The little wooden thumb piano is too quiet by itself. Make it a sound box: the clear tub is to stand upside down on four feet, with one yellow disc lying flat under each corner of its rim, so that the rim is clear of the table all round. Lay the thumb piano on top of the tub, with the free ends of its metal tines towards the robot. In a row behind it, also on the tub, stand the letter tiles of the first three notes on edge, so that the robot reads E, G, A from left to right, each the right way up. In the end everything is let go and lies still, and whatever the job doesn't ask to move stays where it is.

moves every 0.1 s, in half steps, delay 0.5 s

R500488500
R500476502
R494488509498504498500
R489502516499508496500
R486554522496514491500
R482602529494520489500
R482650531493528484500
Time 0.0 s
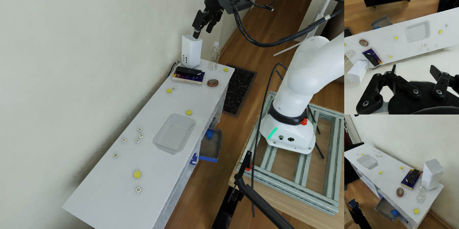C548 R523612455474596501436484425089e639534386

R484684530492534480500
R487698524492540478500
R488702522492542476500
R488702520494544477495
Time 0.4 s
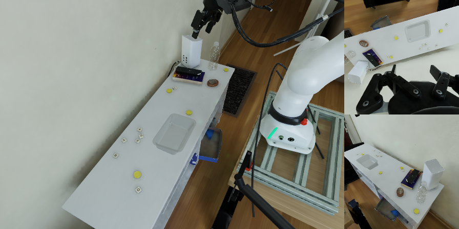C548 R522614456475597501434483427089e636532388

R488702518494542477495
R488704518496540479486
R488704518498536479491
R486704520499528485483
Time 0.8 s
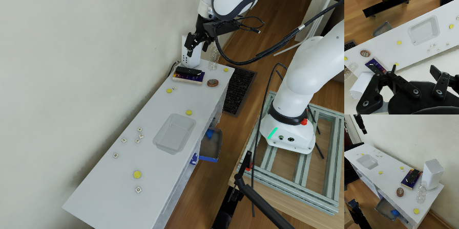C548 R521639459483599501422487439089e621527396

R482706519498520489492
R481704517497514493485
R484700517499508496492
R484682519500504498488
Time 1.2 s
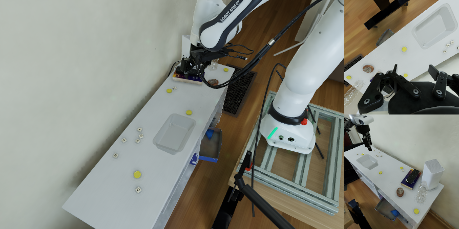C548 R521668460494600500410495456078e597526410

R484664517500502498495
R485634515
R483610515
R485576515
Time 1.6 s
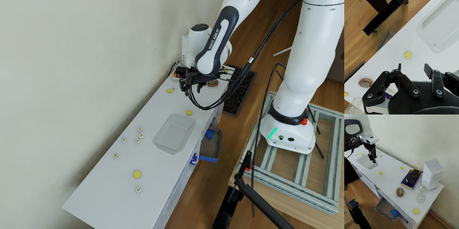C548 R521692460499600500407499464064e576534426

R485552513
R488528512
R490512510
R492504511
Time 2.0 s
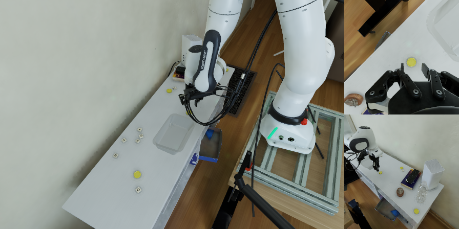C548 R521719461500600498406499466052e557552439

R492500509
R494500509
R495500507
R497500506
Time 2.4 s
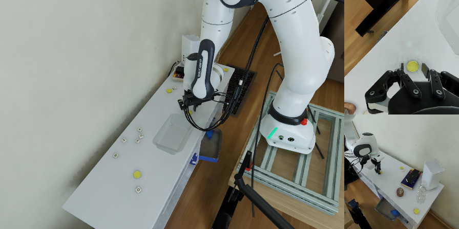C548 R520727461500600498406500466052e552559443

R497500504
hold
hold
hold
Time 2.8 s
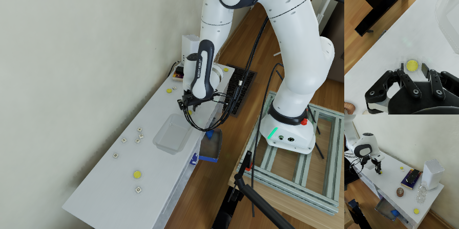C548 R519727462500600499406500466052e551560443

R500508498
R500516498
R500516498
R500516498
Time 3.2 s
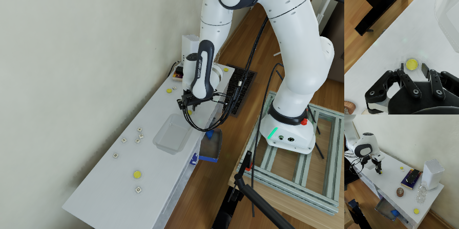C548 R519727462500600500406500466052e551560442

R500510500500500500492
R500504500500500500492
R498500500500500500494
R498498500
hold
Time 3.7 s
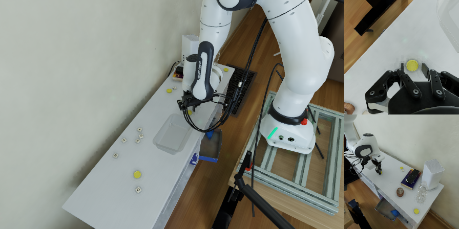C548 R519729462500600500406500466052e550561442

hold
hold
hold
hold
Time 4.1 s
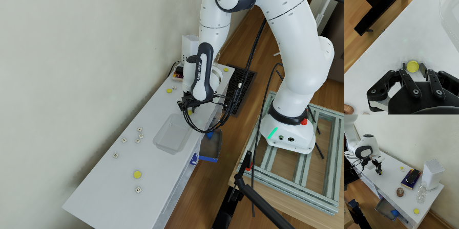C548 R519730462500600500406500466044e550562443

hold
R502500500500500500460
R502500500500500500460
R502500500500500500460
R502500500500500500469
R502500500500500500470
R502500500500500500470
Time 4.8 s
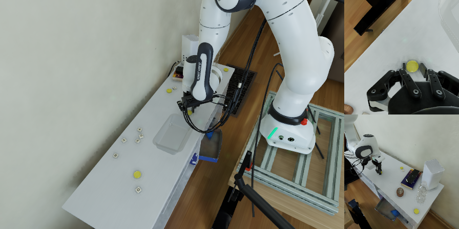C548 R519730462500600500406500466042e549562443

hold
hold
hold
hold
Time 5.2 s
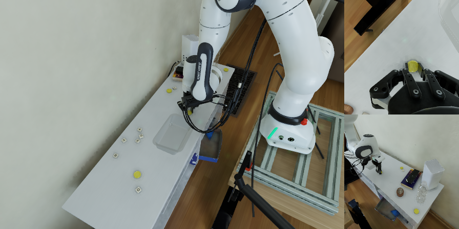C548 R519730462500600500406500466031e550562443

R502488500
R502476500
R517460519
R530446536
R559446572
R585452600
R599464612
R602476615
R588490596496496497490
R570502581496494497490
R541518553496494499490
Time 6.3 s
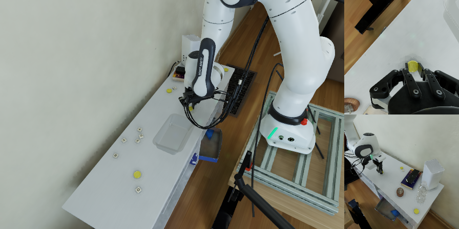C548 R521726467499600501405499468031e552560444

R522532535496492499490
R505538515496492499490
R495540505496492499490
R491530502496494499490
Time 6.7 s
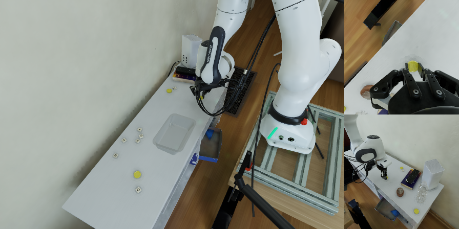C548 R536723485499600502405500469031e564557454

R489520504498494502490
R489512504498494502490
R489506504498494502490
R489504504498494502490
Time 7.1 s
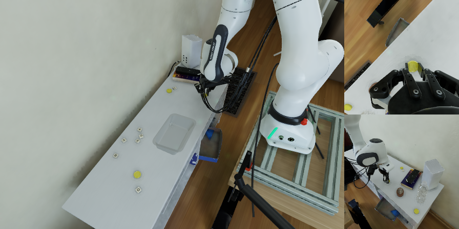C548 R543726492500600501405501469031e568559458

R489504502498494502490
R493504503
R498504502
hold
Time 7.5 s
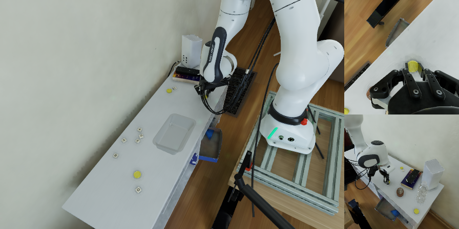C548 R543728492501600501405501469031e567562460

hold
hold
hold
hold
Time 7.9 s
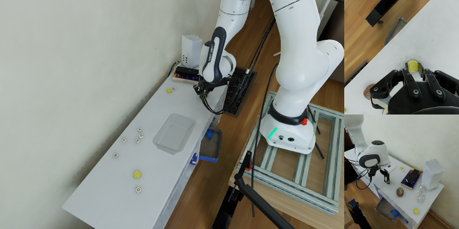C548 R542728492500600501406500467031e567562460

hold
R500498498500500500514
R500498500500500500513
R500498500500500500514
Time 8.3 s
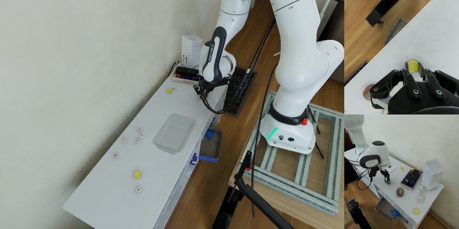C548 R542729493500600500406500466031e568562461

R502498500500500500507
hold
hold
hold
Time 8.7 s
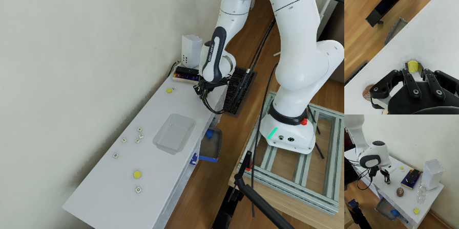C548 R542729492500600500406500466034e568562461

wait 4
R500486500
R502472500
R513446519
R525424537
R553416573
R576418604502496502500
R592436625505480507500
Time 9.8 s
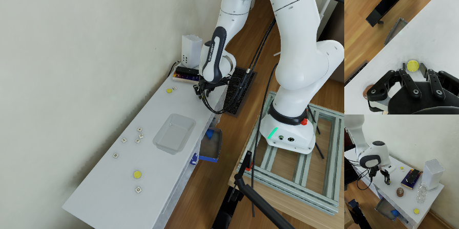C548 R542729493500600500406500466044e569562461

R598454639506466511500
R595476644510450514500
R588492647511438516500
R580508648515430519500
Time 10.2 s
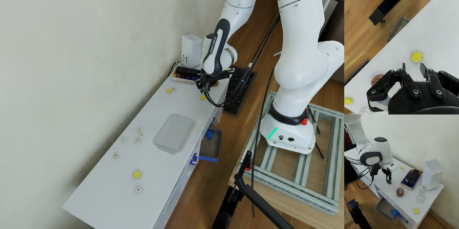C548 R545721500500600500406500466044e575557461

R573522650516426521500
R564538647517432519505
R557550641519438520505
R542562624515450517506
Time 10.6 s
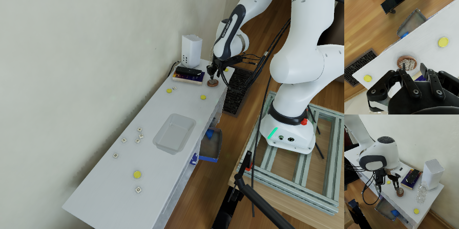C548 R562712521496600503413498450044e594554465

R526570609513458515500
R507576581510472512500
R493578560506482509500
R481568537505490507500
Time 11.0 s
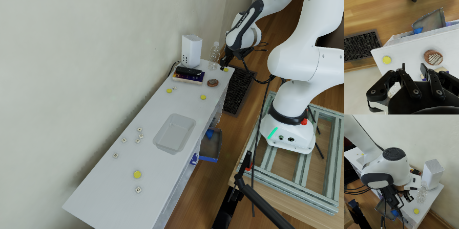C548 R577712541486599508437497422048e615560470

R475556524503494505500
R477538516
R477526514
R479518512
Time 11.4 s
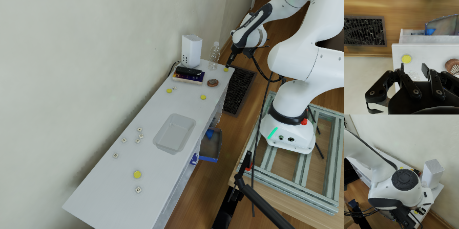C548 R586718555480597510454500411052e628572475

R478514510
R478514506
R479516504
R481516504
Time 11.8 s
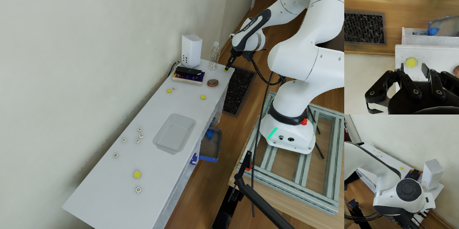C548 R586724558478597510457500410052e629579477

R489512504
R497508506
R503502505
R506500503
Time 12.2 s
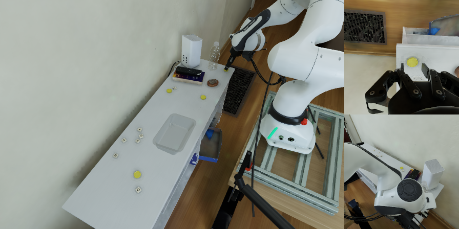C548 R586725559478597511457500410052e629580478

R506498501
hold
hold
hold
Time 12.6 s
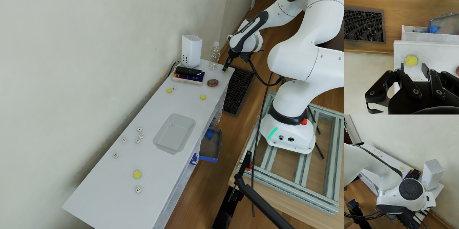C548 R583727559477597510458499409052e628582479

R499498496
R499498496
R499498496
R499498496
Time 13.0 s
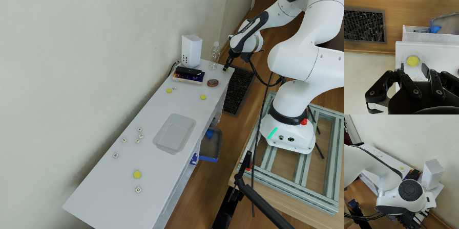C548 R584727560477597511457500410052e628583479

R503506494
R505512495
R505514495
R501514496
R498510498500500502493
R496508499500500502493
R498506500500500502494
R498504502
R498504502
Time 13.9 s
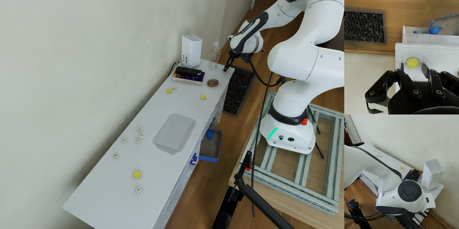C548 R585728559478597511457501410052e628583479

R498504502
R498504502
R497502504
R499500504
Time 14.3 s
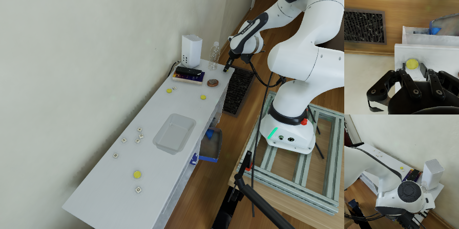C548 R585729559478597511457500410045e628583479

R499500504
R499498504500500502460
R500500502500500502460
R498500502500500502460
R500500500500500500469
R498500498500500500470
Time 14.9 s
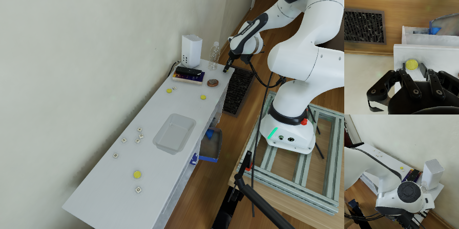C548 R584729558477597511457500410044e628584479

R498500498500500500470
hold
hold
hold
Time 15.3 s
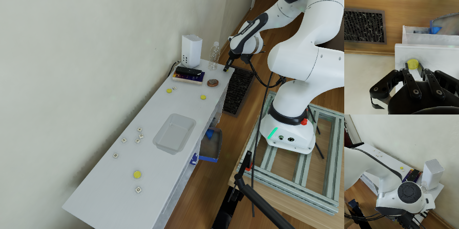C548 R584729559477597511457500410031e628584479

hold
R500486498
R500474498
R501434494498504500490
R506396489498508500490
R510354471496516497490
R511326451495522495490
R502332427493526493490
R493348407492526490490
R468392382490530490490
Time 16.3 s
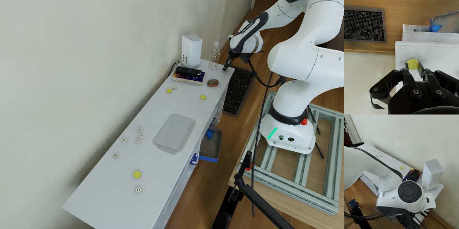C548 R583726560475596512456500410031e629582478

R448430368492534490490
R419460356493538493490
R399476355497542493490
R384478362500544492490
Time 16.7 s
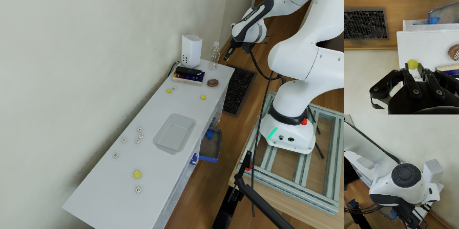C548 R581706560474595516448501414031e628568472

R377476375501542492490
R368468391501538494490
R363464407503536496490
R370468422505530497490
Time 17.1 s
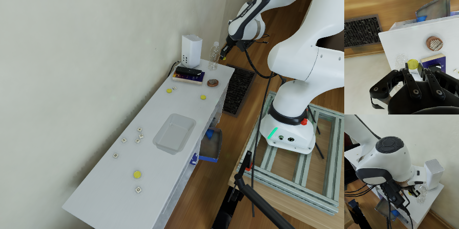C548 R570698544477596516437498422031e618554465

R376474434505524497490
R390508448504518499490
R402540461502514498490
R422582483502510500490
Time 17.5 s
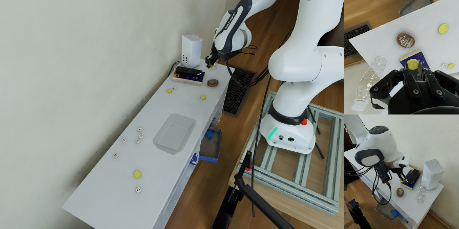C548 R548699526482597517425498434031e596548460

R435618502502508500490
R454632516502508500490
R467634522504508501490
R477612526504508501490
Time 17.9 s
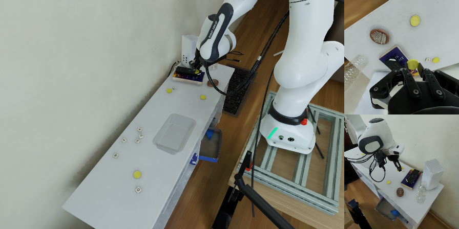C548 R529698515484597519420499439031e578546452

R481590525504506501490
R485560524504506501490
R488536522504506501490
R490516519504506501490
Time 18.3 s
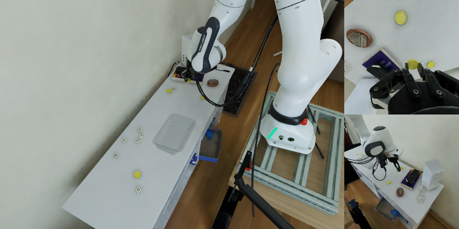C548 R518713510485597519420499441031e565557454

R491502517504506501490
R493494513504506501490
R495492513504506501490
R496492511502506500490
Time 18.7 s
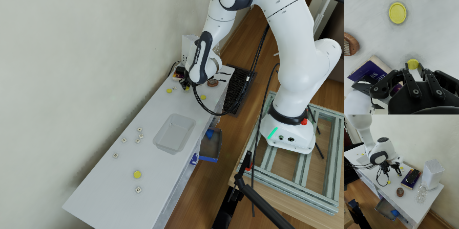C548 R517727511485597519419499441031e559570459

R496492509502506498490
R497494507
R497496504
hold
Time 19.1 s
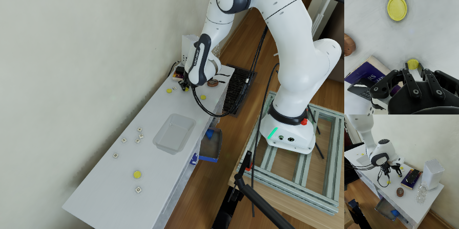C548 R516729511485597519419499441031e558572460

hold
R504500499
R506500499
R504500499
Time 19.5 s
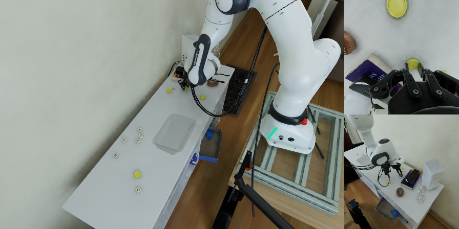C548 R515728513485597521418500443031e557572459

hold
hold
hold
hold
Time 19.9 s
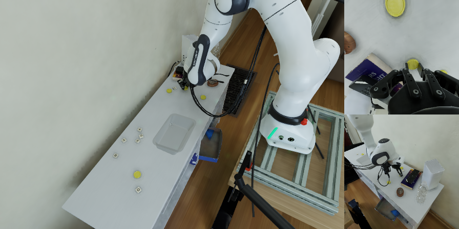C548 R515728513485597522418500443031e556572459

hold
hold
R500496500500500502514
R500496500500500502514
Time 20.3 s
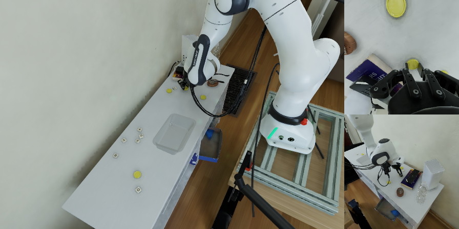C548 R516728513486597521418501443031e556572459

R500496500500500502514
R498496500500500502507
R496496497
R496498497
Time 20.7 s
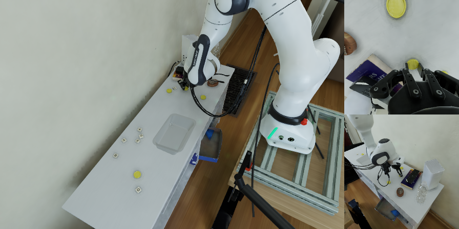C548 R516729513486597521418501443031e556572459

hold
hold
hold
hold
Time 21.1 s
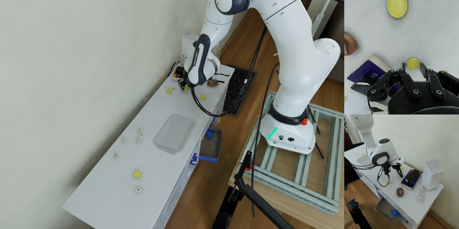C548 R516728513486597521417500444045e557572459

hold
R500488498
R500476498
R485462495494518501500
R472454488485538501500
R449462480475568501500
R429472476471590501500
R415486476470604498500
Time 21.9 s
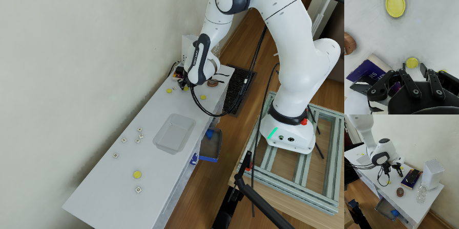C548 R515728513485597521417500444044e557572459

R409496477470610496500
R412506483475606491500
R414516490478602490500
R431536501486580489506
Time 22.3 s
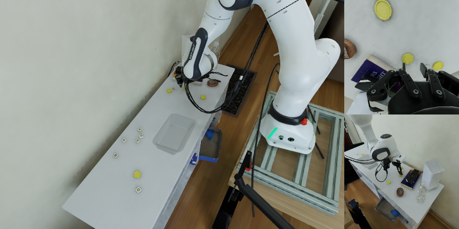C548 R512723512488598517408495461044e557568456

R446554508492558490506
R467560512498536491507
R483560515499522494500
R491546515501512494500
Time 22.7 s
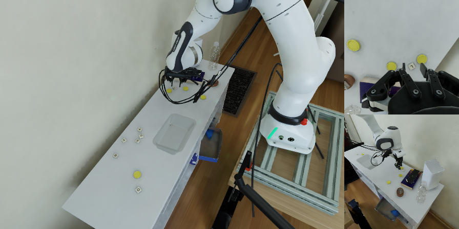C548 R500719506495600504401494512044e550567448

R493530515501508496500
R491520513503508496500
R492514511503506496500
R492512509501506496500
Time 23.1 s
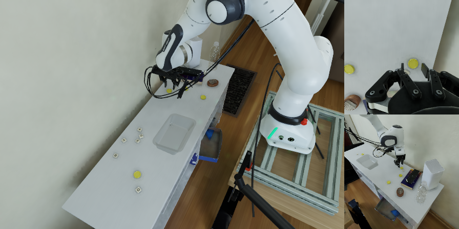C548 R492723505498600499408498539052e545572445

R494514509501506496500
R495512507501506496500
R495512505
R498508502
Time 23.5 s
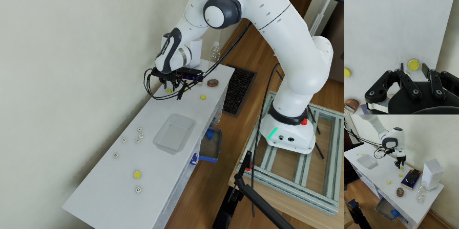C548 R492726506499600499409499540053e543575446

hold
hold
R502496500
R502496500
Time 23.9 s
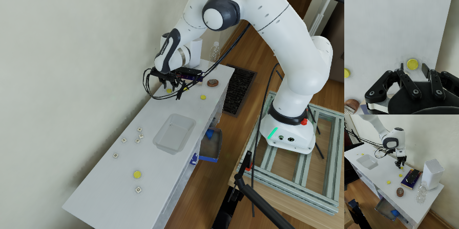C548 R492727507500600499410500543053e543577445

R502496498
R500496498
R500496498
R500496498
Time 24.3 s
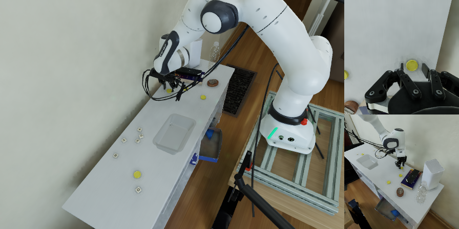C548 R491728507501600500410501543053e541578445

R500496498
R500496498
R500504498
R500512498
R500514498
R500516498
R500516498500498502492
R500514498500498502492
R498512500500498502494
R498512500
R496512499
R498510502
R497508504
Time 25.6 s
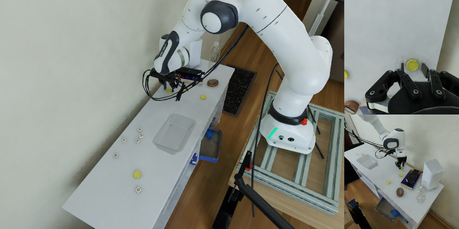C548 R492728507501600500410501543048e541579445

R495504505
R495502507
R495502505
R498500502502500500460
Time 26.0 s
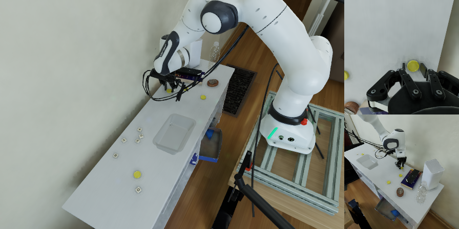C548 R492729506501600499410501543045e541579445

R498500500502500500460
R500500500502500500460
R500500498500500500469
R502500498500500500469
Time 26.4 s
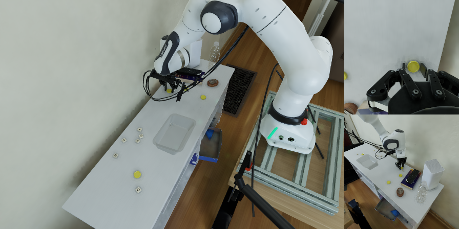C548 R492730507501600499410501543045e542579446

R502500498500500500469
hold
hold
hold
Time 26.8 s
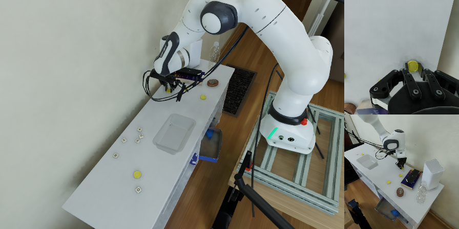C548 R491730507500600500410500543031e542580446

hold
R503486496
R501474494
R500458467500478500490
R499444439500456500490
R502444405500426498490
R507450379500406498490
R511460368501392496490
R515468366501386496490
R518480373503392496490
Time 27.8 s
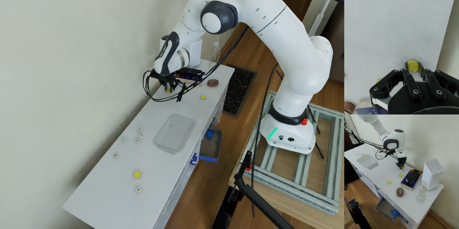C548 R490729506499600500408499538031e542578445

R517486381502402498490
R518502408502428498490
R517514434502452498490
R515516466502472498490
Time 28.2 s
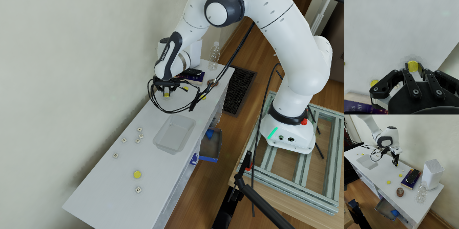C548 R488725490499600499400499494031e543572442

R511516486502486498490
R508510500502492498490
R506506503502494498490
R503500505
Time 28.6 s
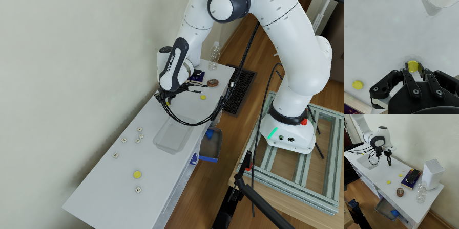C548 R488727473499600499413499451031e543568439

R501498504
R501498504
R501498504
R501498504
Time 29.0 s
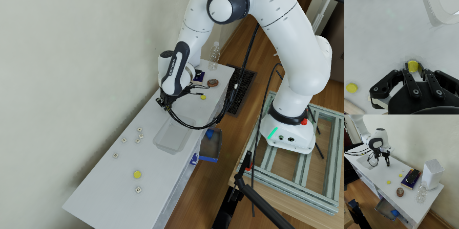C548 R489729470499600499417499445031e542569438

R501498504
R501498504
R501498504
R502498502
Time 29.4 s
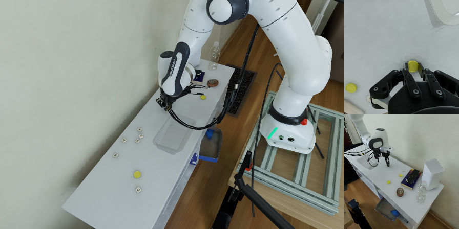C548 R490729470500600499417499444031e542569438

hold
hold
hold
R500498500500500500514
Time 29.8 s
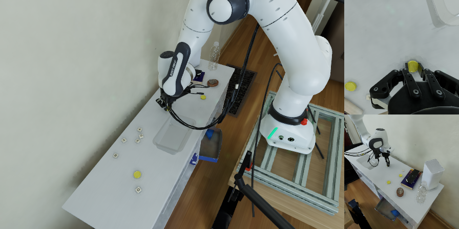C548 R490729470500600500419500442031e542569438

R500498500500500500513
R500498500500500500513
R500498500500500500507
hold
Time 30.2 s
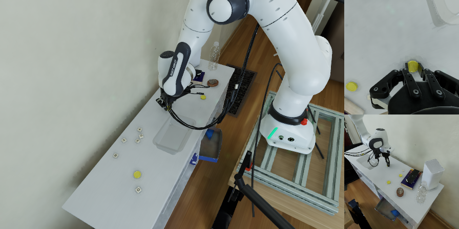C548 R490729470500600500418500443031e542569438

hold
hold
hold
hold
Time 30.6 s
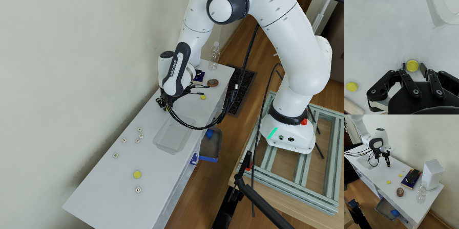C548 R490729470500600500418500443044e542569438

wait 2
R500484498
R500470498
R494436477
R492406456498496498500
R485390406499494496500
R479386366497492495500
R473400334499490496500
R472420317499488494500
R474442316499486494500
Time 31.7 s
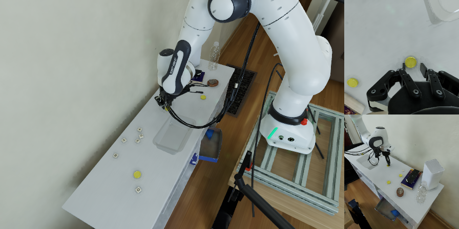C548 R488725471498600501418499443045e544566437

R473460320499486494500
R470478327499486494500
R467488331501486494500
R461502330501486494500
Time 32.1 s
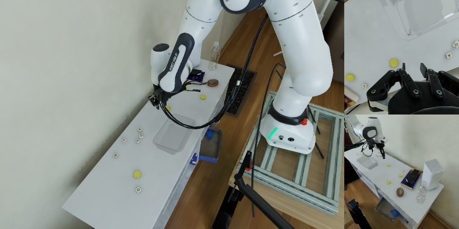C548 R481712457497600500420498440045e547556428

R455512329501486494500
R449528331501488494505
R442546332501488494505
R442570342501490494506
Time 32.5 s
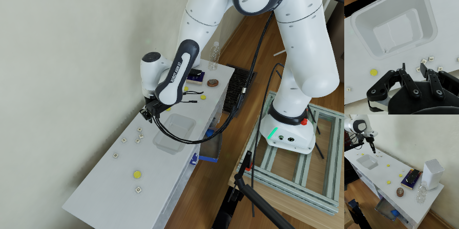C548 R474704425498600500425498434045e547550413

R445586351501490494500
R452602379501492494500
R458608400501494496500
R468606435501496496500
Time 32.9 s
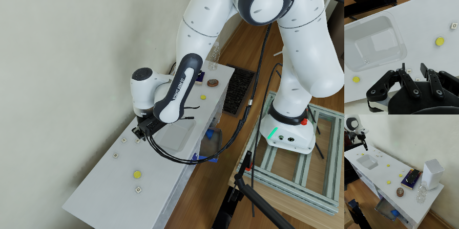C548 R469703402498600500430498429046e546551403

R475600459
R480580476
R483562484
R486542487
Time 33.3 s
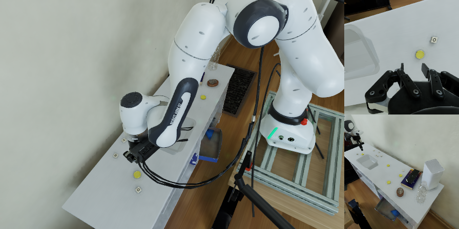C548 R461711377498600500434499425052e540561392

R488528488
R490520488
R492516490
R494516491
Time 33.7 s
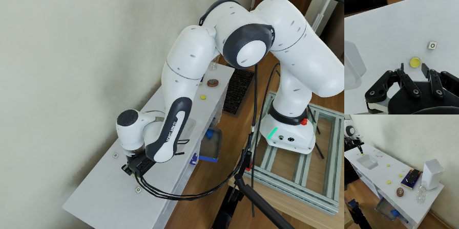C548 R459723371500600501435500424052e535570387

R496518491
R498518491
R500514492
R499508494
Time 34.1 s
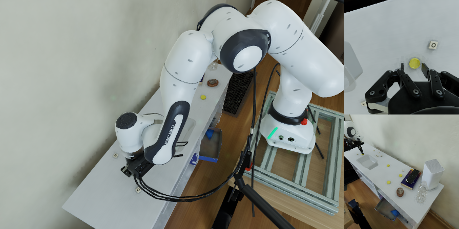C548 R458725371500600501435500424052e533573387

R499502496
hold
R500496500
R500496500
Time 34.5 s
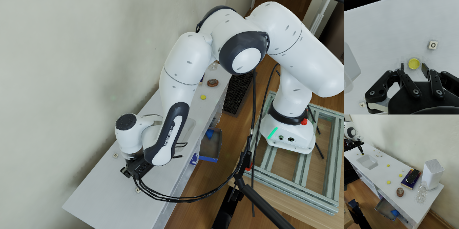C548 R458727371500600500435500424052e533574387

R502496500
R502496500
R502496500
R502496500
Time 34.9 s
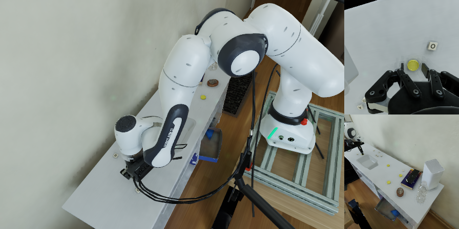C548 R458728370500600500435500424052e532576387

R502496500
R502496500
R500504498
R499512496
R499514496
R496516497
R496516499500498500493
R496516499500500500493
R494514499500500500495
R494512499
R494512499
R494512499
R496510499
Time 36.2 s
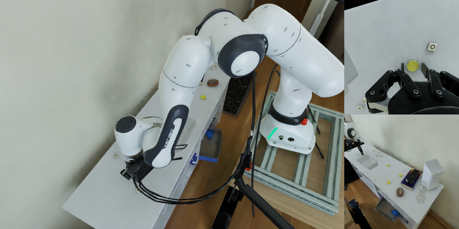C548 R458728369500600500435500424050e532576386

R496508499
R498504500
hold
R500498500500500500460
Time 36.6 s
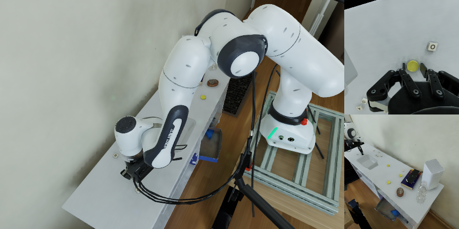C548 R458729369500600500435500424045e532576386

R500498500500500500460
R502498500500500500460
R502498500500500500469
R502498500500500500469
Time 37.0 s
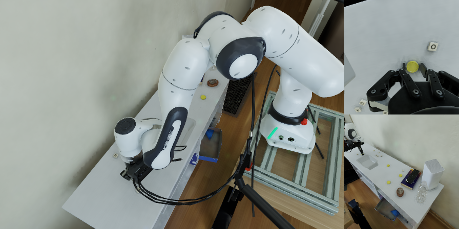C548 R457730369500600500435500424045e532578386

R502498500500500500469
hold
hold
hold
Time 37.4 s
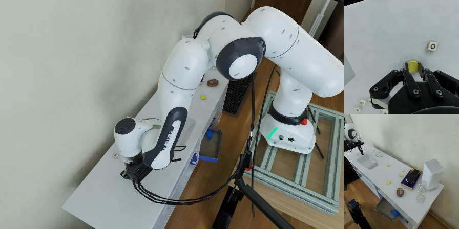C548 R457730369500600500435500424031e532578386

hold
R502484502
R502470502
R505428505500512500490
R510388510500522498490
R526360525500536498490
R543344541499546494490
R571372566499554494490
R593404589500558492490
R618444620500570492490
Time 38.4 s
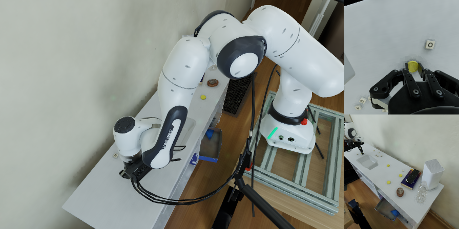C548 R456728369499600500434499425031e532577386

R632472639499580494490
R634484650499588496490
R634486652498592500490
R632484651498592500490
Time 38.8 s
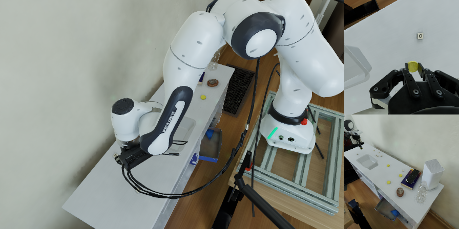C548 R455711373497600500421497439031e538563388

R628480651496590501490
R626478648496582501490
R623478646496574501490
R619478643498558502490
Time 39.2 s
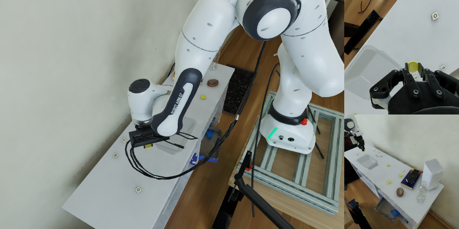C548 R471706395500600501403500477031e546552393

R615480636498542502490
R601486619497524504490
R590490607495510503490
R572526583495502503490
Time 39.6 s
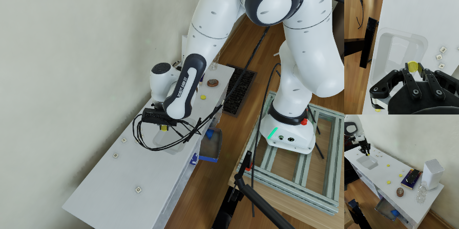C548 R489706419501600502402501521031e550547400

R555558563
R535588539
R524614525
R510614514
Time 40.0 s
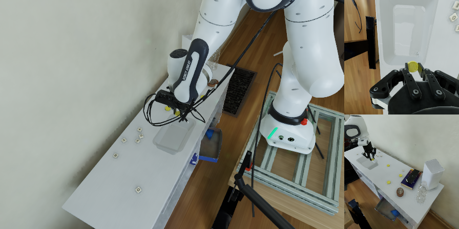C548 R505706441501600502409500543031e553544410

R499606508
R491580506
R487558506
R487534506
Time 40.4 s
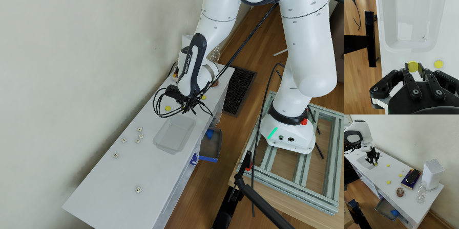C548 R514712451500600501410500544031e552548421

R489518504
R491508504
R493504505
R495504503
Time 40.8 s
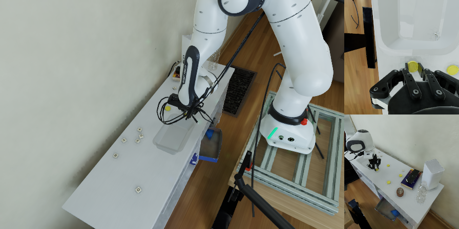C548 R516726452501600501410501544031e545558428

R495504503
R497504504
R497504504
hold
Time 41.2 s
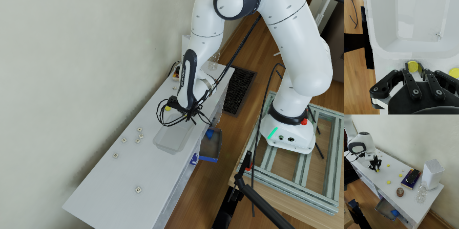C548 R515728452501600501410501544031e543561429

hold
hold
hold
hold
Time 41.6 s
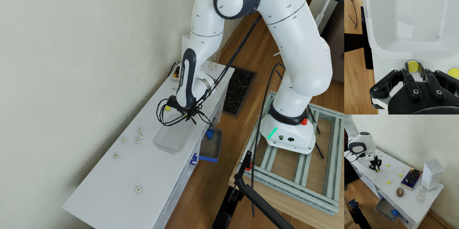C548 R515728452500600500410500543031e543561430

hold
hold
R502498500500500500514
R502498500500500500513
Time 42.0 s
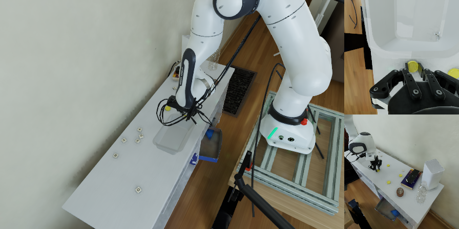C548 R514729453500600500409500543031e543562431

R502498500500500500513
R502498500500500500507
hold
hold
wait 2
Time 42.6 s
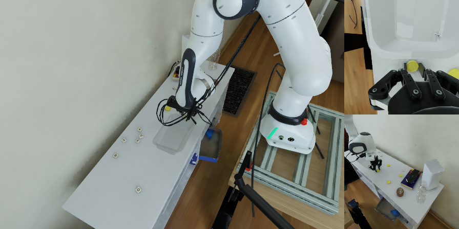C548 R514729452500600500409500543041e543562431

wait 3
R502486498
R502474498
R502452498489486496500
R503430496480472490500
R505408495457448490500
R505390497440428493500
R504388503427420509500
R504392509423418522500
R505404507425422541500
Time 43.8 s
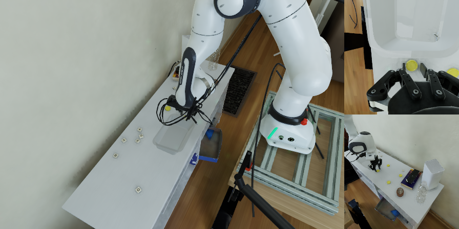C548 R514728453500600500409500542044e544561431

R504418501427424553500
R500428492432432570495
R492432488434438581495
R489452492442448593492
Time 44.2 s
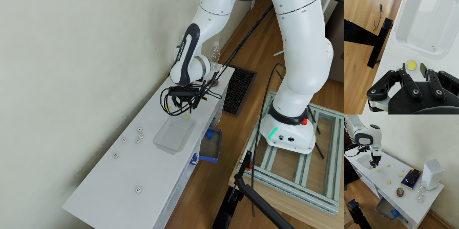C548 R514714451507596471401509506044e556551437

R489470496447454598500
R489508496456464604495
R487538495461470607500
R483558495468478602495
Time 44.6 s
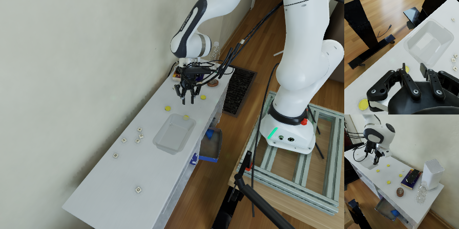C548 R516701452499581441407477471042e570550450

R481568494474484593500
R479568492481492570500
R477562492484496550500
R476546487488496528500
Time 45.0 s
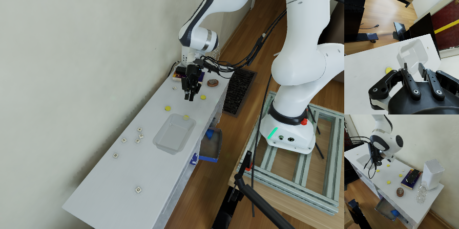C548 R516696452481559422439430462035e580556462

R478532486491496515500
R483516491493496507500
R489506494494496501500
R496502497
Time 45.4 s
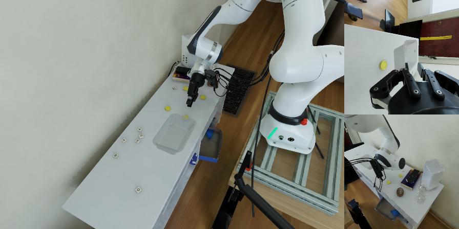C548 R516705451465540415478408466031e588573476

hold
R501500494496496497500
R501502492494496497500
R503504494
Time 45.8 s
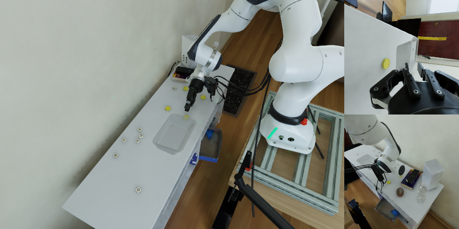C548 R514710450462534414487406469031e589581480

R503506496
R504506499
R506506501
R506502501
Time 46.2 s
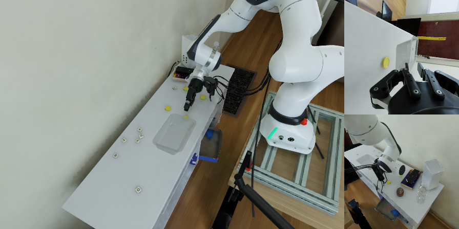C548 R513710450462533414488406469031e589582480

R504500501
hold
hold
hold
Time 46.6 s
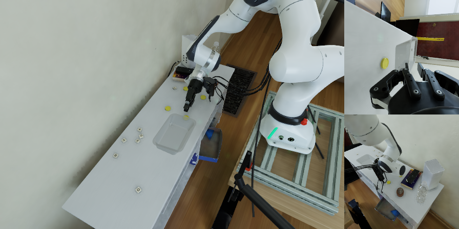C548 R513710449463532413488405470031e588583480

R500504492
R495510483
R489516471
R485524462
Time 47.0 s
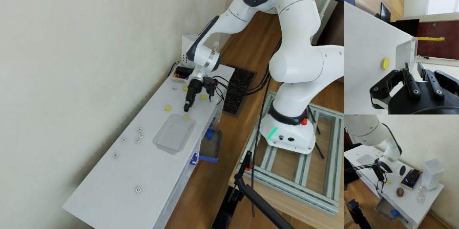C548 R513710449463532413487405471031e588583480

R482526456
R478524453
R479518459
R478510467504504503500
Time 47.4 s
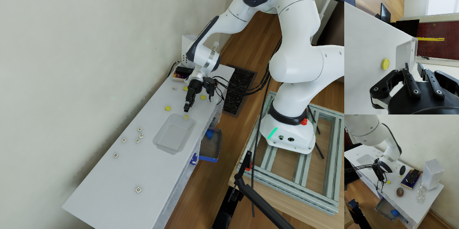C548 R513711449464532412487405471031e587584480

R481504482504506503500
R483502491506508503500
R487502495506508503492
R487502495504508503492
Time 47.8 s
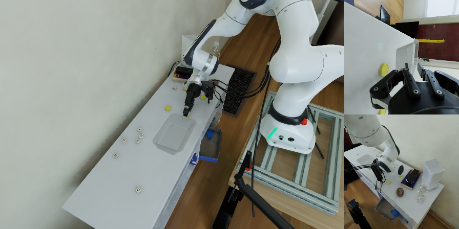C548 R512713443466531411487405472031e585586480

R489500496503508505494
R487500495503508505500
R491498496503506505500
R494496497
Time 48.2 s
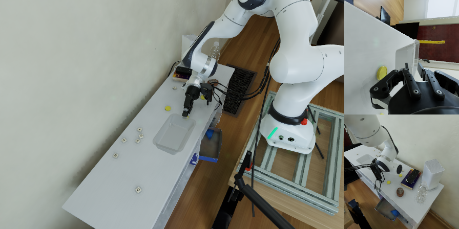C548 R511714440467532411487405471030e584586480

R500496500
R502496502
R503496505
R502496502
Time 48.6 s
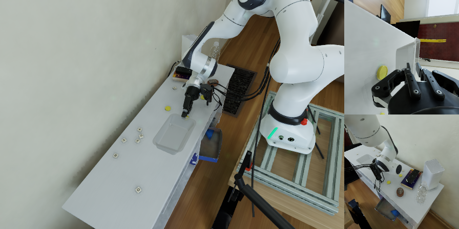C548 R510715440466532412486405471023e584586479

R500498500500498500478
R500498500500498498478
R500498498500498498481
R502498500500498498491
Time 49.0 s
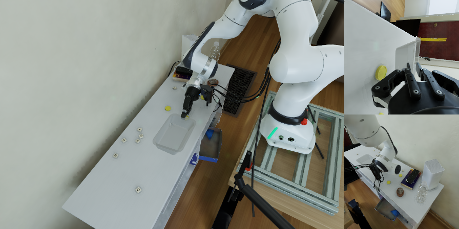C548 R509715439464532413487405470023e584586480

R502500498500498498494
R502500498500498498494
R502500498500498498494
hold
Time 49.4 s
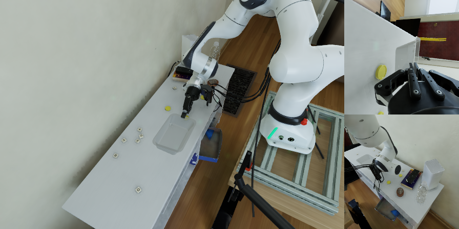C548 R509714440463532413488405470008e585586480

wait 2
R504502499
R504492501
R504480501
R504452501
R502426500
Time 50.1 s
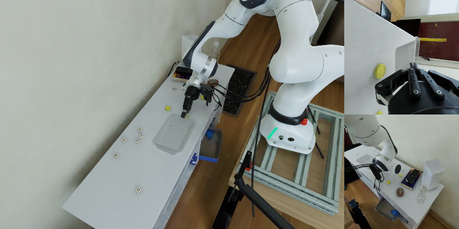C548 R509714440463532413488405470007e584585480

R500408502
R498398502
R498408500
R500422500
R502446500496504501494
R500466500496504501494
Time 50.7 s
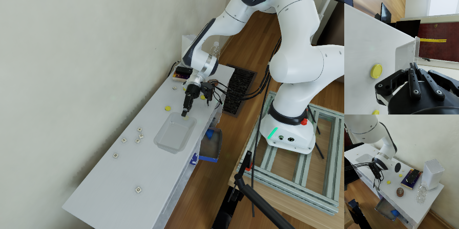C548 R510710440465533413488406469007e585581478

R498478500493506503494
R496482499493506503494
R494484501493506503494
R493484503495504503494
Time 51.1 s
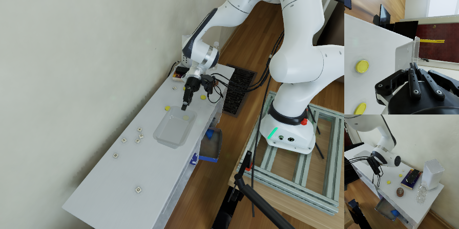C548 R509700440466535413487406468007e585572475

R493486505495504503494
R495490503
R496496501
hold
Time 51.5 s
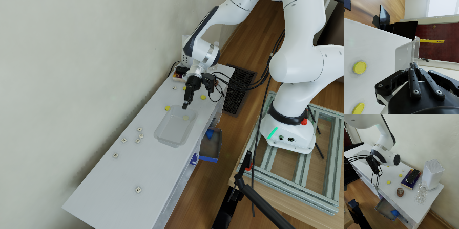C548 R510697439466535413487406468007e586569473

R496502497
R498504498
R498504498
R498504500
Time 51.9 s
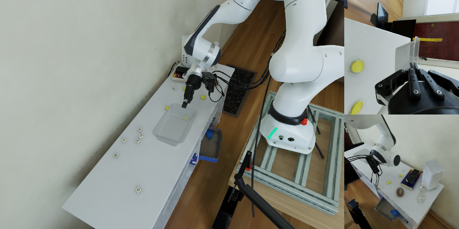C548 R510695440464533413487406470007e588569474

R498504500
R498504500
R498504502
R498504502
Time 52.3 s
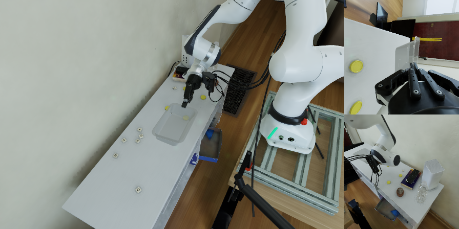C548 R509695440463532413487405470007e588569474

R498504502
R497504504
R499502504
R499504506505496495494
R499504506510494488494
R504496509524488472494
R512486510536482458494
R530458512554476441494
R547430511566472429494
R566408506580472422494
R580396505586474421494
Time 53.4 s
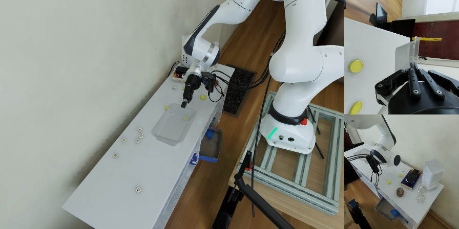C548 R508695440464533413485406470007e587568473

R586402508594478424494
R587414513595482429494
R577430521598486433494
R564442526597488439494
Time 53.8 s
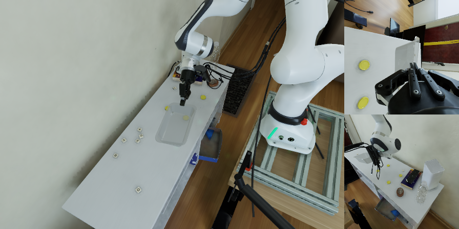C548 R508692441484555418466419452007e580557462

R543454539596488443494
R524460547598488447494
R496482562599488452494
R470498572598488456494
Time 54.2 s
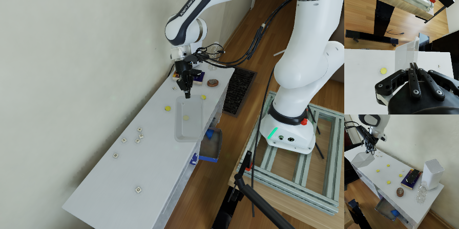C548 R515678441521583448451463421007e576538437

R446532581599486460494
R431562585599484462495
R425590583596482465495
R424608579593480469495
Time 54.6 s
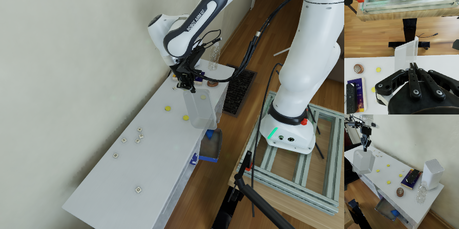C548 R521672444549587494454520413006e574534424

R434610569586480474495
R441602562579480478495
R452588550567482482495
R460572541558482487495
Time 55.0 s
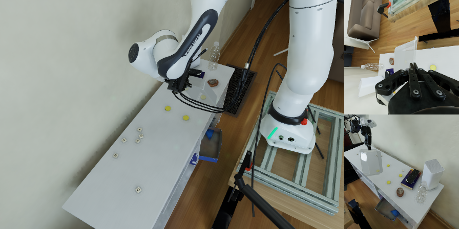C548 R516672453563568538469567433006e559543423

R465556532545484490495
R473546525536486493495
R478536520523490494495
R483528515513494496495
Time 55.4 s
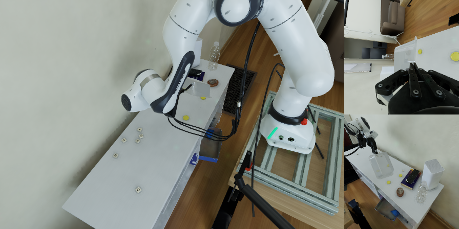C548 R509687461565537567484592464006e537566420

R485516513507496497495
R488506512
R490498512
R492498511
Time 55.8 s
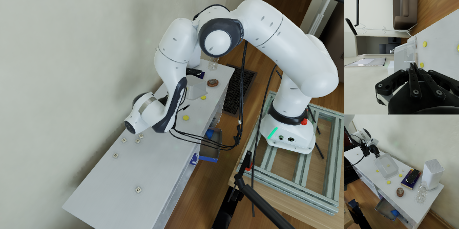C548 R506697464561518577490598485006e529583414

R495500507
R497502506
hold
hold
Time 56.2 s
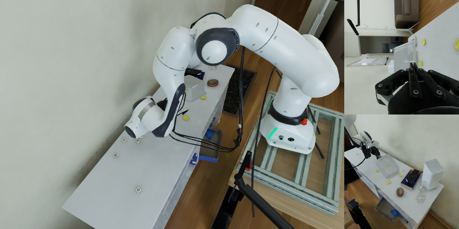C548 R505700465560516578490599488006e527588413

hold
hold
hold
hold
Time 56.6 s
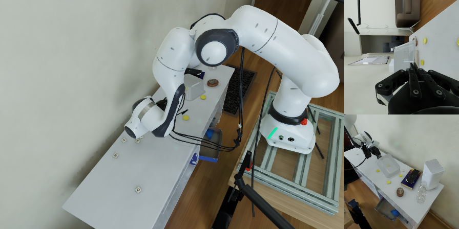C548 R504699466559514579491599489006e527589413

hold
hold
hold
R500506498
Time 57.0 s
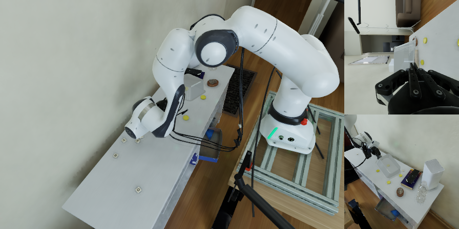C548 R504700466559514579492599489006e527589413

R501512496
R499526496
R497540493
R495550493
R494556491
R492558490497502504495
R492558490495502505495
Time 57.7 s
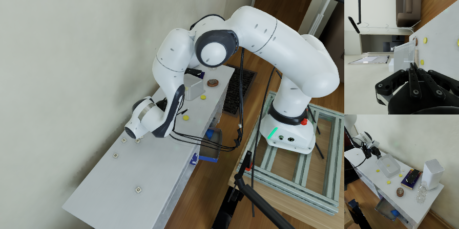C548 R504700466559514579492599489006e527590413

R490558488492502509495
R490560488488502512495
R490560486485502513495
R490560486485504515495
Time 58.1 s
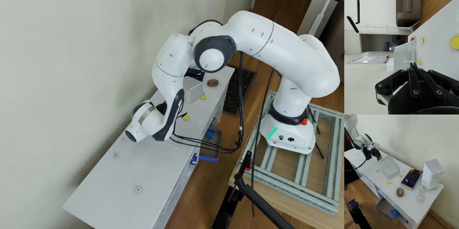C548 R503705465559513580493599489006e526594412

R493558484481504517495
R495558485478506520496
R499558485474506521496
R503556484471506525496
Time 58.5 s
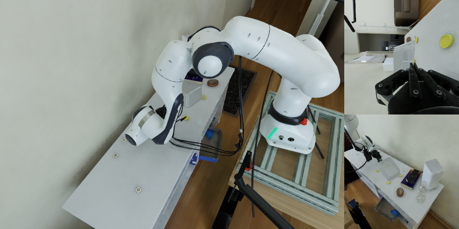C548 R502710464558515580492599487005e525599411

R505550483469508525495
R508542481468508527495
R510534480468508527496
R510536478467506526496
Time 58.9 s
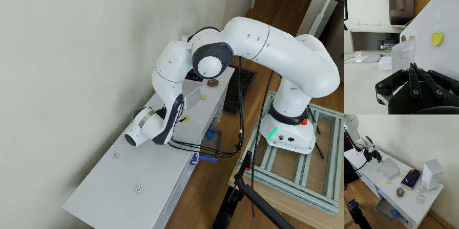C548 R500715464556521580489598482005e525599412

R511534476468506527495
R513532476471506525495
R512526478478506520495
R514522478483504515494
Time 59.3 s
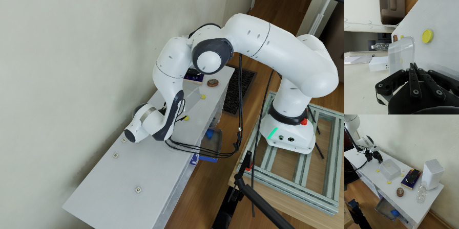C548 R499721464555532577482595473005e526598415

R512518478488504512494
R512518478490504512494
R512518478490504512494
R510516480490504512494
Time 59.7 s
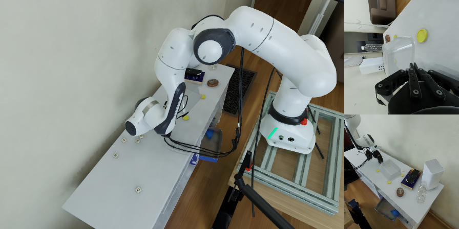C548 R498724464553545572475589463006e527592419

R509512483490504508494
R506506489495504507494
R503502494
hold
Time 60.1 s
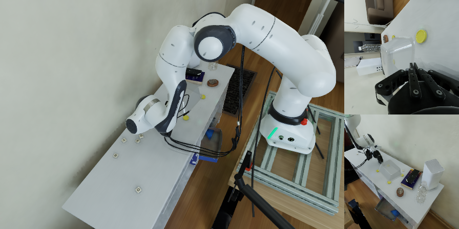C548 R499724463552548571473588461006e528590420

hold
hold
R497498504
R497498504
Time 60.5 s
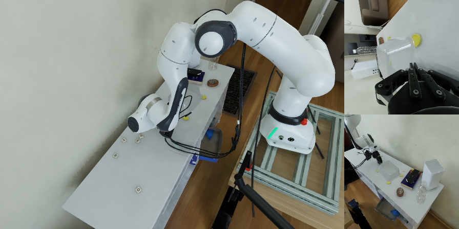C548 R500726461551553568469585457007e529589422

R497498504
R497498504
R497498504
R497498504
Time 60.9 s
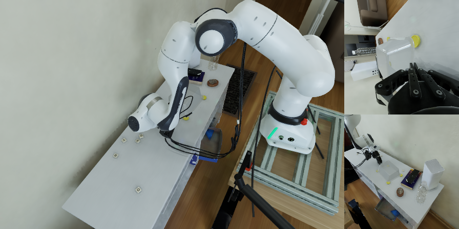C548 R500726461551554567468584457006e529588423

R497498504502498498514
R497498504502498498506
R494498499502498498506
R493496495
R486494487
R481494482
R480486476
R483480472
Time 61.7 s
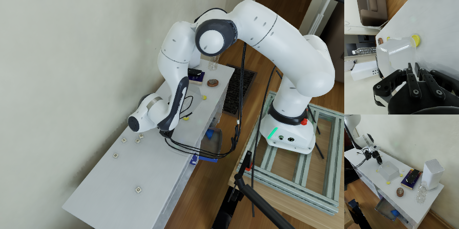C548 R500726460551554567468584457014e529588422

R488470457
R490460443499506496500
R493450429483500495500
R493442421469492494500
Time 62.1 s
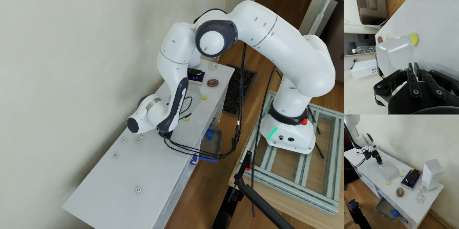C548 R498726459549554568468584457012e529588421

R487446410442476493500
R482456403420462493500
R471468409407450497500
R462476422402442500500
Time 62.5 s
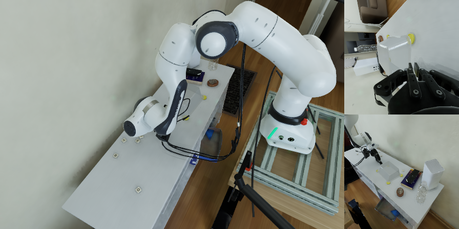C548 R494723453548554569468584457012e528586418

R443484438405434506507
R427492445408430511507
R409500452419428517510
R396508456427430521506
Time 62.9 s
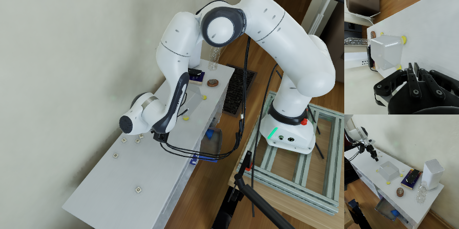C548 R488719439540569560476571434012e532578420

R400520457441438521510
R406534458450448519506
R423546465462464515506
R436552472471476511500
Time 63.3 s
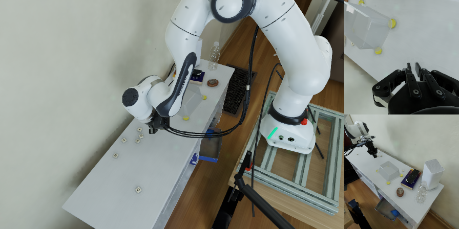C548 R478718431523590536497537407019e539569431

R455548479482486507500
R468538486487492504500
R475522491491496502500
R478510496493496503500
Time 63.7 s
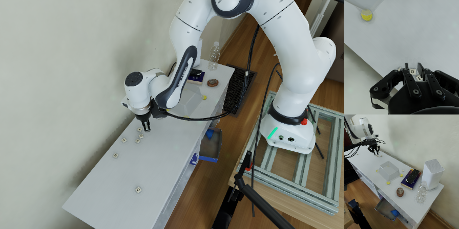C548 R464720425504599510529508405031e542573442

R480502498
R482500499
R484500497
R486500497
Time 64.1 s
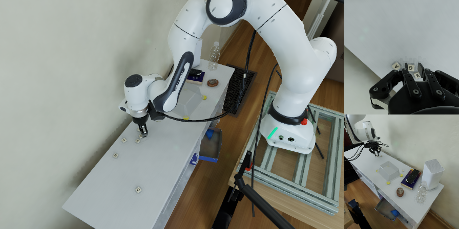C548 R460726423501600503535502406032e541581445

R488500498
R492502499
hold
hold
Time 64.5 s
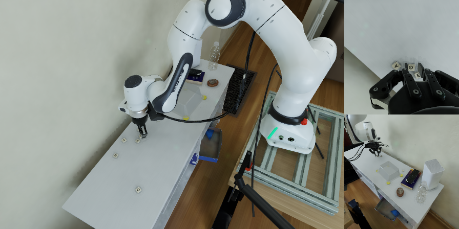C548 R459727423501600502536501407032e540582446

hold
hold
hold
hold
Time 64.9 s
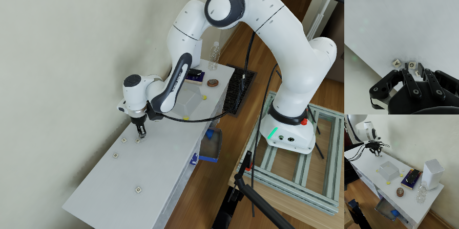C548 R457727422500600500537500407032e540583446

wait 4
R502506500500508500500
R500514500500514500500
R500516498500514500500
R500518500502512500500
R500514502502508500495
R497510506504508501495
R497508506504506501500
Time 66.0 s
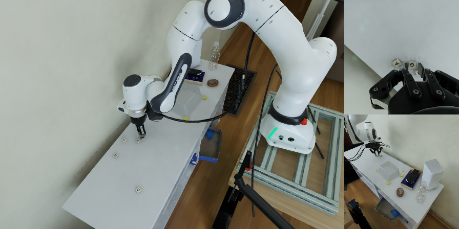C548 R457727422500600499536499407032e540584446

R497506506504506501500
R497506506504506501500
R497506504
R498504502
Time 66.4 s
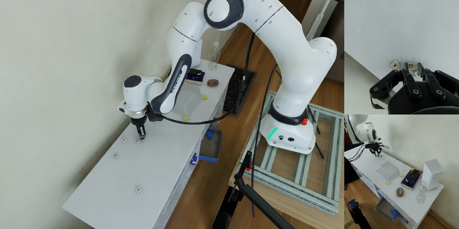C548 R457729421500600498533498406029e540585446

hold
hold
hold
R499498504500498500473
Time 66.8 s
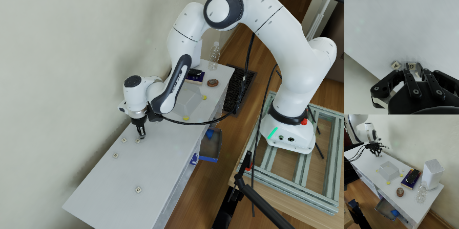C548 R457729422500600498532498405027e540585446

R501498504500498500473
R502500502500498500476
R502500500500498500482
R502500500500498500482
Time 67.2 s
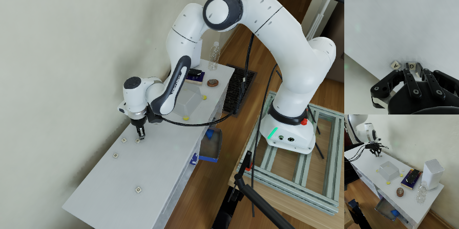C548 R457730422500600500530500405027e539585445

R502500500500498500482
hold
hold
hold
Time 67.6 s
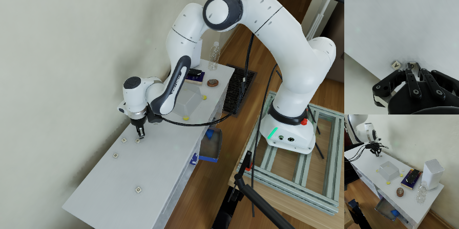C548 R456730422500600500530500405018e539585445

hold
R506486503500494500490
R507472505500492498490
R529458528500462498490
R552444549500434498490
R573448567500408498490
R589454576500392498490
R593466577501384496490
R593474569500380498490
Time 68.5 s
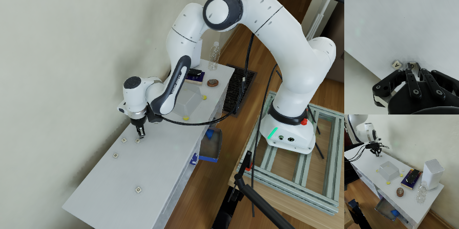C548 R456730422500600500532500405018e539585445

R589484566500384498490
R588490564500388498490
R572502550500414500490
R556514537498438500490
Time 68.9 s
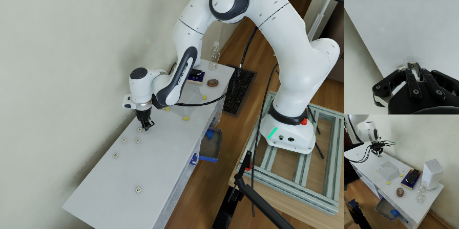C548 R462725431499600500565501424018e545580451

R533516517498464502490
R516518503498480502490
R503512494498490502490
R498506491
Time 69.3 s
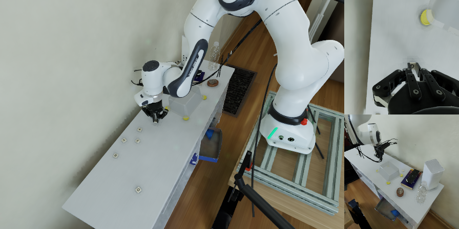C548 R476725445501600501598499479018e555578460

R495502493
R493500495
R493500497
R494500497
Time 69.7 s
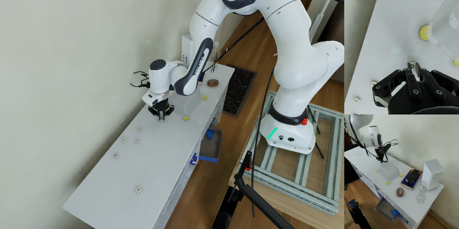C548 R482728449501600501600499498018e559578464

R496502497
hold
hold
hold
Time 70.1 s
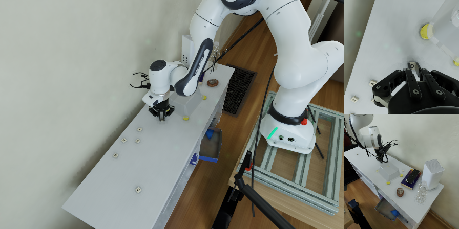C548 R482728448501600500600499500018e559578464

hold
hold
hold
R498500502500502500518
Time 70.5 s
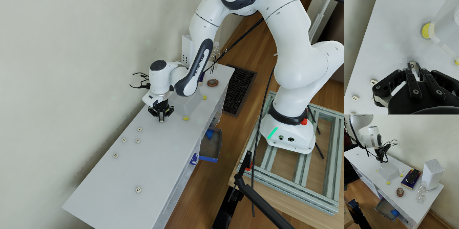C548 R482728448500600500600500501018e559578464

R498500500500502500518
R498500500500500500518
R498500500500500500510
hold
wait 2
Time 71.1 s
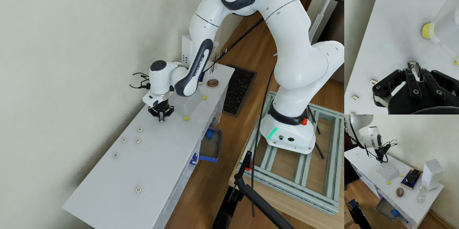C548 R482729448500600500600500501022e558578464

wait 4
R502490500
R502480500
R502476500508502500500
R502470500514500501500
R502466502535500500500
R505464505555500500500
R511460506580502499500
R513454507598502500500
R510450510606502502500
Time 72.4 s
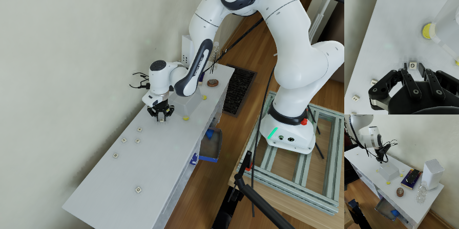C548 R481728448500600500600500501036e557578463

R504448511607502506500
R504456513596502508500
R501468516586500508500
R498484520570500507500
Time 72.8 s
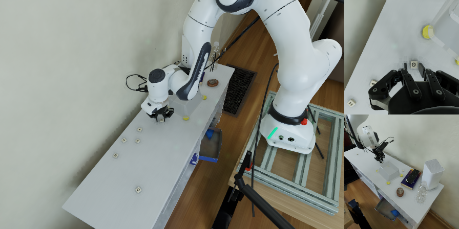C548 R481728448500598517600500502036e551574455

R496500524558502507500
R494514523544502506500
R492520521531502506500
R493522517521502506500
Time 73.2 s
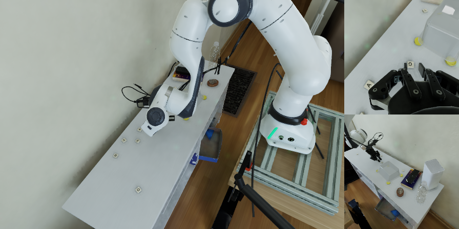C548 R482723446501574567600497502036e537572429

R493520515513502507500
R493512513509502506500
R493504513507500505500
R494496511507500505500
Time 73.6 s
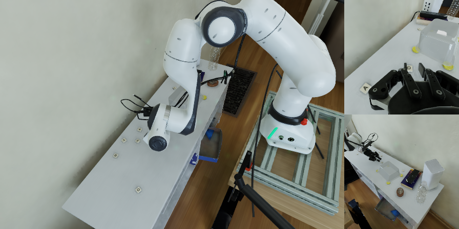C548 R483722446500555584600497502036e531579417

R496494509507500505500
R499492508507500505500
R499494508507500505500
R499496506505500505500
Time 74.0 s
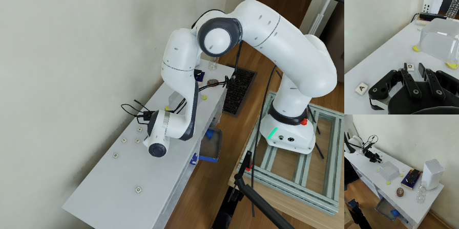C548 R483726447501550587600497501036e528585415

hold
hold
hold
hold
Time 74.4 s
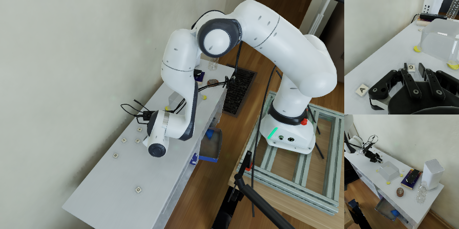C548 R482726448501549587600497501036e528585415

hold
hold
hold
hold
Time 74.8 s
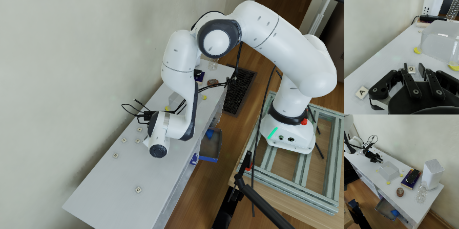C548 R482725449499547588600500501036e528586415

hold
R502508500
R502516500500504500500
R502518500
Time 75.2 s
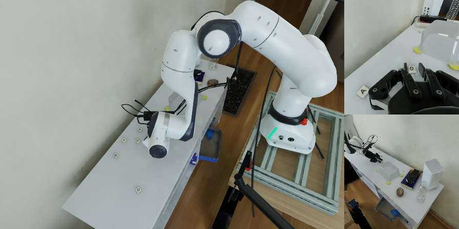C548 R482725448499547588600500501036e528586415

R502518500
R502512500500504500495
R502508500500502500495
hold
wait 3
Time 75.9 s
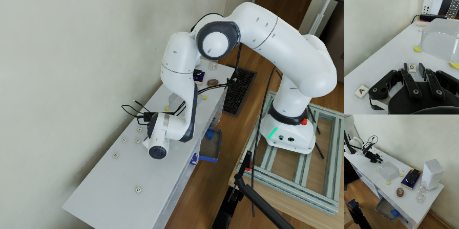C548 R482727448500547588600500500036e528587415

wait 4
R502500500500502500469
R500500500500502500469
R502500500500502498472
R502500500500502498482
R502498500500500498482
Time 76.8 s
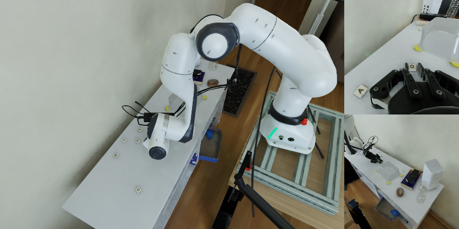C548 R482728448500547588600500500031e527589415

R500498498500500498482
hold
hold
hold
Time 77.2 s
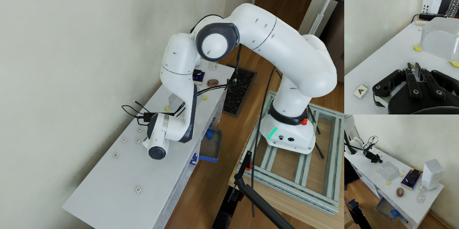C548 R482728448501547588600500499018e527589415

hold
R498486500
R498472500498498500490
R501442504492506521490
R504410509484514542490
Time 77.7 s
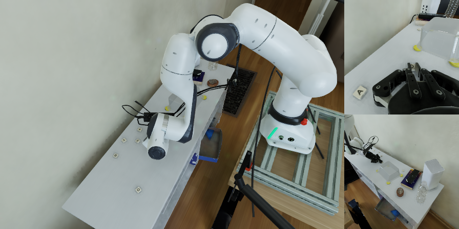C548 R482728449501547588600500498018e527589415

R517388519472526570490
R531378530463532589490
R546382545455540597490
R557392552453542599490
R567406554449548598490
R570418550447552596490
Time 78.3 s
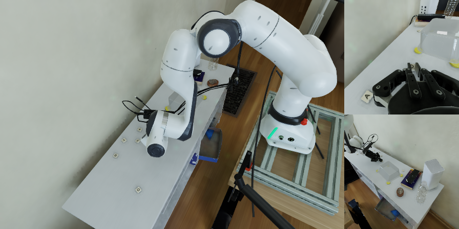C548 R481725449500547588600506496018e528586415

R572430548444556591490
R572438548441558586490
R572446550438562582490
R573452553436566577490
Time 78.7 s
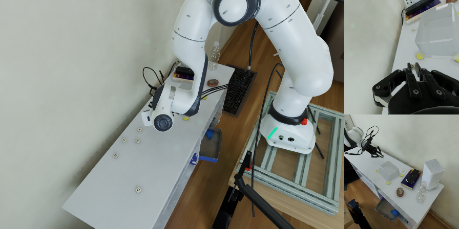C548 R482709456492562578581550469018e540564424

R575462557434568571490
R577470557432570567490
R578484560430572560490
R575496563428572556490
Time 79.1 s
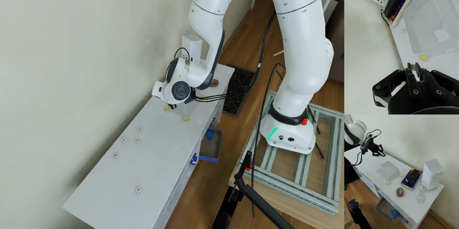C548 R488701465480574564539566435018e555550433

R563520555432566546490
R550546546436558539490
R532568522450540527490
R516580501462524517490
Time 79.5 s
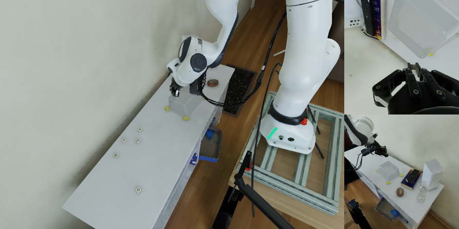C548 R496696477470583548489547412018e568545441

R503570484473512511490
R494552477482504507490e530554559
R494528478489500506490e525534537
R499510485493498503490
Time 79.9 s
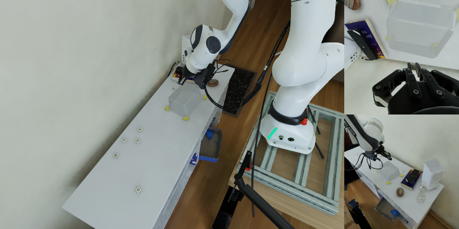C548 R506697489464587535452515414018e579548453

R508502491
R509498494
R510498492
R510498490
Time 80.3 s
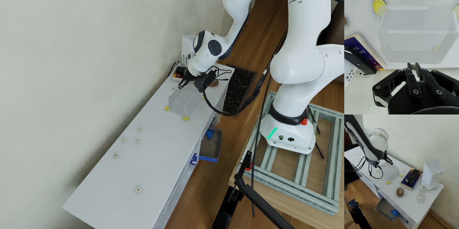C548 R507706490463588529444503417018e583556464

R510498488
R510500488
R510500488
R508500491
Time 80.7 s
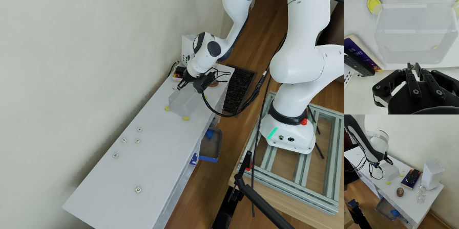C548 R506708489461588528443501418018e584558466

R503498494
hold
hold
hold
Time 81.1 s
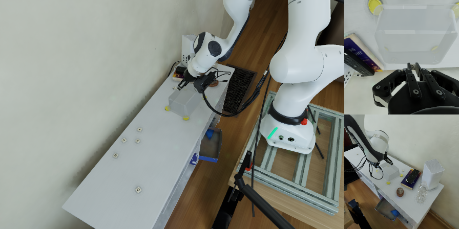C548 R506707489461588527444500417018e585558466

hold
hold
R502506502
R500512502
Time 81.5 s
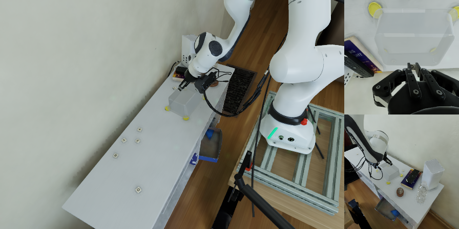C548 R507708488461589526444500417018e586558467

R500512502
R500512502e508512512
R500512502e508512512
R499512504
R501512504
R499510504
R497508504502502500517
R497506504502500500517
R497504504502500500517
R499502504500500500509
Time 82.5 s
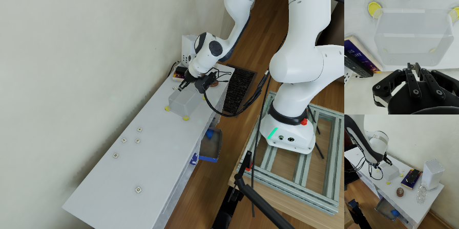C548 R507708487461589525445500416018e586559467

hold
hold
hold
hold
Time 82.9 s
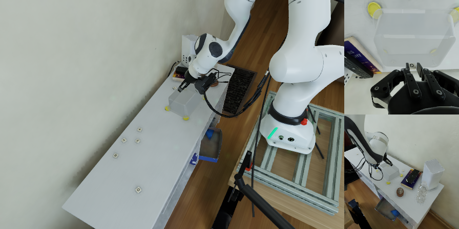C548 R507709487461589526445500417026e587560468

hold
hold
hold
R503486494
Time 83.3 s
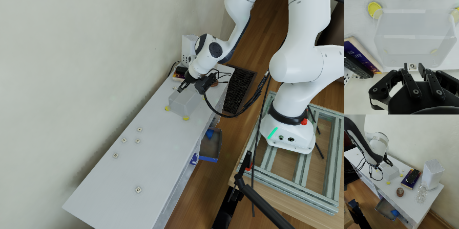C548 R507709488461588526445500417035e587560468

R505470493
R510442488500506500500
R517412485502512500500
R517390473505528497500e501392400
R518378461506542491500e487374367
R517390452505546485500
R516404450508544481500
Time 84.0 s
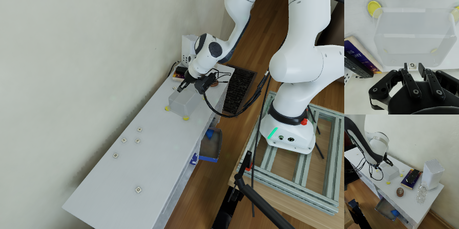C548 R507709488461588526445500417035e587560468

R517426454506540477500
R520440461505538474500
R523454464499536471500
R523462464495534471500
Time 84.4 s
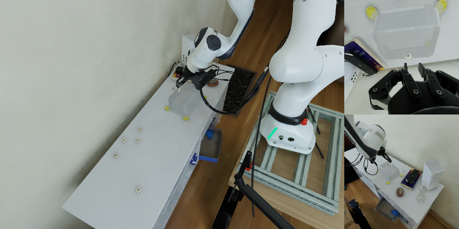C548 R506699486464589527436497423035e587552462

R518468457488534467500
R514472450482532464500
R506476436467534459500
R495480430455536459500
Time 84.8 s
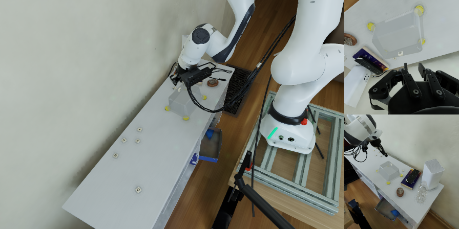C548 R502688477480593532420503441035e582540446

R480484421432538461500
R467494414415540465500
R458504413398544481500e482592625
R448512411387548493500e493614641
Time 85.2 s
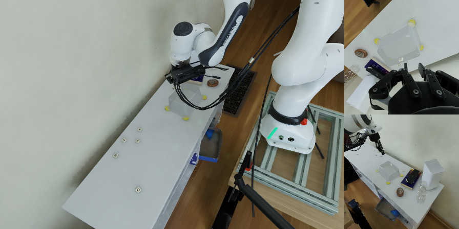C548 R503684471500597524411511455035e580537440

R442516411388556509500
R436514410393562518500
R430514407403574526500
R424512406413582528500
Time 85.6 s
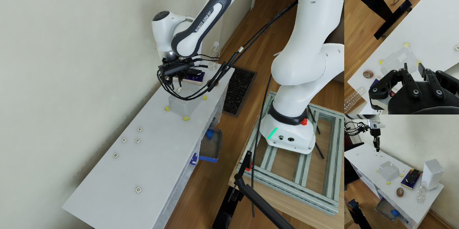C548 R501680460518598498407517468035e579539441

R414522406432594524500
R411532402444598516500e564614579
R413542400461590503500e533612561
R419550401471576492500
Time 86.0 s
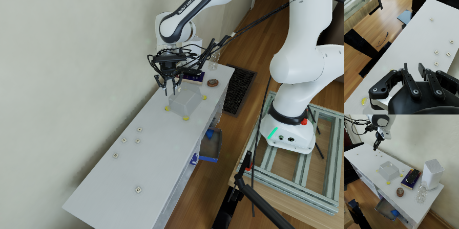C548 R493682446504579439400500494035e581555461

R416564407482550488500
R411576412485528491500
R405602423491512494500
R399624432493506497500
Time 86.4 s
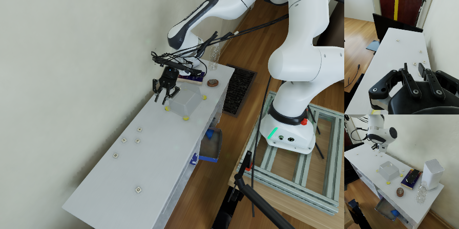C548 R479686436459552425410490543035e590571475

R414638449494504497500
R432644461
R456628475
R470608486e450580474
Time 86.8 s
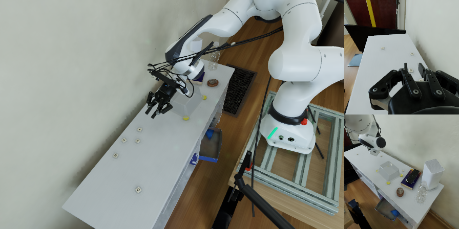C548 R467695424442548434424497565035e588588481

R483578493e463550479
R489552492
R492526488
R495510485496494497500
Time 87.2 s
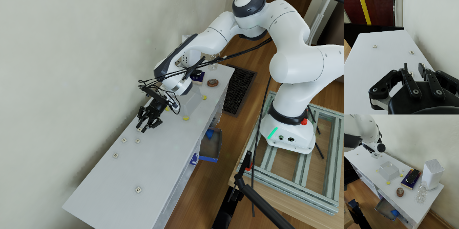C548 R456712416441547435426499567035e575605479

R499504484496494497500
R501502482496494497500
R503502482496494497500
R505502483496494497500
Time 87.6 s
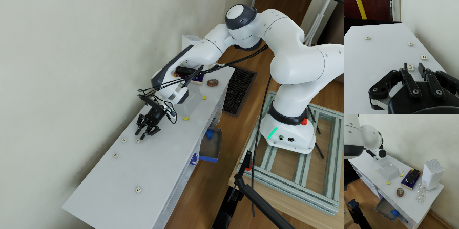C548 R454724417439547436427498569035e571615477

R505502485496494497500
R504502491499496496500
R503500496
hold
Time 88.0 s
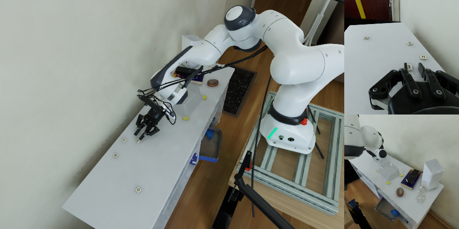C548 R453725417439547437427498569035e571616476

R504496503
R504496503
R504498501
R504500499
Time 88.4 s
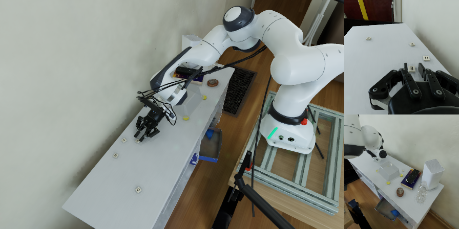C548 R453726415440546435426499567035e569616476

R505500497
R505500495
R505500497
R502498498
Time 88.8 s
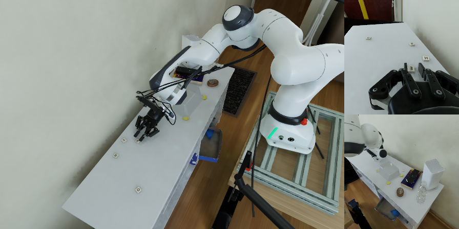C548 R453725415441547435426499567035e568614476

hold
hold
hold
R498508500
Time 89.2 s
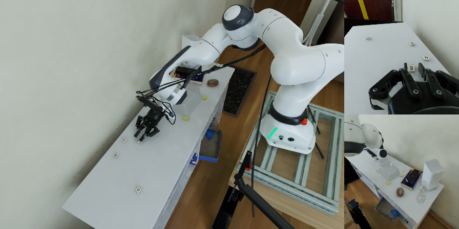C548 R453726415441547434426500567035e568614476

R496516497
R496518497
R494518497
R493514497
R490512498
R490512498
R490512498
R490510498
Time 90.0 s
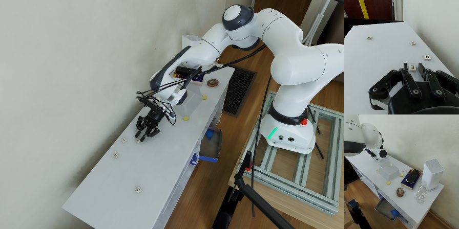C548 R454726415442548434426501567035e568614476

R490510498
R492506499
R496504499
hold
R500498502502500502465
R500498502500500502465
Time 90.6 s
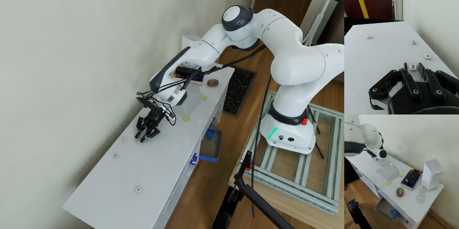C548 R454727415442548434426501567035e568615475

R500498500500500502468
R502498498500500502479e498496500
R502498498500500502482e498496500
R502498498500500502482
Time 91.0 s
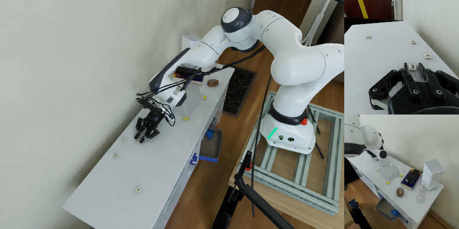C548 R453728415441548434426501567034e567616475

R502498500498500500482
hold
hold
hold
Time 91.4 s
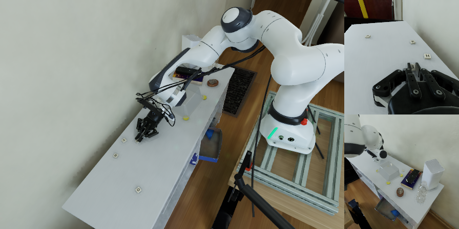C548 R453728415441548435426500567018e567616475

hold
R502484502
R502468500
R508424500
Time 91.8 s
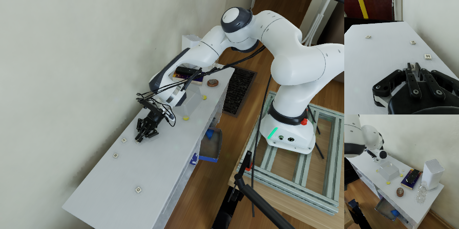C548 R453728414441547434426500567018e567616475

R515384497
R535342499
R556322505
R579328513509492496490
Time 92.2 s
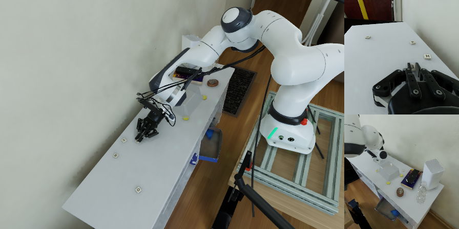C548 R453728415441546434426500567018e568615475

R594342518513486494490
R612364532528462493490e546264450
R624376542538442491490e527246412
R634414566558424485490
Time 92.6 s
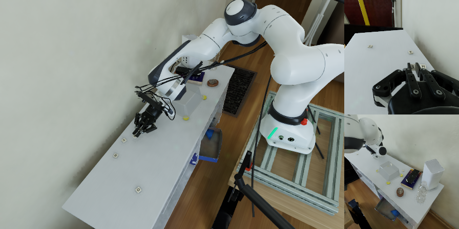C548 R451714414439543433426499567018e570607477

R640448588574414475490
R635480601590414468490
R622494609600420466490
R601498613609428472490
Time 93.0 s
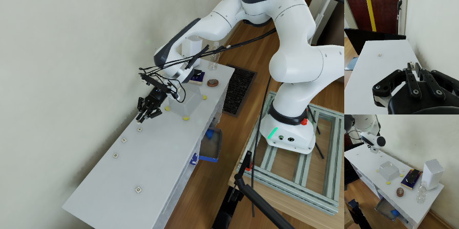C548 R459691417444543430420493560018e579585477

R588496613614436479490
R582494615615442493490
R580494617615448506490
R571494607600452519490
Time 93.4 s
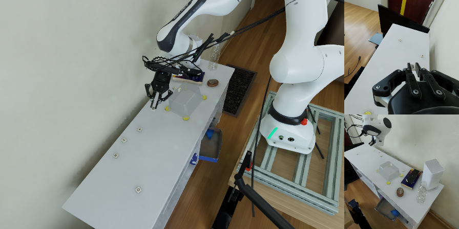C548 R477683429476567430403485518018e578558462

R566492594585456526490
R556492572561458530490
R546494556547462529490
R538498538532464526490
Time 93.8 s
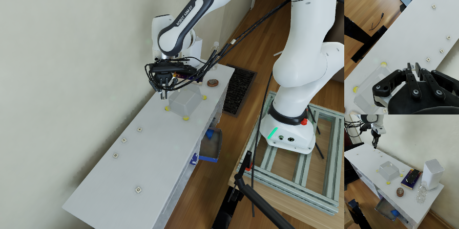C548 R486683444500594465402494482018e573544444

R530502524522466523490
R522510512515468519490
R516516503509470518490
R507528497505472515490
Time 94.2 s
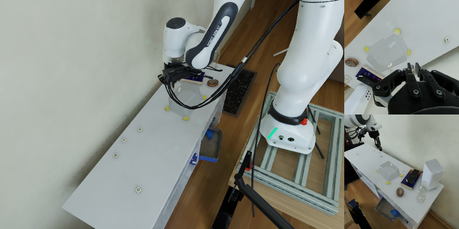C548 R494682463495599513410501457018e575536431

R501542494502472513490e466532540
R498566491498468510490e465546565
R498586491494464509490
R498614489493460505490
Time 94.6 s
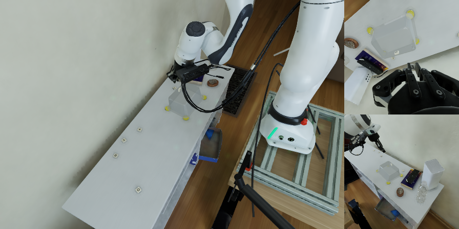C548 R500681474480593530419501442018e577535431

R498632489491458502490
R498632479490468500490
R496626469486476499490
R495600460486484499490e505576591
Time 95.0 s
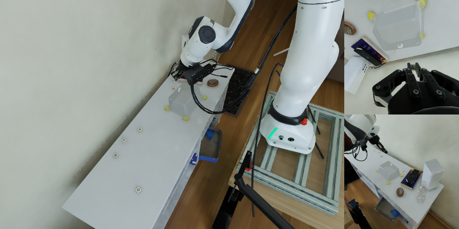C548 R501683479469588536427503431018e575538435

R496574456486488499490e512560574
R500548457486490499490
R505532462486492497490
R505522462488492498490
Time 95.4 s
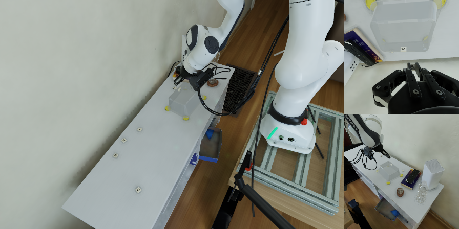C548 R501696483462586534440505420018e573546448

R504516458488492498490
R504516456488492498490
R508518457488492498490
R511518461488494498490
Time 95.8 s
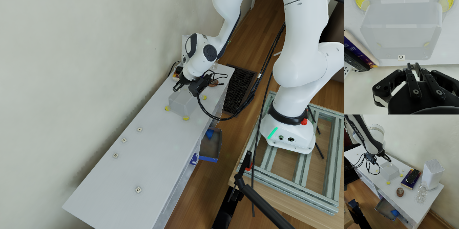C548 R500705483461587532442504419018e573553456

R514514470490496498490
R512506482494498499490
R508500491
R502496498
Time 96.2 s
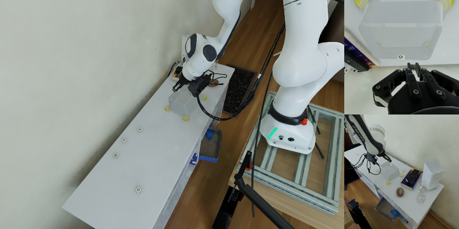C548 R499705483461587531443503418018e574554458

R498494500
R498494502
R498494502
R500494502
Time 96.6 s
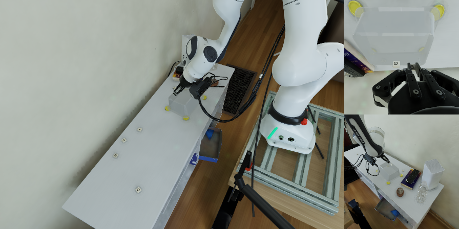C548 R500708479461588526444500417018e574556459

R500494502
R500494502
R500494502
R500496502
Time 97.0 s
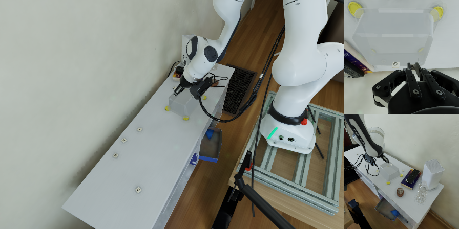C548 R501708478461588526445500417018e575556460

hold
hold
hold
hold
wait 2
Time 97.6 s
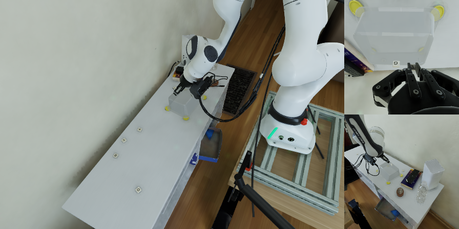C548 R501707478461588526445500417018e575556459

hold
hold
hold
hold
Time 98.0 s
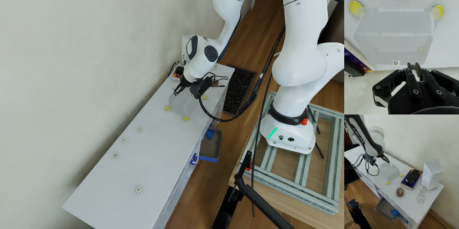C548 R501707478461588526444500417018e575555459

R502506502
R502514502
R502514502
R500512502
R498512502
R498512502
R498512502
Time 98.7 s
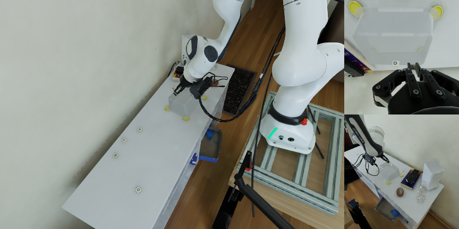C548 R501707478461588526445500417018e575555459

R498512502
R498512500500500500517
R498510500498500500517
R498510500498500500517
R498506502500500500509
R495502503
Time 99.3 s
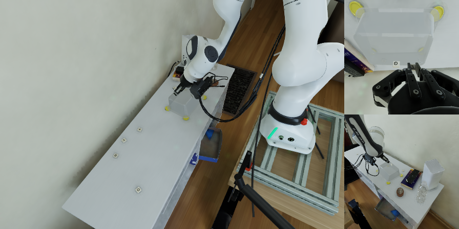C548 R501707478461588526445500417018e575555459

R495500503
R495498503e507504507
R496498501e507504507
hold
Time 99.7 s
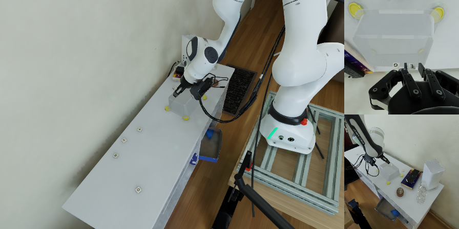C548 R501709478461588526444500417035e574556460

hold
hold
R504486499
R509474498
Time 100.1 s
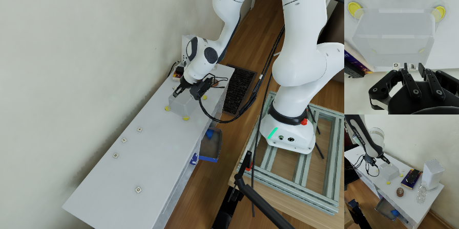C548 R501709478461588526444500417035e574556460

R510456492
R511436484
R493432464500500492500e499442443
R473434448502502488500e476442424
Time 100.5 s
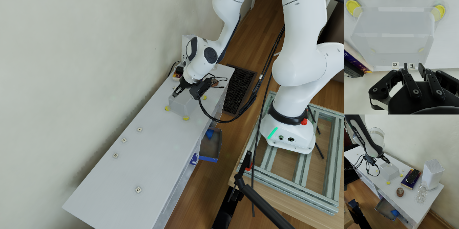C548 R500709478460588526445500417035e574556460

R454452432503502482500
R442468422506500481500
R440480421504498478500
R444486430504498478500
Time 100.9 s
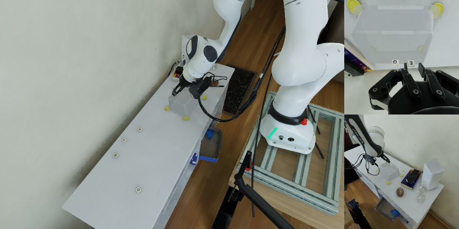C548 R499706478461588526444500417035e575555459

R447492445504500476500
R450496454503500474500
R439504448499496471500
R426512437496494469500
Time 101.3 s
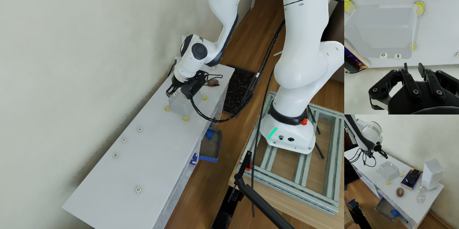C548 R491702469468591526443504418035e569551451

R406534417486488465500
R388552401476486465500
R385574401471482472500
R385592407467482480500
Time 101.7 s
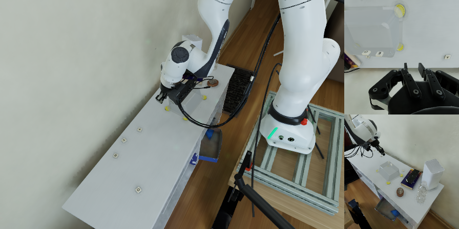C548 R482702458480594526444510418035e561551443

R404604429470484488500e426634525
R421610446474486495500e435630518
R443600467482490497500
R459586480490494500500
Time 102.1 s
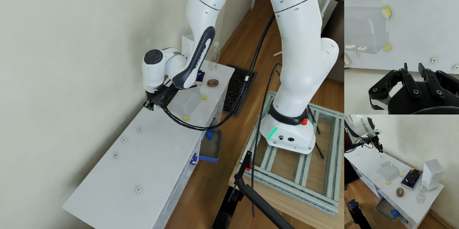C548 R470704446495598519450514414035e554557442

R470562488
R475542493
R478520498
R480508500
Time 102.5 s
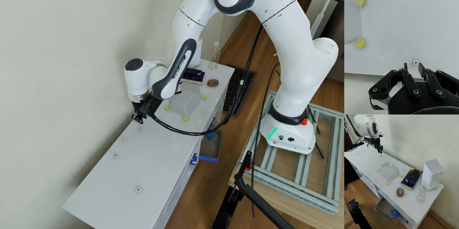C548 R458717435500600503458503409035e545573447

R484502501
R485500501
R487500502
R487500502
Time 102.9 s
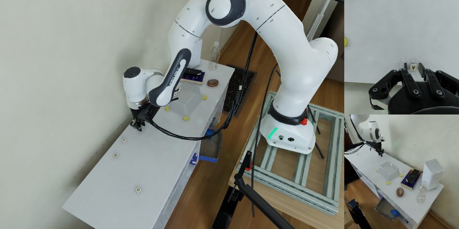C548 R456726433501600498460499409035e542583449

R490500500
R494500501
hold
hold
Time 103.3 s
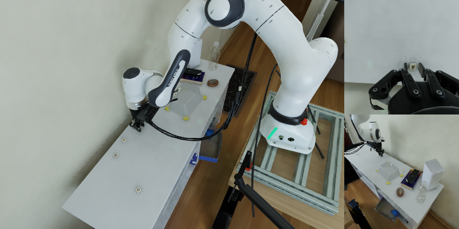C548 R455727433501600498460499409035e541584448

R504498503
R504496501
R504496499
R502496498
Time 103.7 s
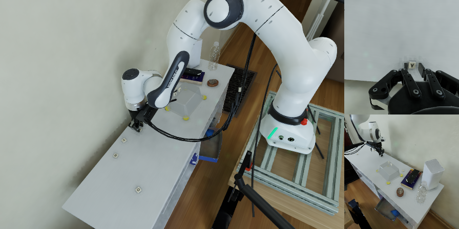C548 R454727433500600500461500408035e540585447

R502496498
R502496498
R502496498
R502504498
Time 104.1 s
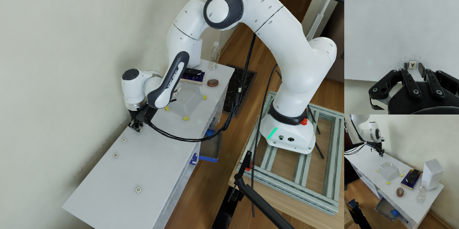C548 R454728433500600500461500408035e540585447

R501512496
R501514496
R501516496
R500516498500500498492
R500516498500500500492
R500516498500500500494
R501514496
R499514496
R499512496
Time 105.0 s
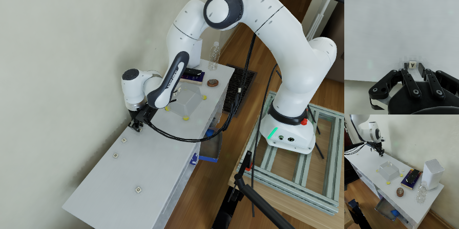C548 R454728433500600500460500408034e540585447

R496510497
R494506501
R493502503
R493500505
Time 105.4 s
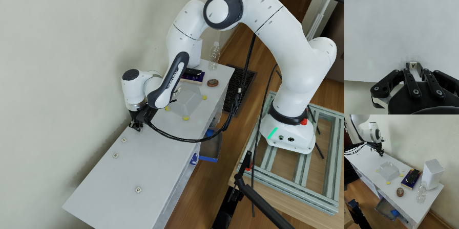C548 R454728433500600500460500408027e540585447

R497500504500500500473
R500500502500500500473
R502500502500500500476
R502500500500500498482
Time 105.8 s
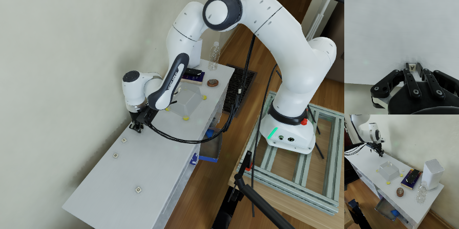C548 R454730432500600500460500408027e540586446

R502500500500500498482
R502500500500500498482
hold
hold
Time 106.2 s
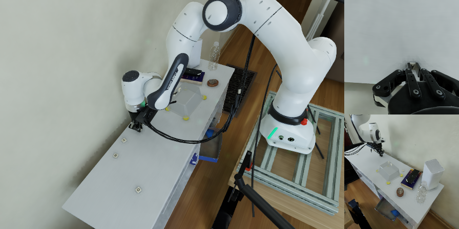C548 R453730432500600500459500409018e540586446

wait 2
R506488501500496498490
R507476503500492500490
R526462513500462500490
R546450525500434500490
R569450535500408500490
R584452540498396498490
R590460540498388498490
R589466533498384498490e560444540
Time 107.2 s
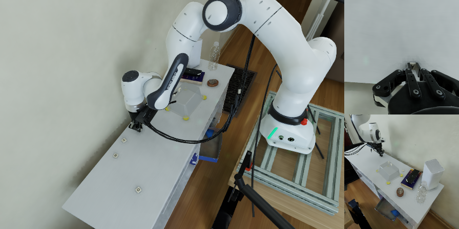C548 R453729433500600500461500408018e540586447

R588472529498382500490e556448535
R587476527500382500490
R585480526500386502490
R585486526497390504490
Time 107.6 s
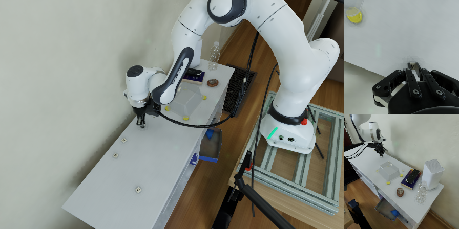C548 R458726437500600501495501400018e544583451

R572498520495414503490
R559508513495438505490
R536510501495464505490
R518510493495478505490
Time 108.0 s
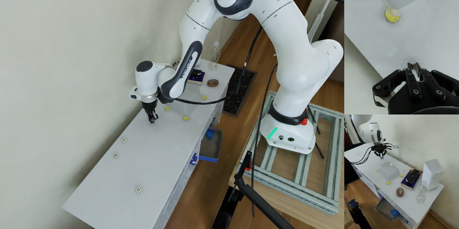C548 R470726444502600501555500416018e552580458

R507506487495488505490
R500500488495490507490
R500498490497492507490
R500496492497494507490
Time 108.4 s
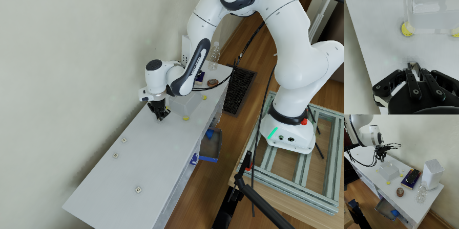C548 R479727449503600502582499442018e557578463

R500496492497494506490
R500494492497496506490
R501494492497496504490
R503494494
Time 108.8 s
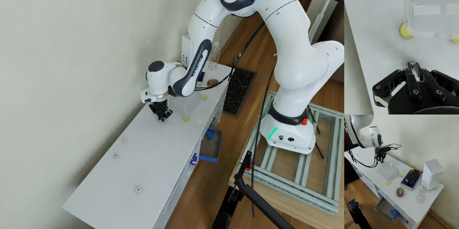C548 R482729449503600501585498448018e558579464

R504494499
R504494503
R503492505
R503492505
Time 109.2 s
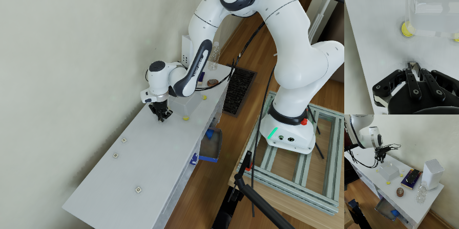C548 R481729448501600500586499449018e558579464

R502494502
R502496500
hold
hold
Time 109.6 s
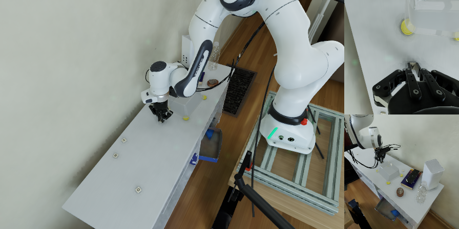C548 R481730447500600499587499450018e558579464

hold
hold
hold
R500502500498500500518
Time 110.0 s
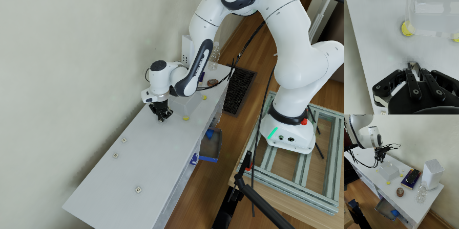C548 R482728448500600500587500451018e558578463

R500502500498500500518
R500502500498500500518
R500502500500500500510
hold
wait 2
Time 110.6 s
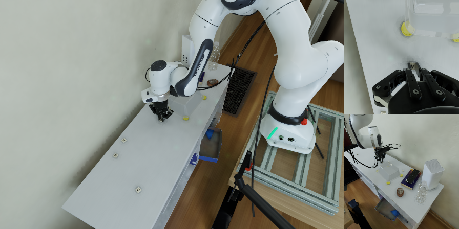C548 R482728448500600500587500451022e558578463

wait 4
R498490500
R498480500
R500474500509500496500
R500470500518500489500
R502466500544500474500
R502464500566502462500
R494462501590502454500
R483460505605500451500
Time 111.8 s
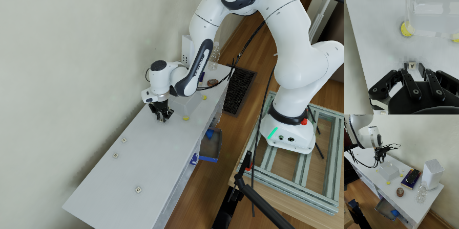C548 R482728448500600500587500451036e558578463

R476468510604500455500
R473480511597500460500
R477504514579504468500e408620362
R485524515564506472500e428638385
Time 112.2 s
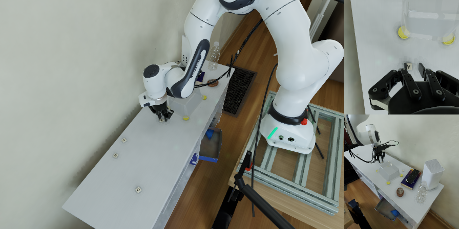C548 R484727448511599512587496452036e554575458

R491536517549508479500
R493538515538510485500
R494540509524510492500
R495538507515510497500
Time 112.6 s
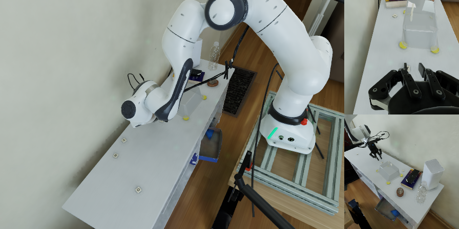C548 R483718446534572561589497454036e535579431

R497526506508510500500
R497516504506508499500
R500508502506506499500
R502504500506506499500
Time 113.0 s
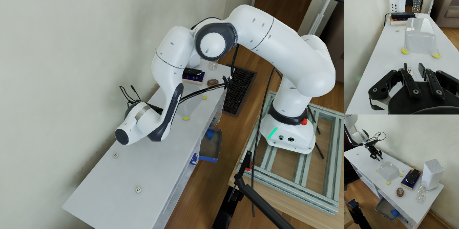C548 R482721448540551576589498454036e527592418

R502504498506506499500
R504504499504506499500
R503506496504504499500
R503506496
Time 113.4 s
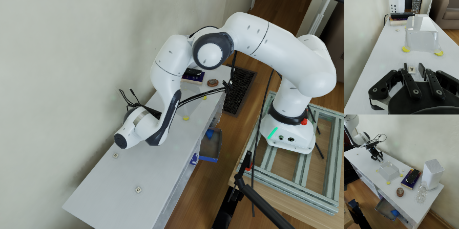C548 R482725449542549577588499453036e526598416

R500504498
hold
hold
hold
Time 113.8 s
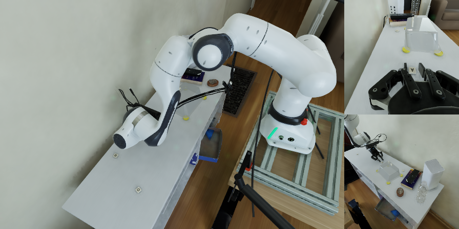C548 R482725449543548577588499452036e526599416

hold
hold
hold
R504506499
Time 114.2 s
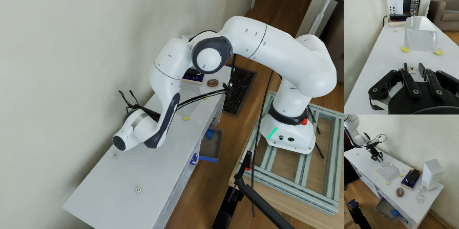C548 R482726448544546577587499451036e526601415

R504514499
R504516499
R502518498
R500514500500500502495
R496510499500500502495
R494508501500500502495
R494506501
R496506499
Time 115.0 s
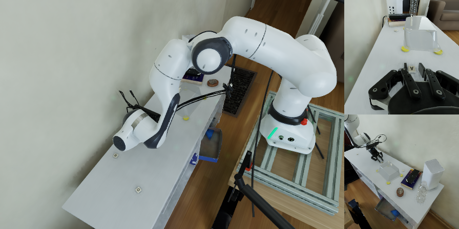C548 R482726448544546577587499451036e525602415

R496506499
R498506500
R498504500
R498504500
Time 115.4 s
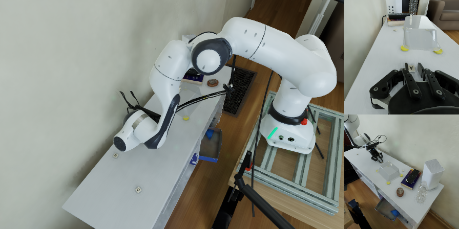C548 R482727448544546577587500450031e525602415

hold
R496502499498498500469
R498500502498500500469
R498500502498500500472
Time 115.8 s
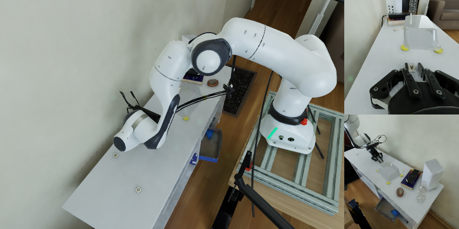C548 R482727448544546577587500450031e525603415

R498500502500500500482
R500500502500500500482
R500502502500500500482
R502502502
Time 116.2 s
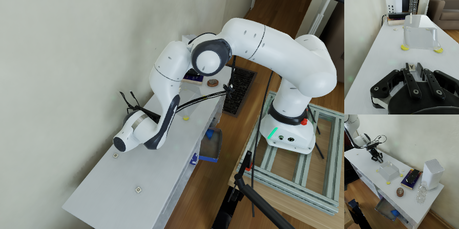C548 R482728448544547577587500450028e525603415

R502500500
R500500500
hold
R500486500
R500472500
R502430502501502516490
R504390503500506533490
R512342510501514559490
R527306519500520577490
R549292534495526593490
R568292548493530600490e670214537
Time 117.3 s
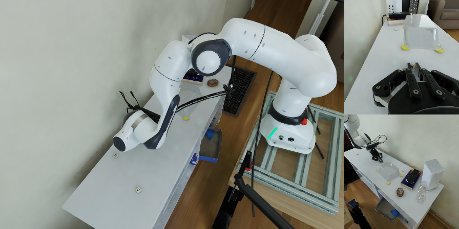C548 R481727448544547577587501450018e526601415

R592320564491534600490e689244524
R610348574490538596490
R628398589484542595490
R633436603478548596490
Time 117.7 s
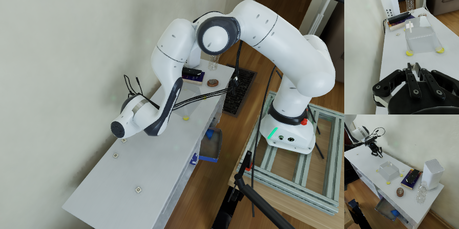C548 R477715449537555575581520445018e528587418

R638466610470552592490
R636482609463554589490
R624486597461552576490
R608490584459550567490
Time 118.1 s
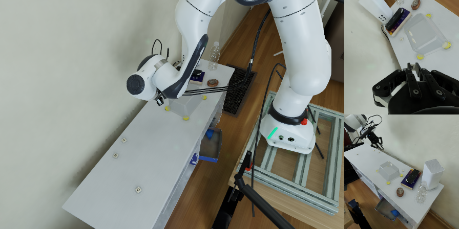C548 R481688460514575564545553428018e551551426

R587498567463544554490
R569508556465538546490
R547540544466534540490
R530574536464532540490
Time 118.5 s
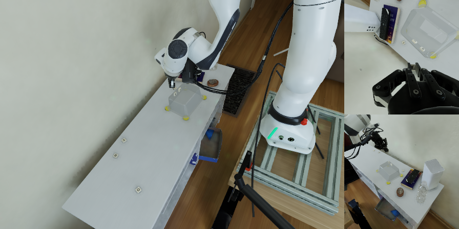C548 R493683477492584553503554416018e569539430

R514606523465528536490
R500624512463526536490
R491616506470520527490
R481602503480514521490
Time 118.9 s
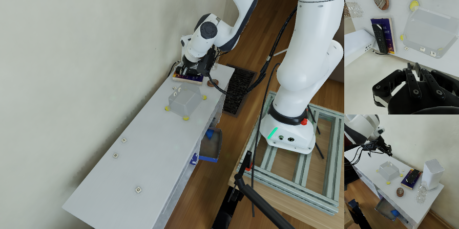C548 R510683493475588540465530411018e579538440

R476572499489508514490
R472544495496502509490e533556551
R476516497501500506490e527530528
R484500499503498505490
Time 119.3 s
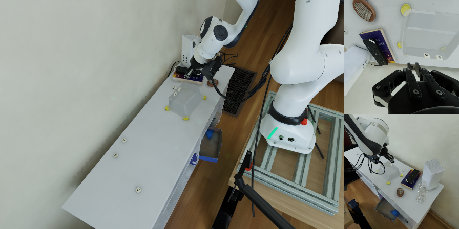C548 R516695497466589530449510415018e586548457

R493492503
R495490503
R496490501
R496492499
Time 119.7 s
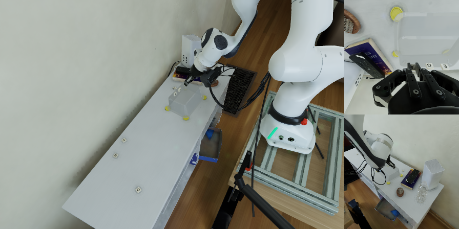C548 R516707497463590525444500417018e591559469

R498494498
R503498496
R507500495
R505502495
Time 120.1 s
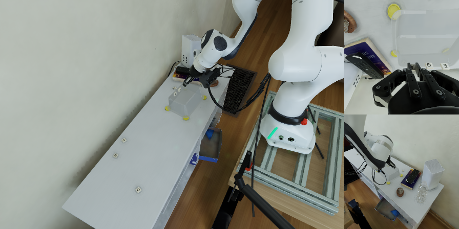C548 R514708497462589525443499418018e594561471

R503500496
hold
hold
hold
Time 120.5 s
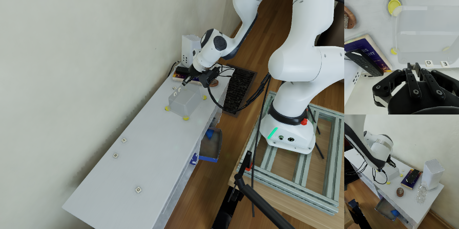C548 R513707498461588526444500417018e594561471

hold
R500506502
R500514502
R500514502
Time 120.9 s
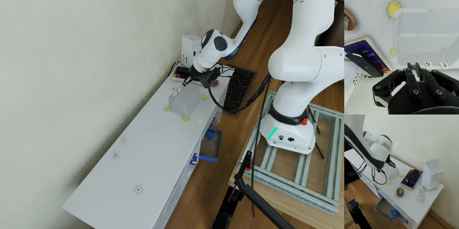C548 R514708497461588526444500417018e595561471

R500512500
R500510500
R500506500
R500506502
R500506502
R500504502500498500517
R500504502500498500517
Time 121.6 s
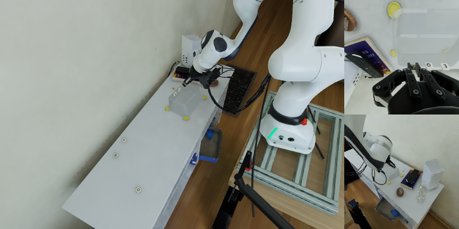C548 R514708497461588526444500417018e595562471

R499504504500498500517e507508505
R499502504500498500509e507506505
R499502504
hold
R496498499
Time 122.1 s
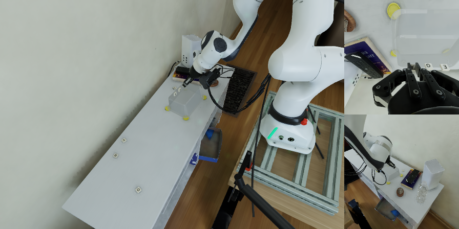C548 R514709497461588526444500417022e595562472

R494496497
R496496497
R498496498
hold
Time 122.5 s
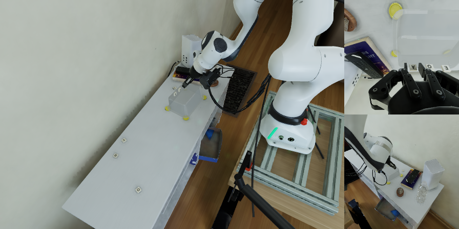C548 R514710498462589526445501417035e595563472

R505486497
R509472494
R520450490502500498500
R535430486503498494500
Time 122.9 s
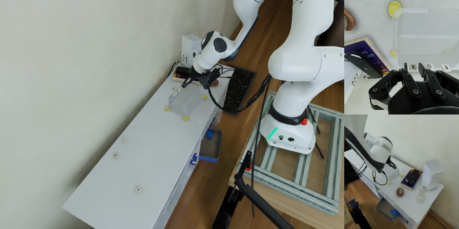C548 R513709497461588526445500416035e596563472

R570432497512496482500
R598440509520494467500e474396410
R619454517523490454500
R625466520521488443500
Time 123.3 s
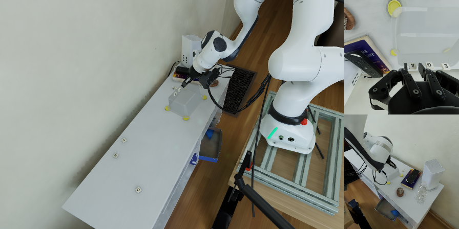C548 R513708498461588526445500417035e596562472

R609468517516486446500
R585466512509486451500
R566466508504484460506
R558470507499486465506
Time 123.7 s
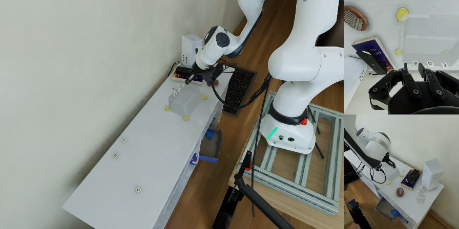C548 R520703499467590528447507416035e596555466

R556476507494486468510
R556480507491486470505
R560482507488484469507
R560482507484482468500
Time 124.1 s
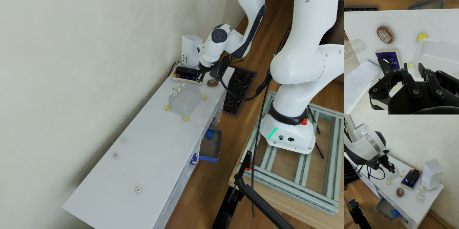C548 R534703502488594532455524414035e588548458

R559480511477478471506
R559480513471476472500
R560480518463472479507
R558482525460470484500
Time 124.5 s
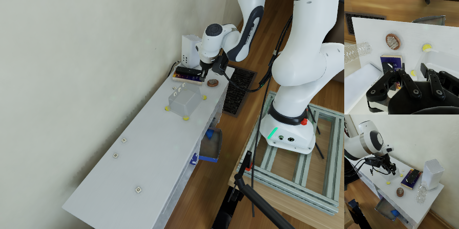C548 R541702504502596527467526410047e585545453

R552484536458466496506
R547490544456464506500
R539506550459462521508
R534520557463460532506e581548558
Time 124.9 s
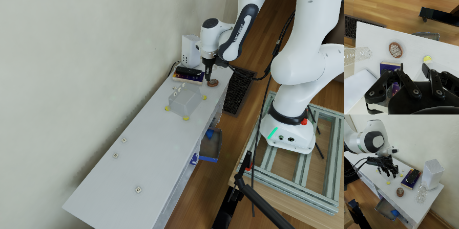C548 R548702506513598517478519405054e588544453

R517552558478460541510e581566568
R503578558491460547505
R483602548506462544511
R470616541517468540506
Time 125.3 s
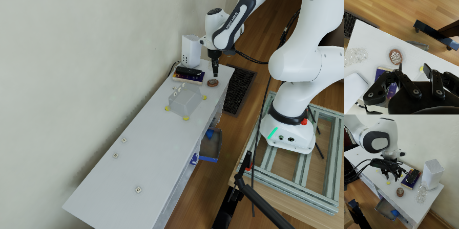C548 R558699510515599496497496400061e598545457

R468608529517478526507
R472596521516484513500
R480568519511490504500
R486546520508492500500
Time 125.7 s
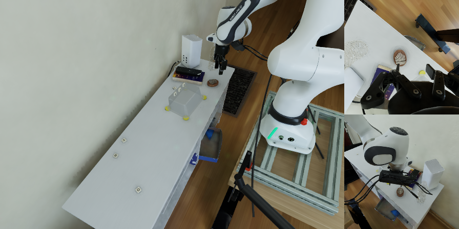C548 R563705519497599487519487403071e610552465

R492524519507494497500
R497512518507496497500
R501506515507496495500
R502504513507498495500
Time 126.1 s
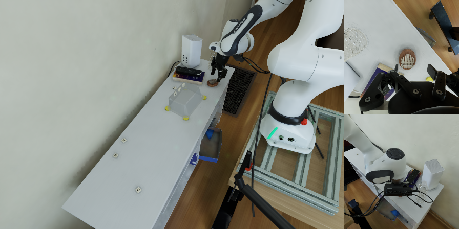C548 R561718521484598491530496405078e616564473

R502504511505498495500
R500504508505498495500
R501502506
R499502504
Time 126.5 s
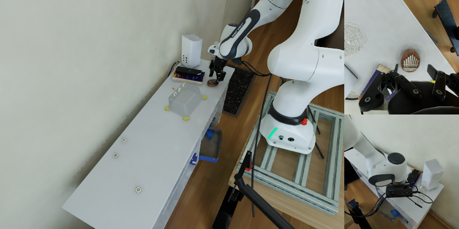C548 R559724522482598492531498405078e615569476

hold
hold
hold
hold
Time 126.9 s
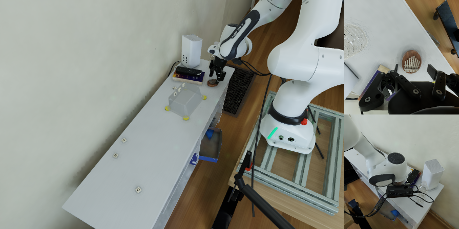C548 R559724523483598493533499406078e614569476

hold
hold
hold
hold
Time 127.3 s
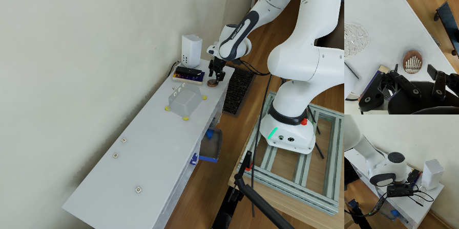C548 R559724523484599494533500406078e613569476

hold
R502510498
R503524496500504500500
R503532496
R499536496
R494532497
R492524500
R493518503500500502493
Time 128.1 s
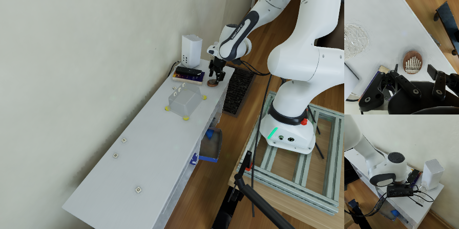C548 R559725523484599494532500405078e613569476

R493514505500500502493
R495512503500500502494
R495510503
R496508501
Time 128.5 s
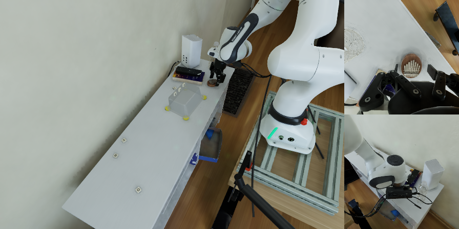C548 R560728523485599495531500405078e612571477

R498504500
hold
hold
hold
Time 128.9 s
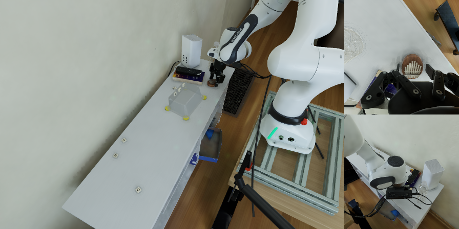C548 R560729523484599495530500405071e612572478

hold
R500498500500498500460
R500498500500498500460
R500498500500498500460
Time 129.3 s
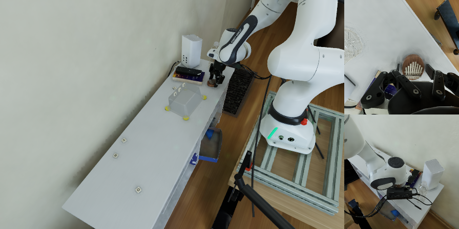C548 R559730523484599495530500405070e612573478

R500498500500498500460
R500498498500498500460
R500498498500498500460
R500498498500500500460
hold
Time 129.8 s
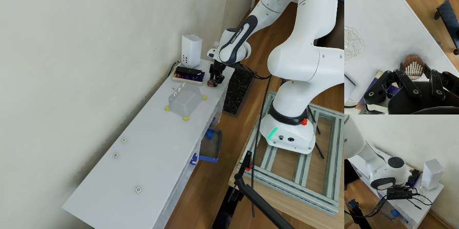C548 R559730523484599495530500405057e612573478

hold
hold
hold
R500484498
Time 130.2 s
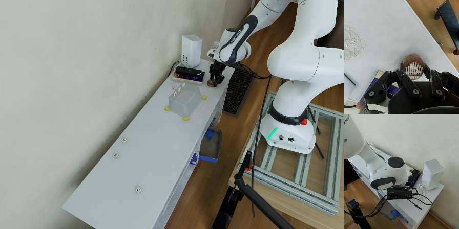C548 R559730523484599495531500405055e612573478

R500470498
R492432490500510498490
R488394479498522498490
R465368449499544496490
R449352417497560495490
R424374384497576493490
R409398360497584493490
R398434350499588494490
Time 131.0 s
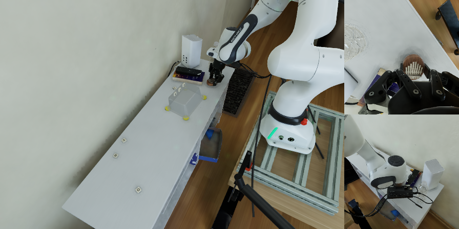C548 R558728524483599495531501405055e612572478

R398458350499590496490
R405472366500584498490
R415480382502574500490
R431486405502560500490
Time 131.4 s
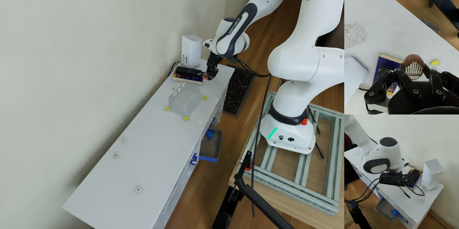C548 R547710515482598499504500400055e604557468

R443492424502550500490
R462508456502536500490
R473522481502524500490
R488528500500516498490
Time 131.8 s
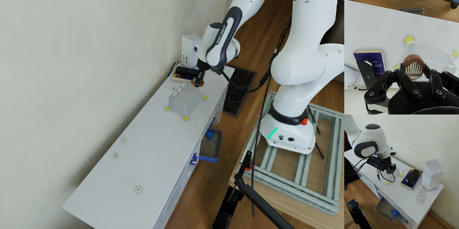C548 R531706496484599504469499405055e585548456

R496534511500512498490
R497528516500510500490
R497522516500510500490
R498516512500510500490
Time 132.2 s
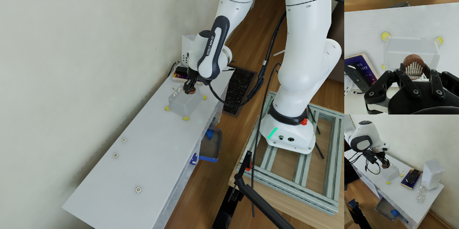C548 R519705481485599508448499415055e569546445

R498512510500508500490
R497508507500508500490
R497508507500508500490
R497508506500506500490
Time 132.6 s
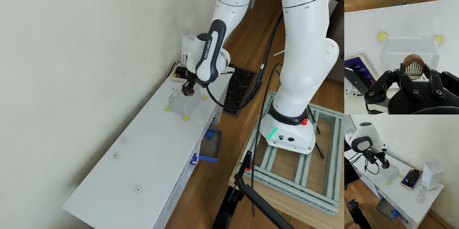C548 R517708480486599509445500416055e565548444

R499506504
R500504502
hold
hold
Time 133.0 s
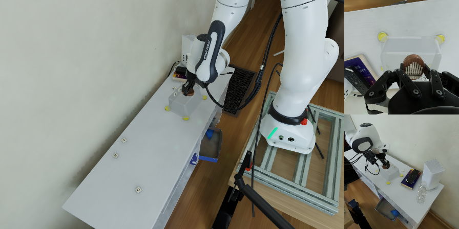C548 R517709481486599510444500417055e565549444

hold
hold
R500504500
R500512502
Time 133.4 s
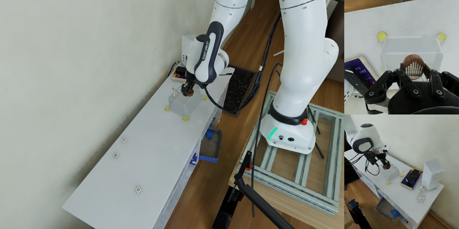C548 R517710481486599510442500418055e564550444

R500512502
R500510502
R500506502
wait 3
R500502500500500500519
R500502500500500500519
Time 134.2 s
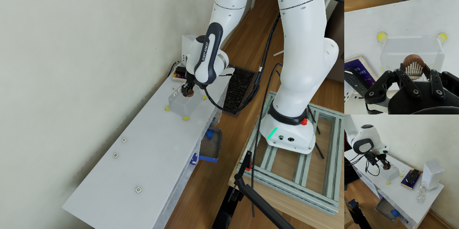C548 R517711482486599510442500419055e563551445

R500502500500500500519
R500500500500500500512
hold
hold
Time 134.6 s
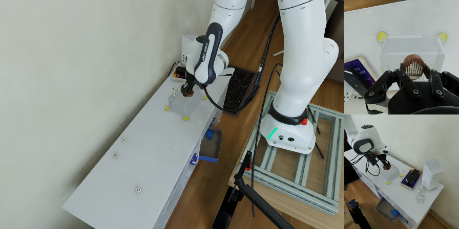C548 R517711482486599510442500419055e563551445

hold
hold
hold
hold
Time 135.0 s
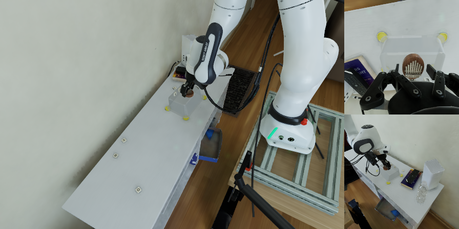C548 R516711482486598510442500419074e563551445

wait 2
R500490500
R500478500
R500444500
R500412498
R505390497
R510378488
R517386483
R524400482497500495500
R528426483497500495510
R526446483497498495510
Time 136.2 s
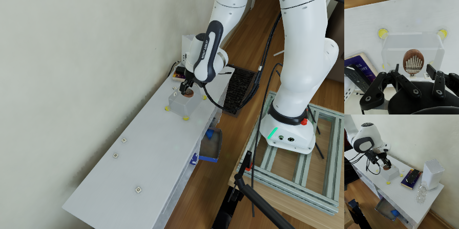C548 R515707484485598511442500419074e565548443

R523466484495498495508
R523480486495498495500
R521486488
R520488490
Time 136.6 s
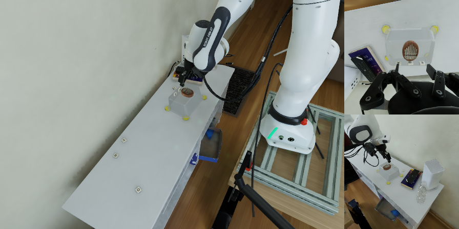C548 R513693484484598512441500419075e573539437

R520488490
R518488489
R516488493
R511488494
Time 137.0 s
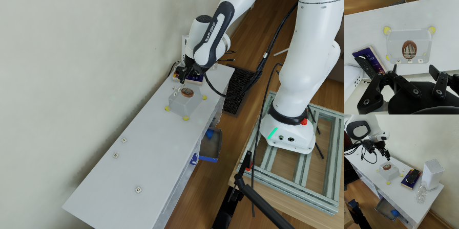C548 R514689483485598511441500420084e576536434

R507492497
R502496498
hold
R498504500
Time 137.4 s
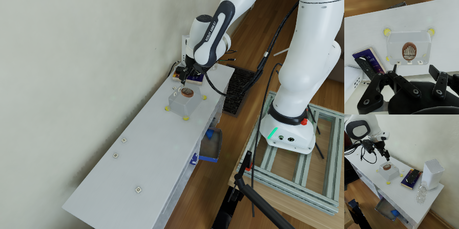C548 R515689482486599510441500419084e577536434

R498504502
R498504502
R498504502
R498504502
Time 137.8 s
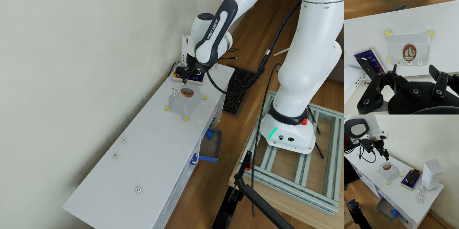C548 R517687482487599509442500419084e579535432

R498504502
R498504502
R498504502
R498504502
R498504502
R498504502
R498504502
R495502503
R495500503
R495500505
R495500503
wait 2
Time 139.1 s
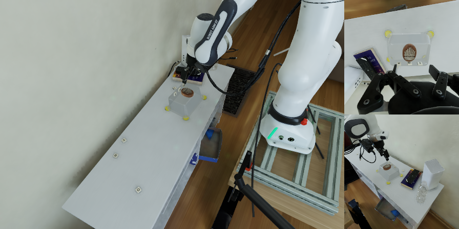C548 R517687482487599509442500419084e579535433

done
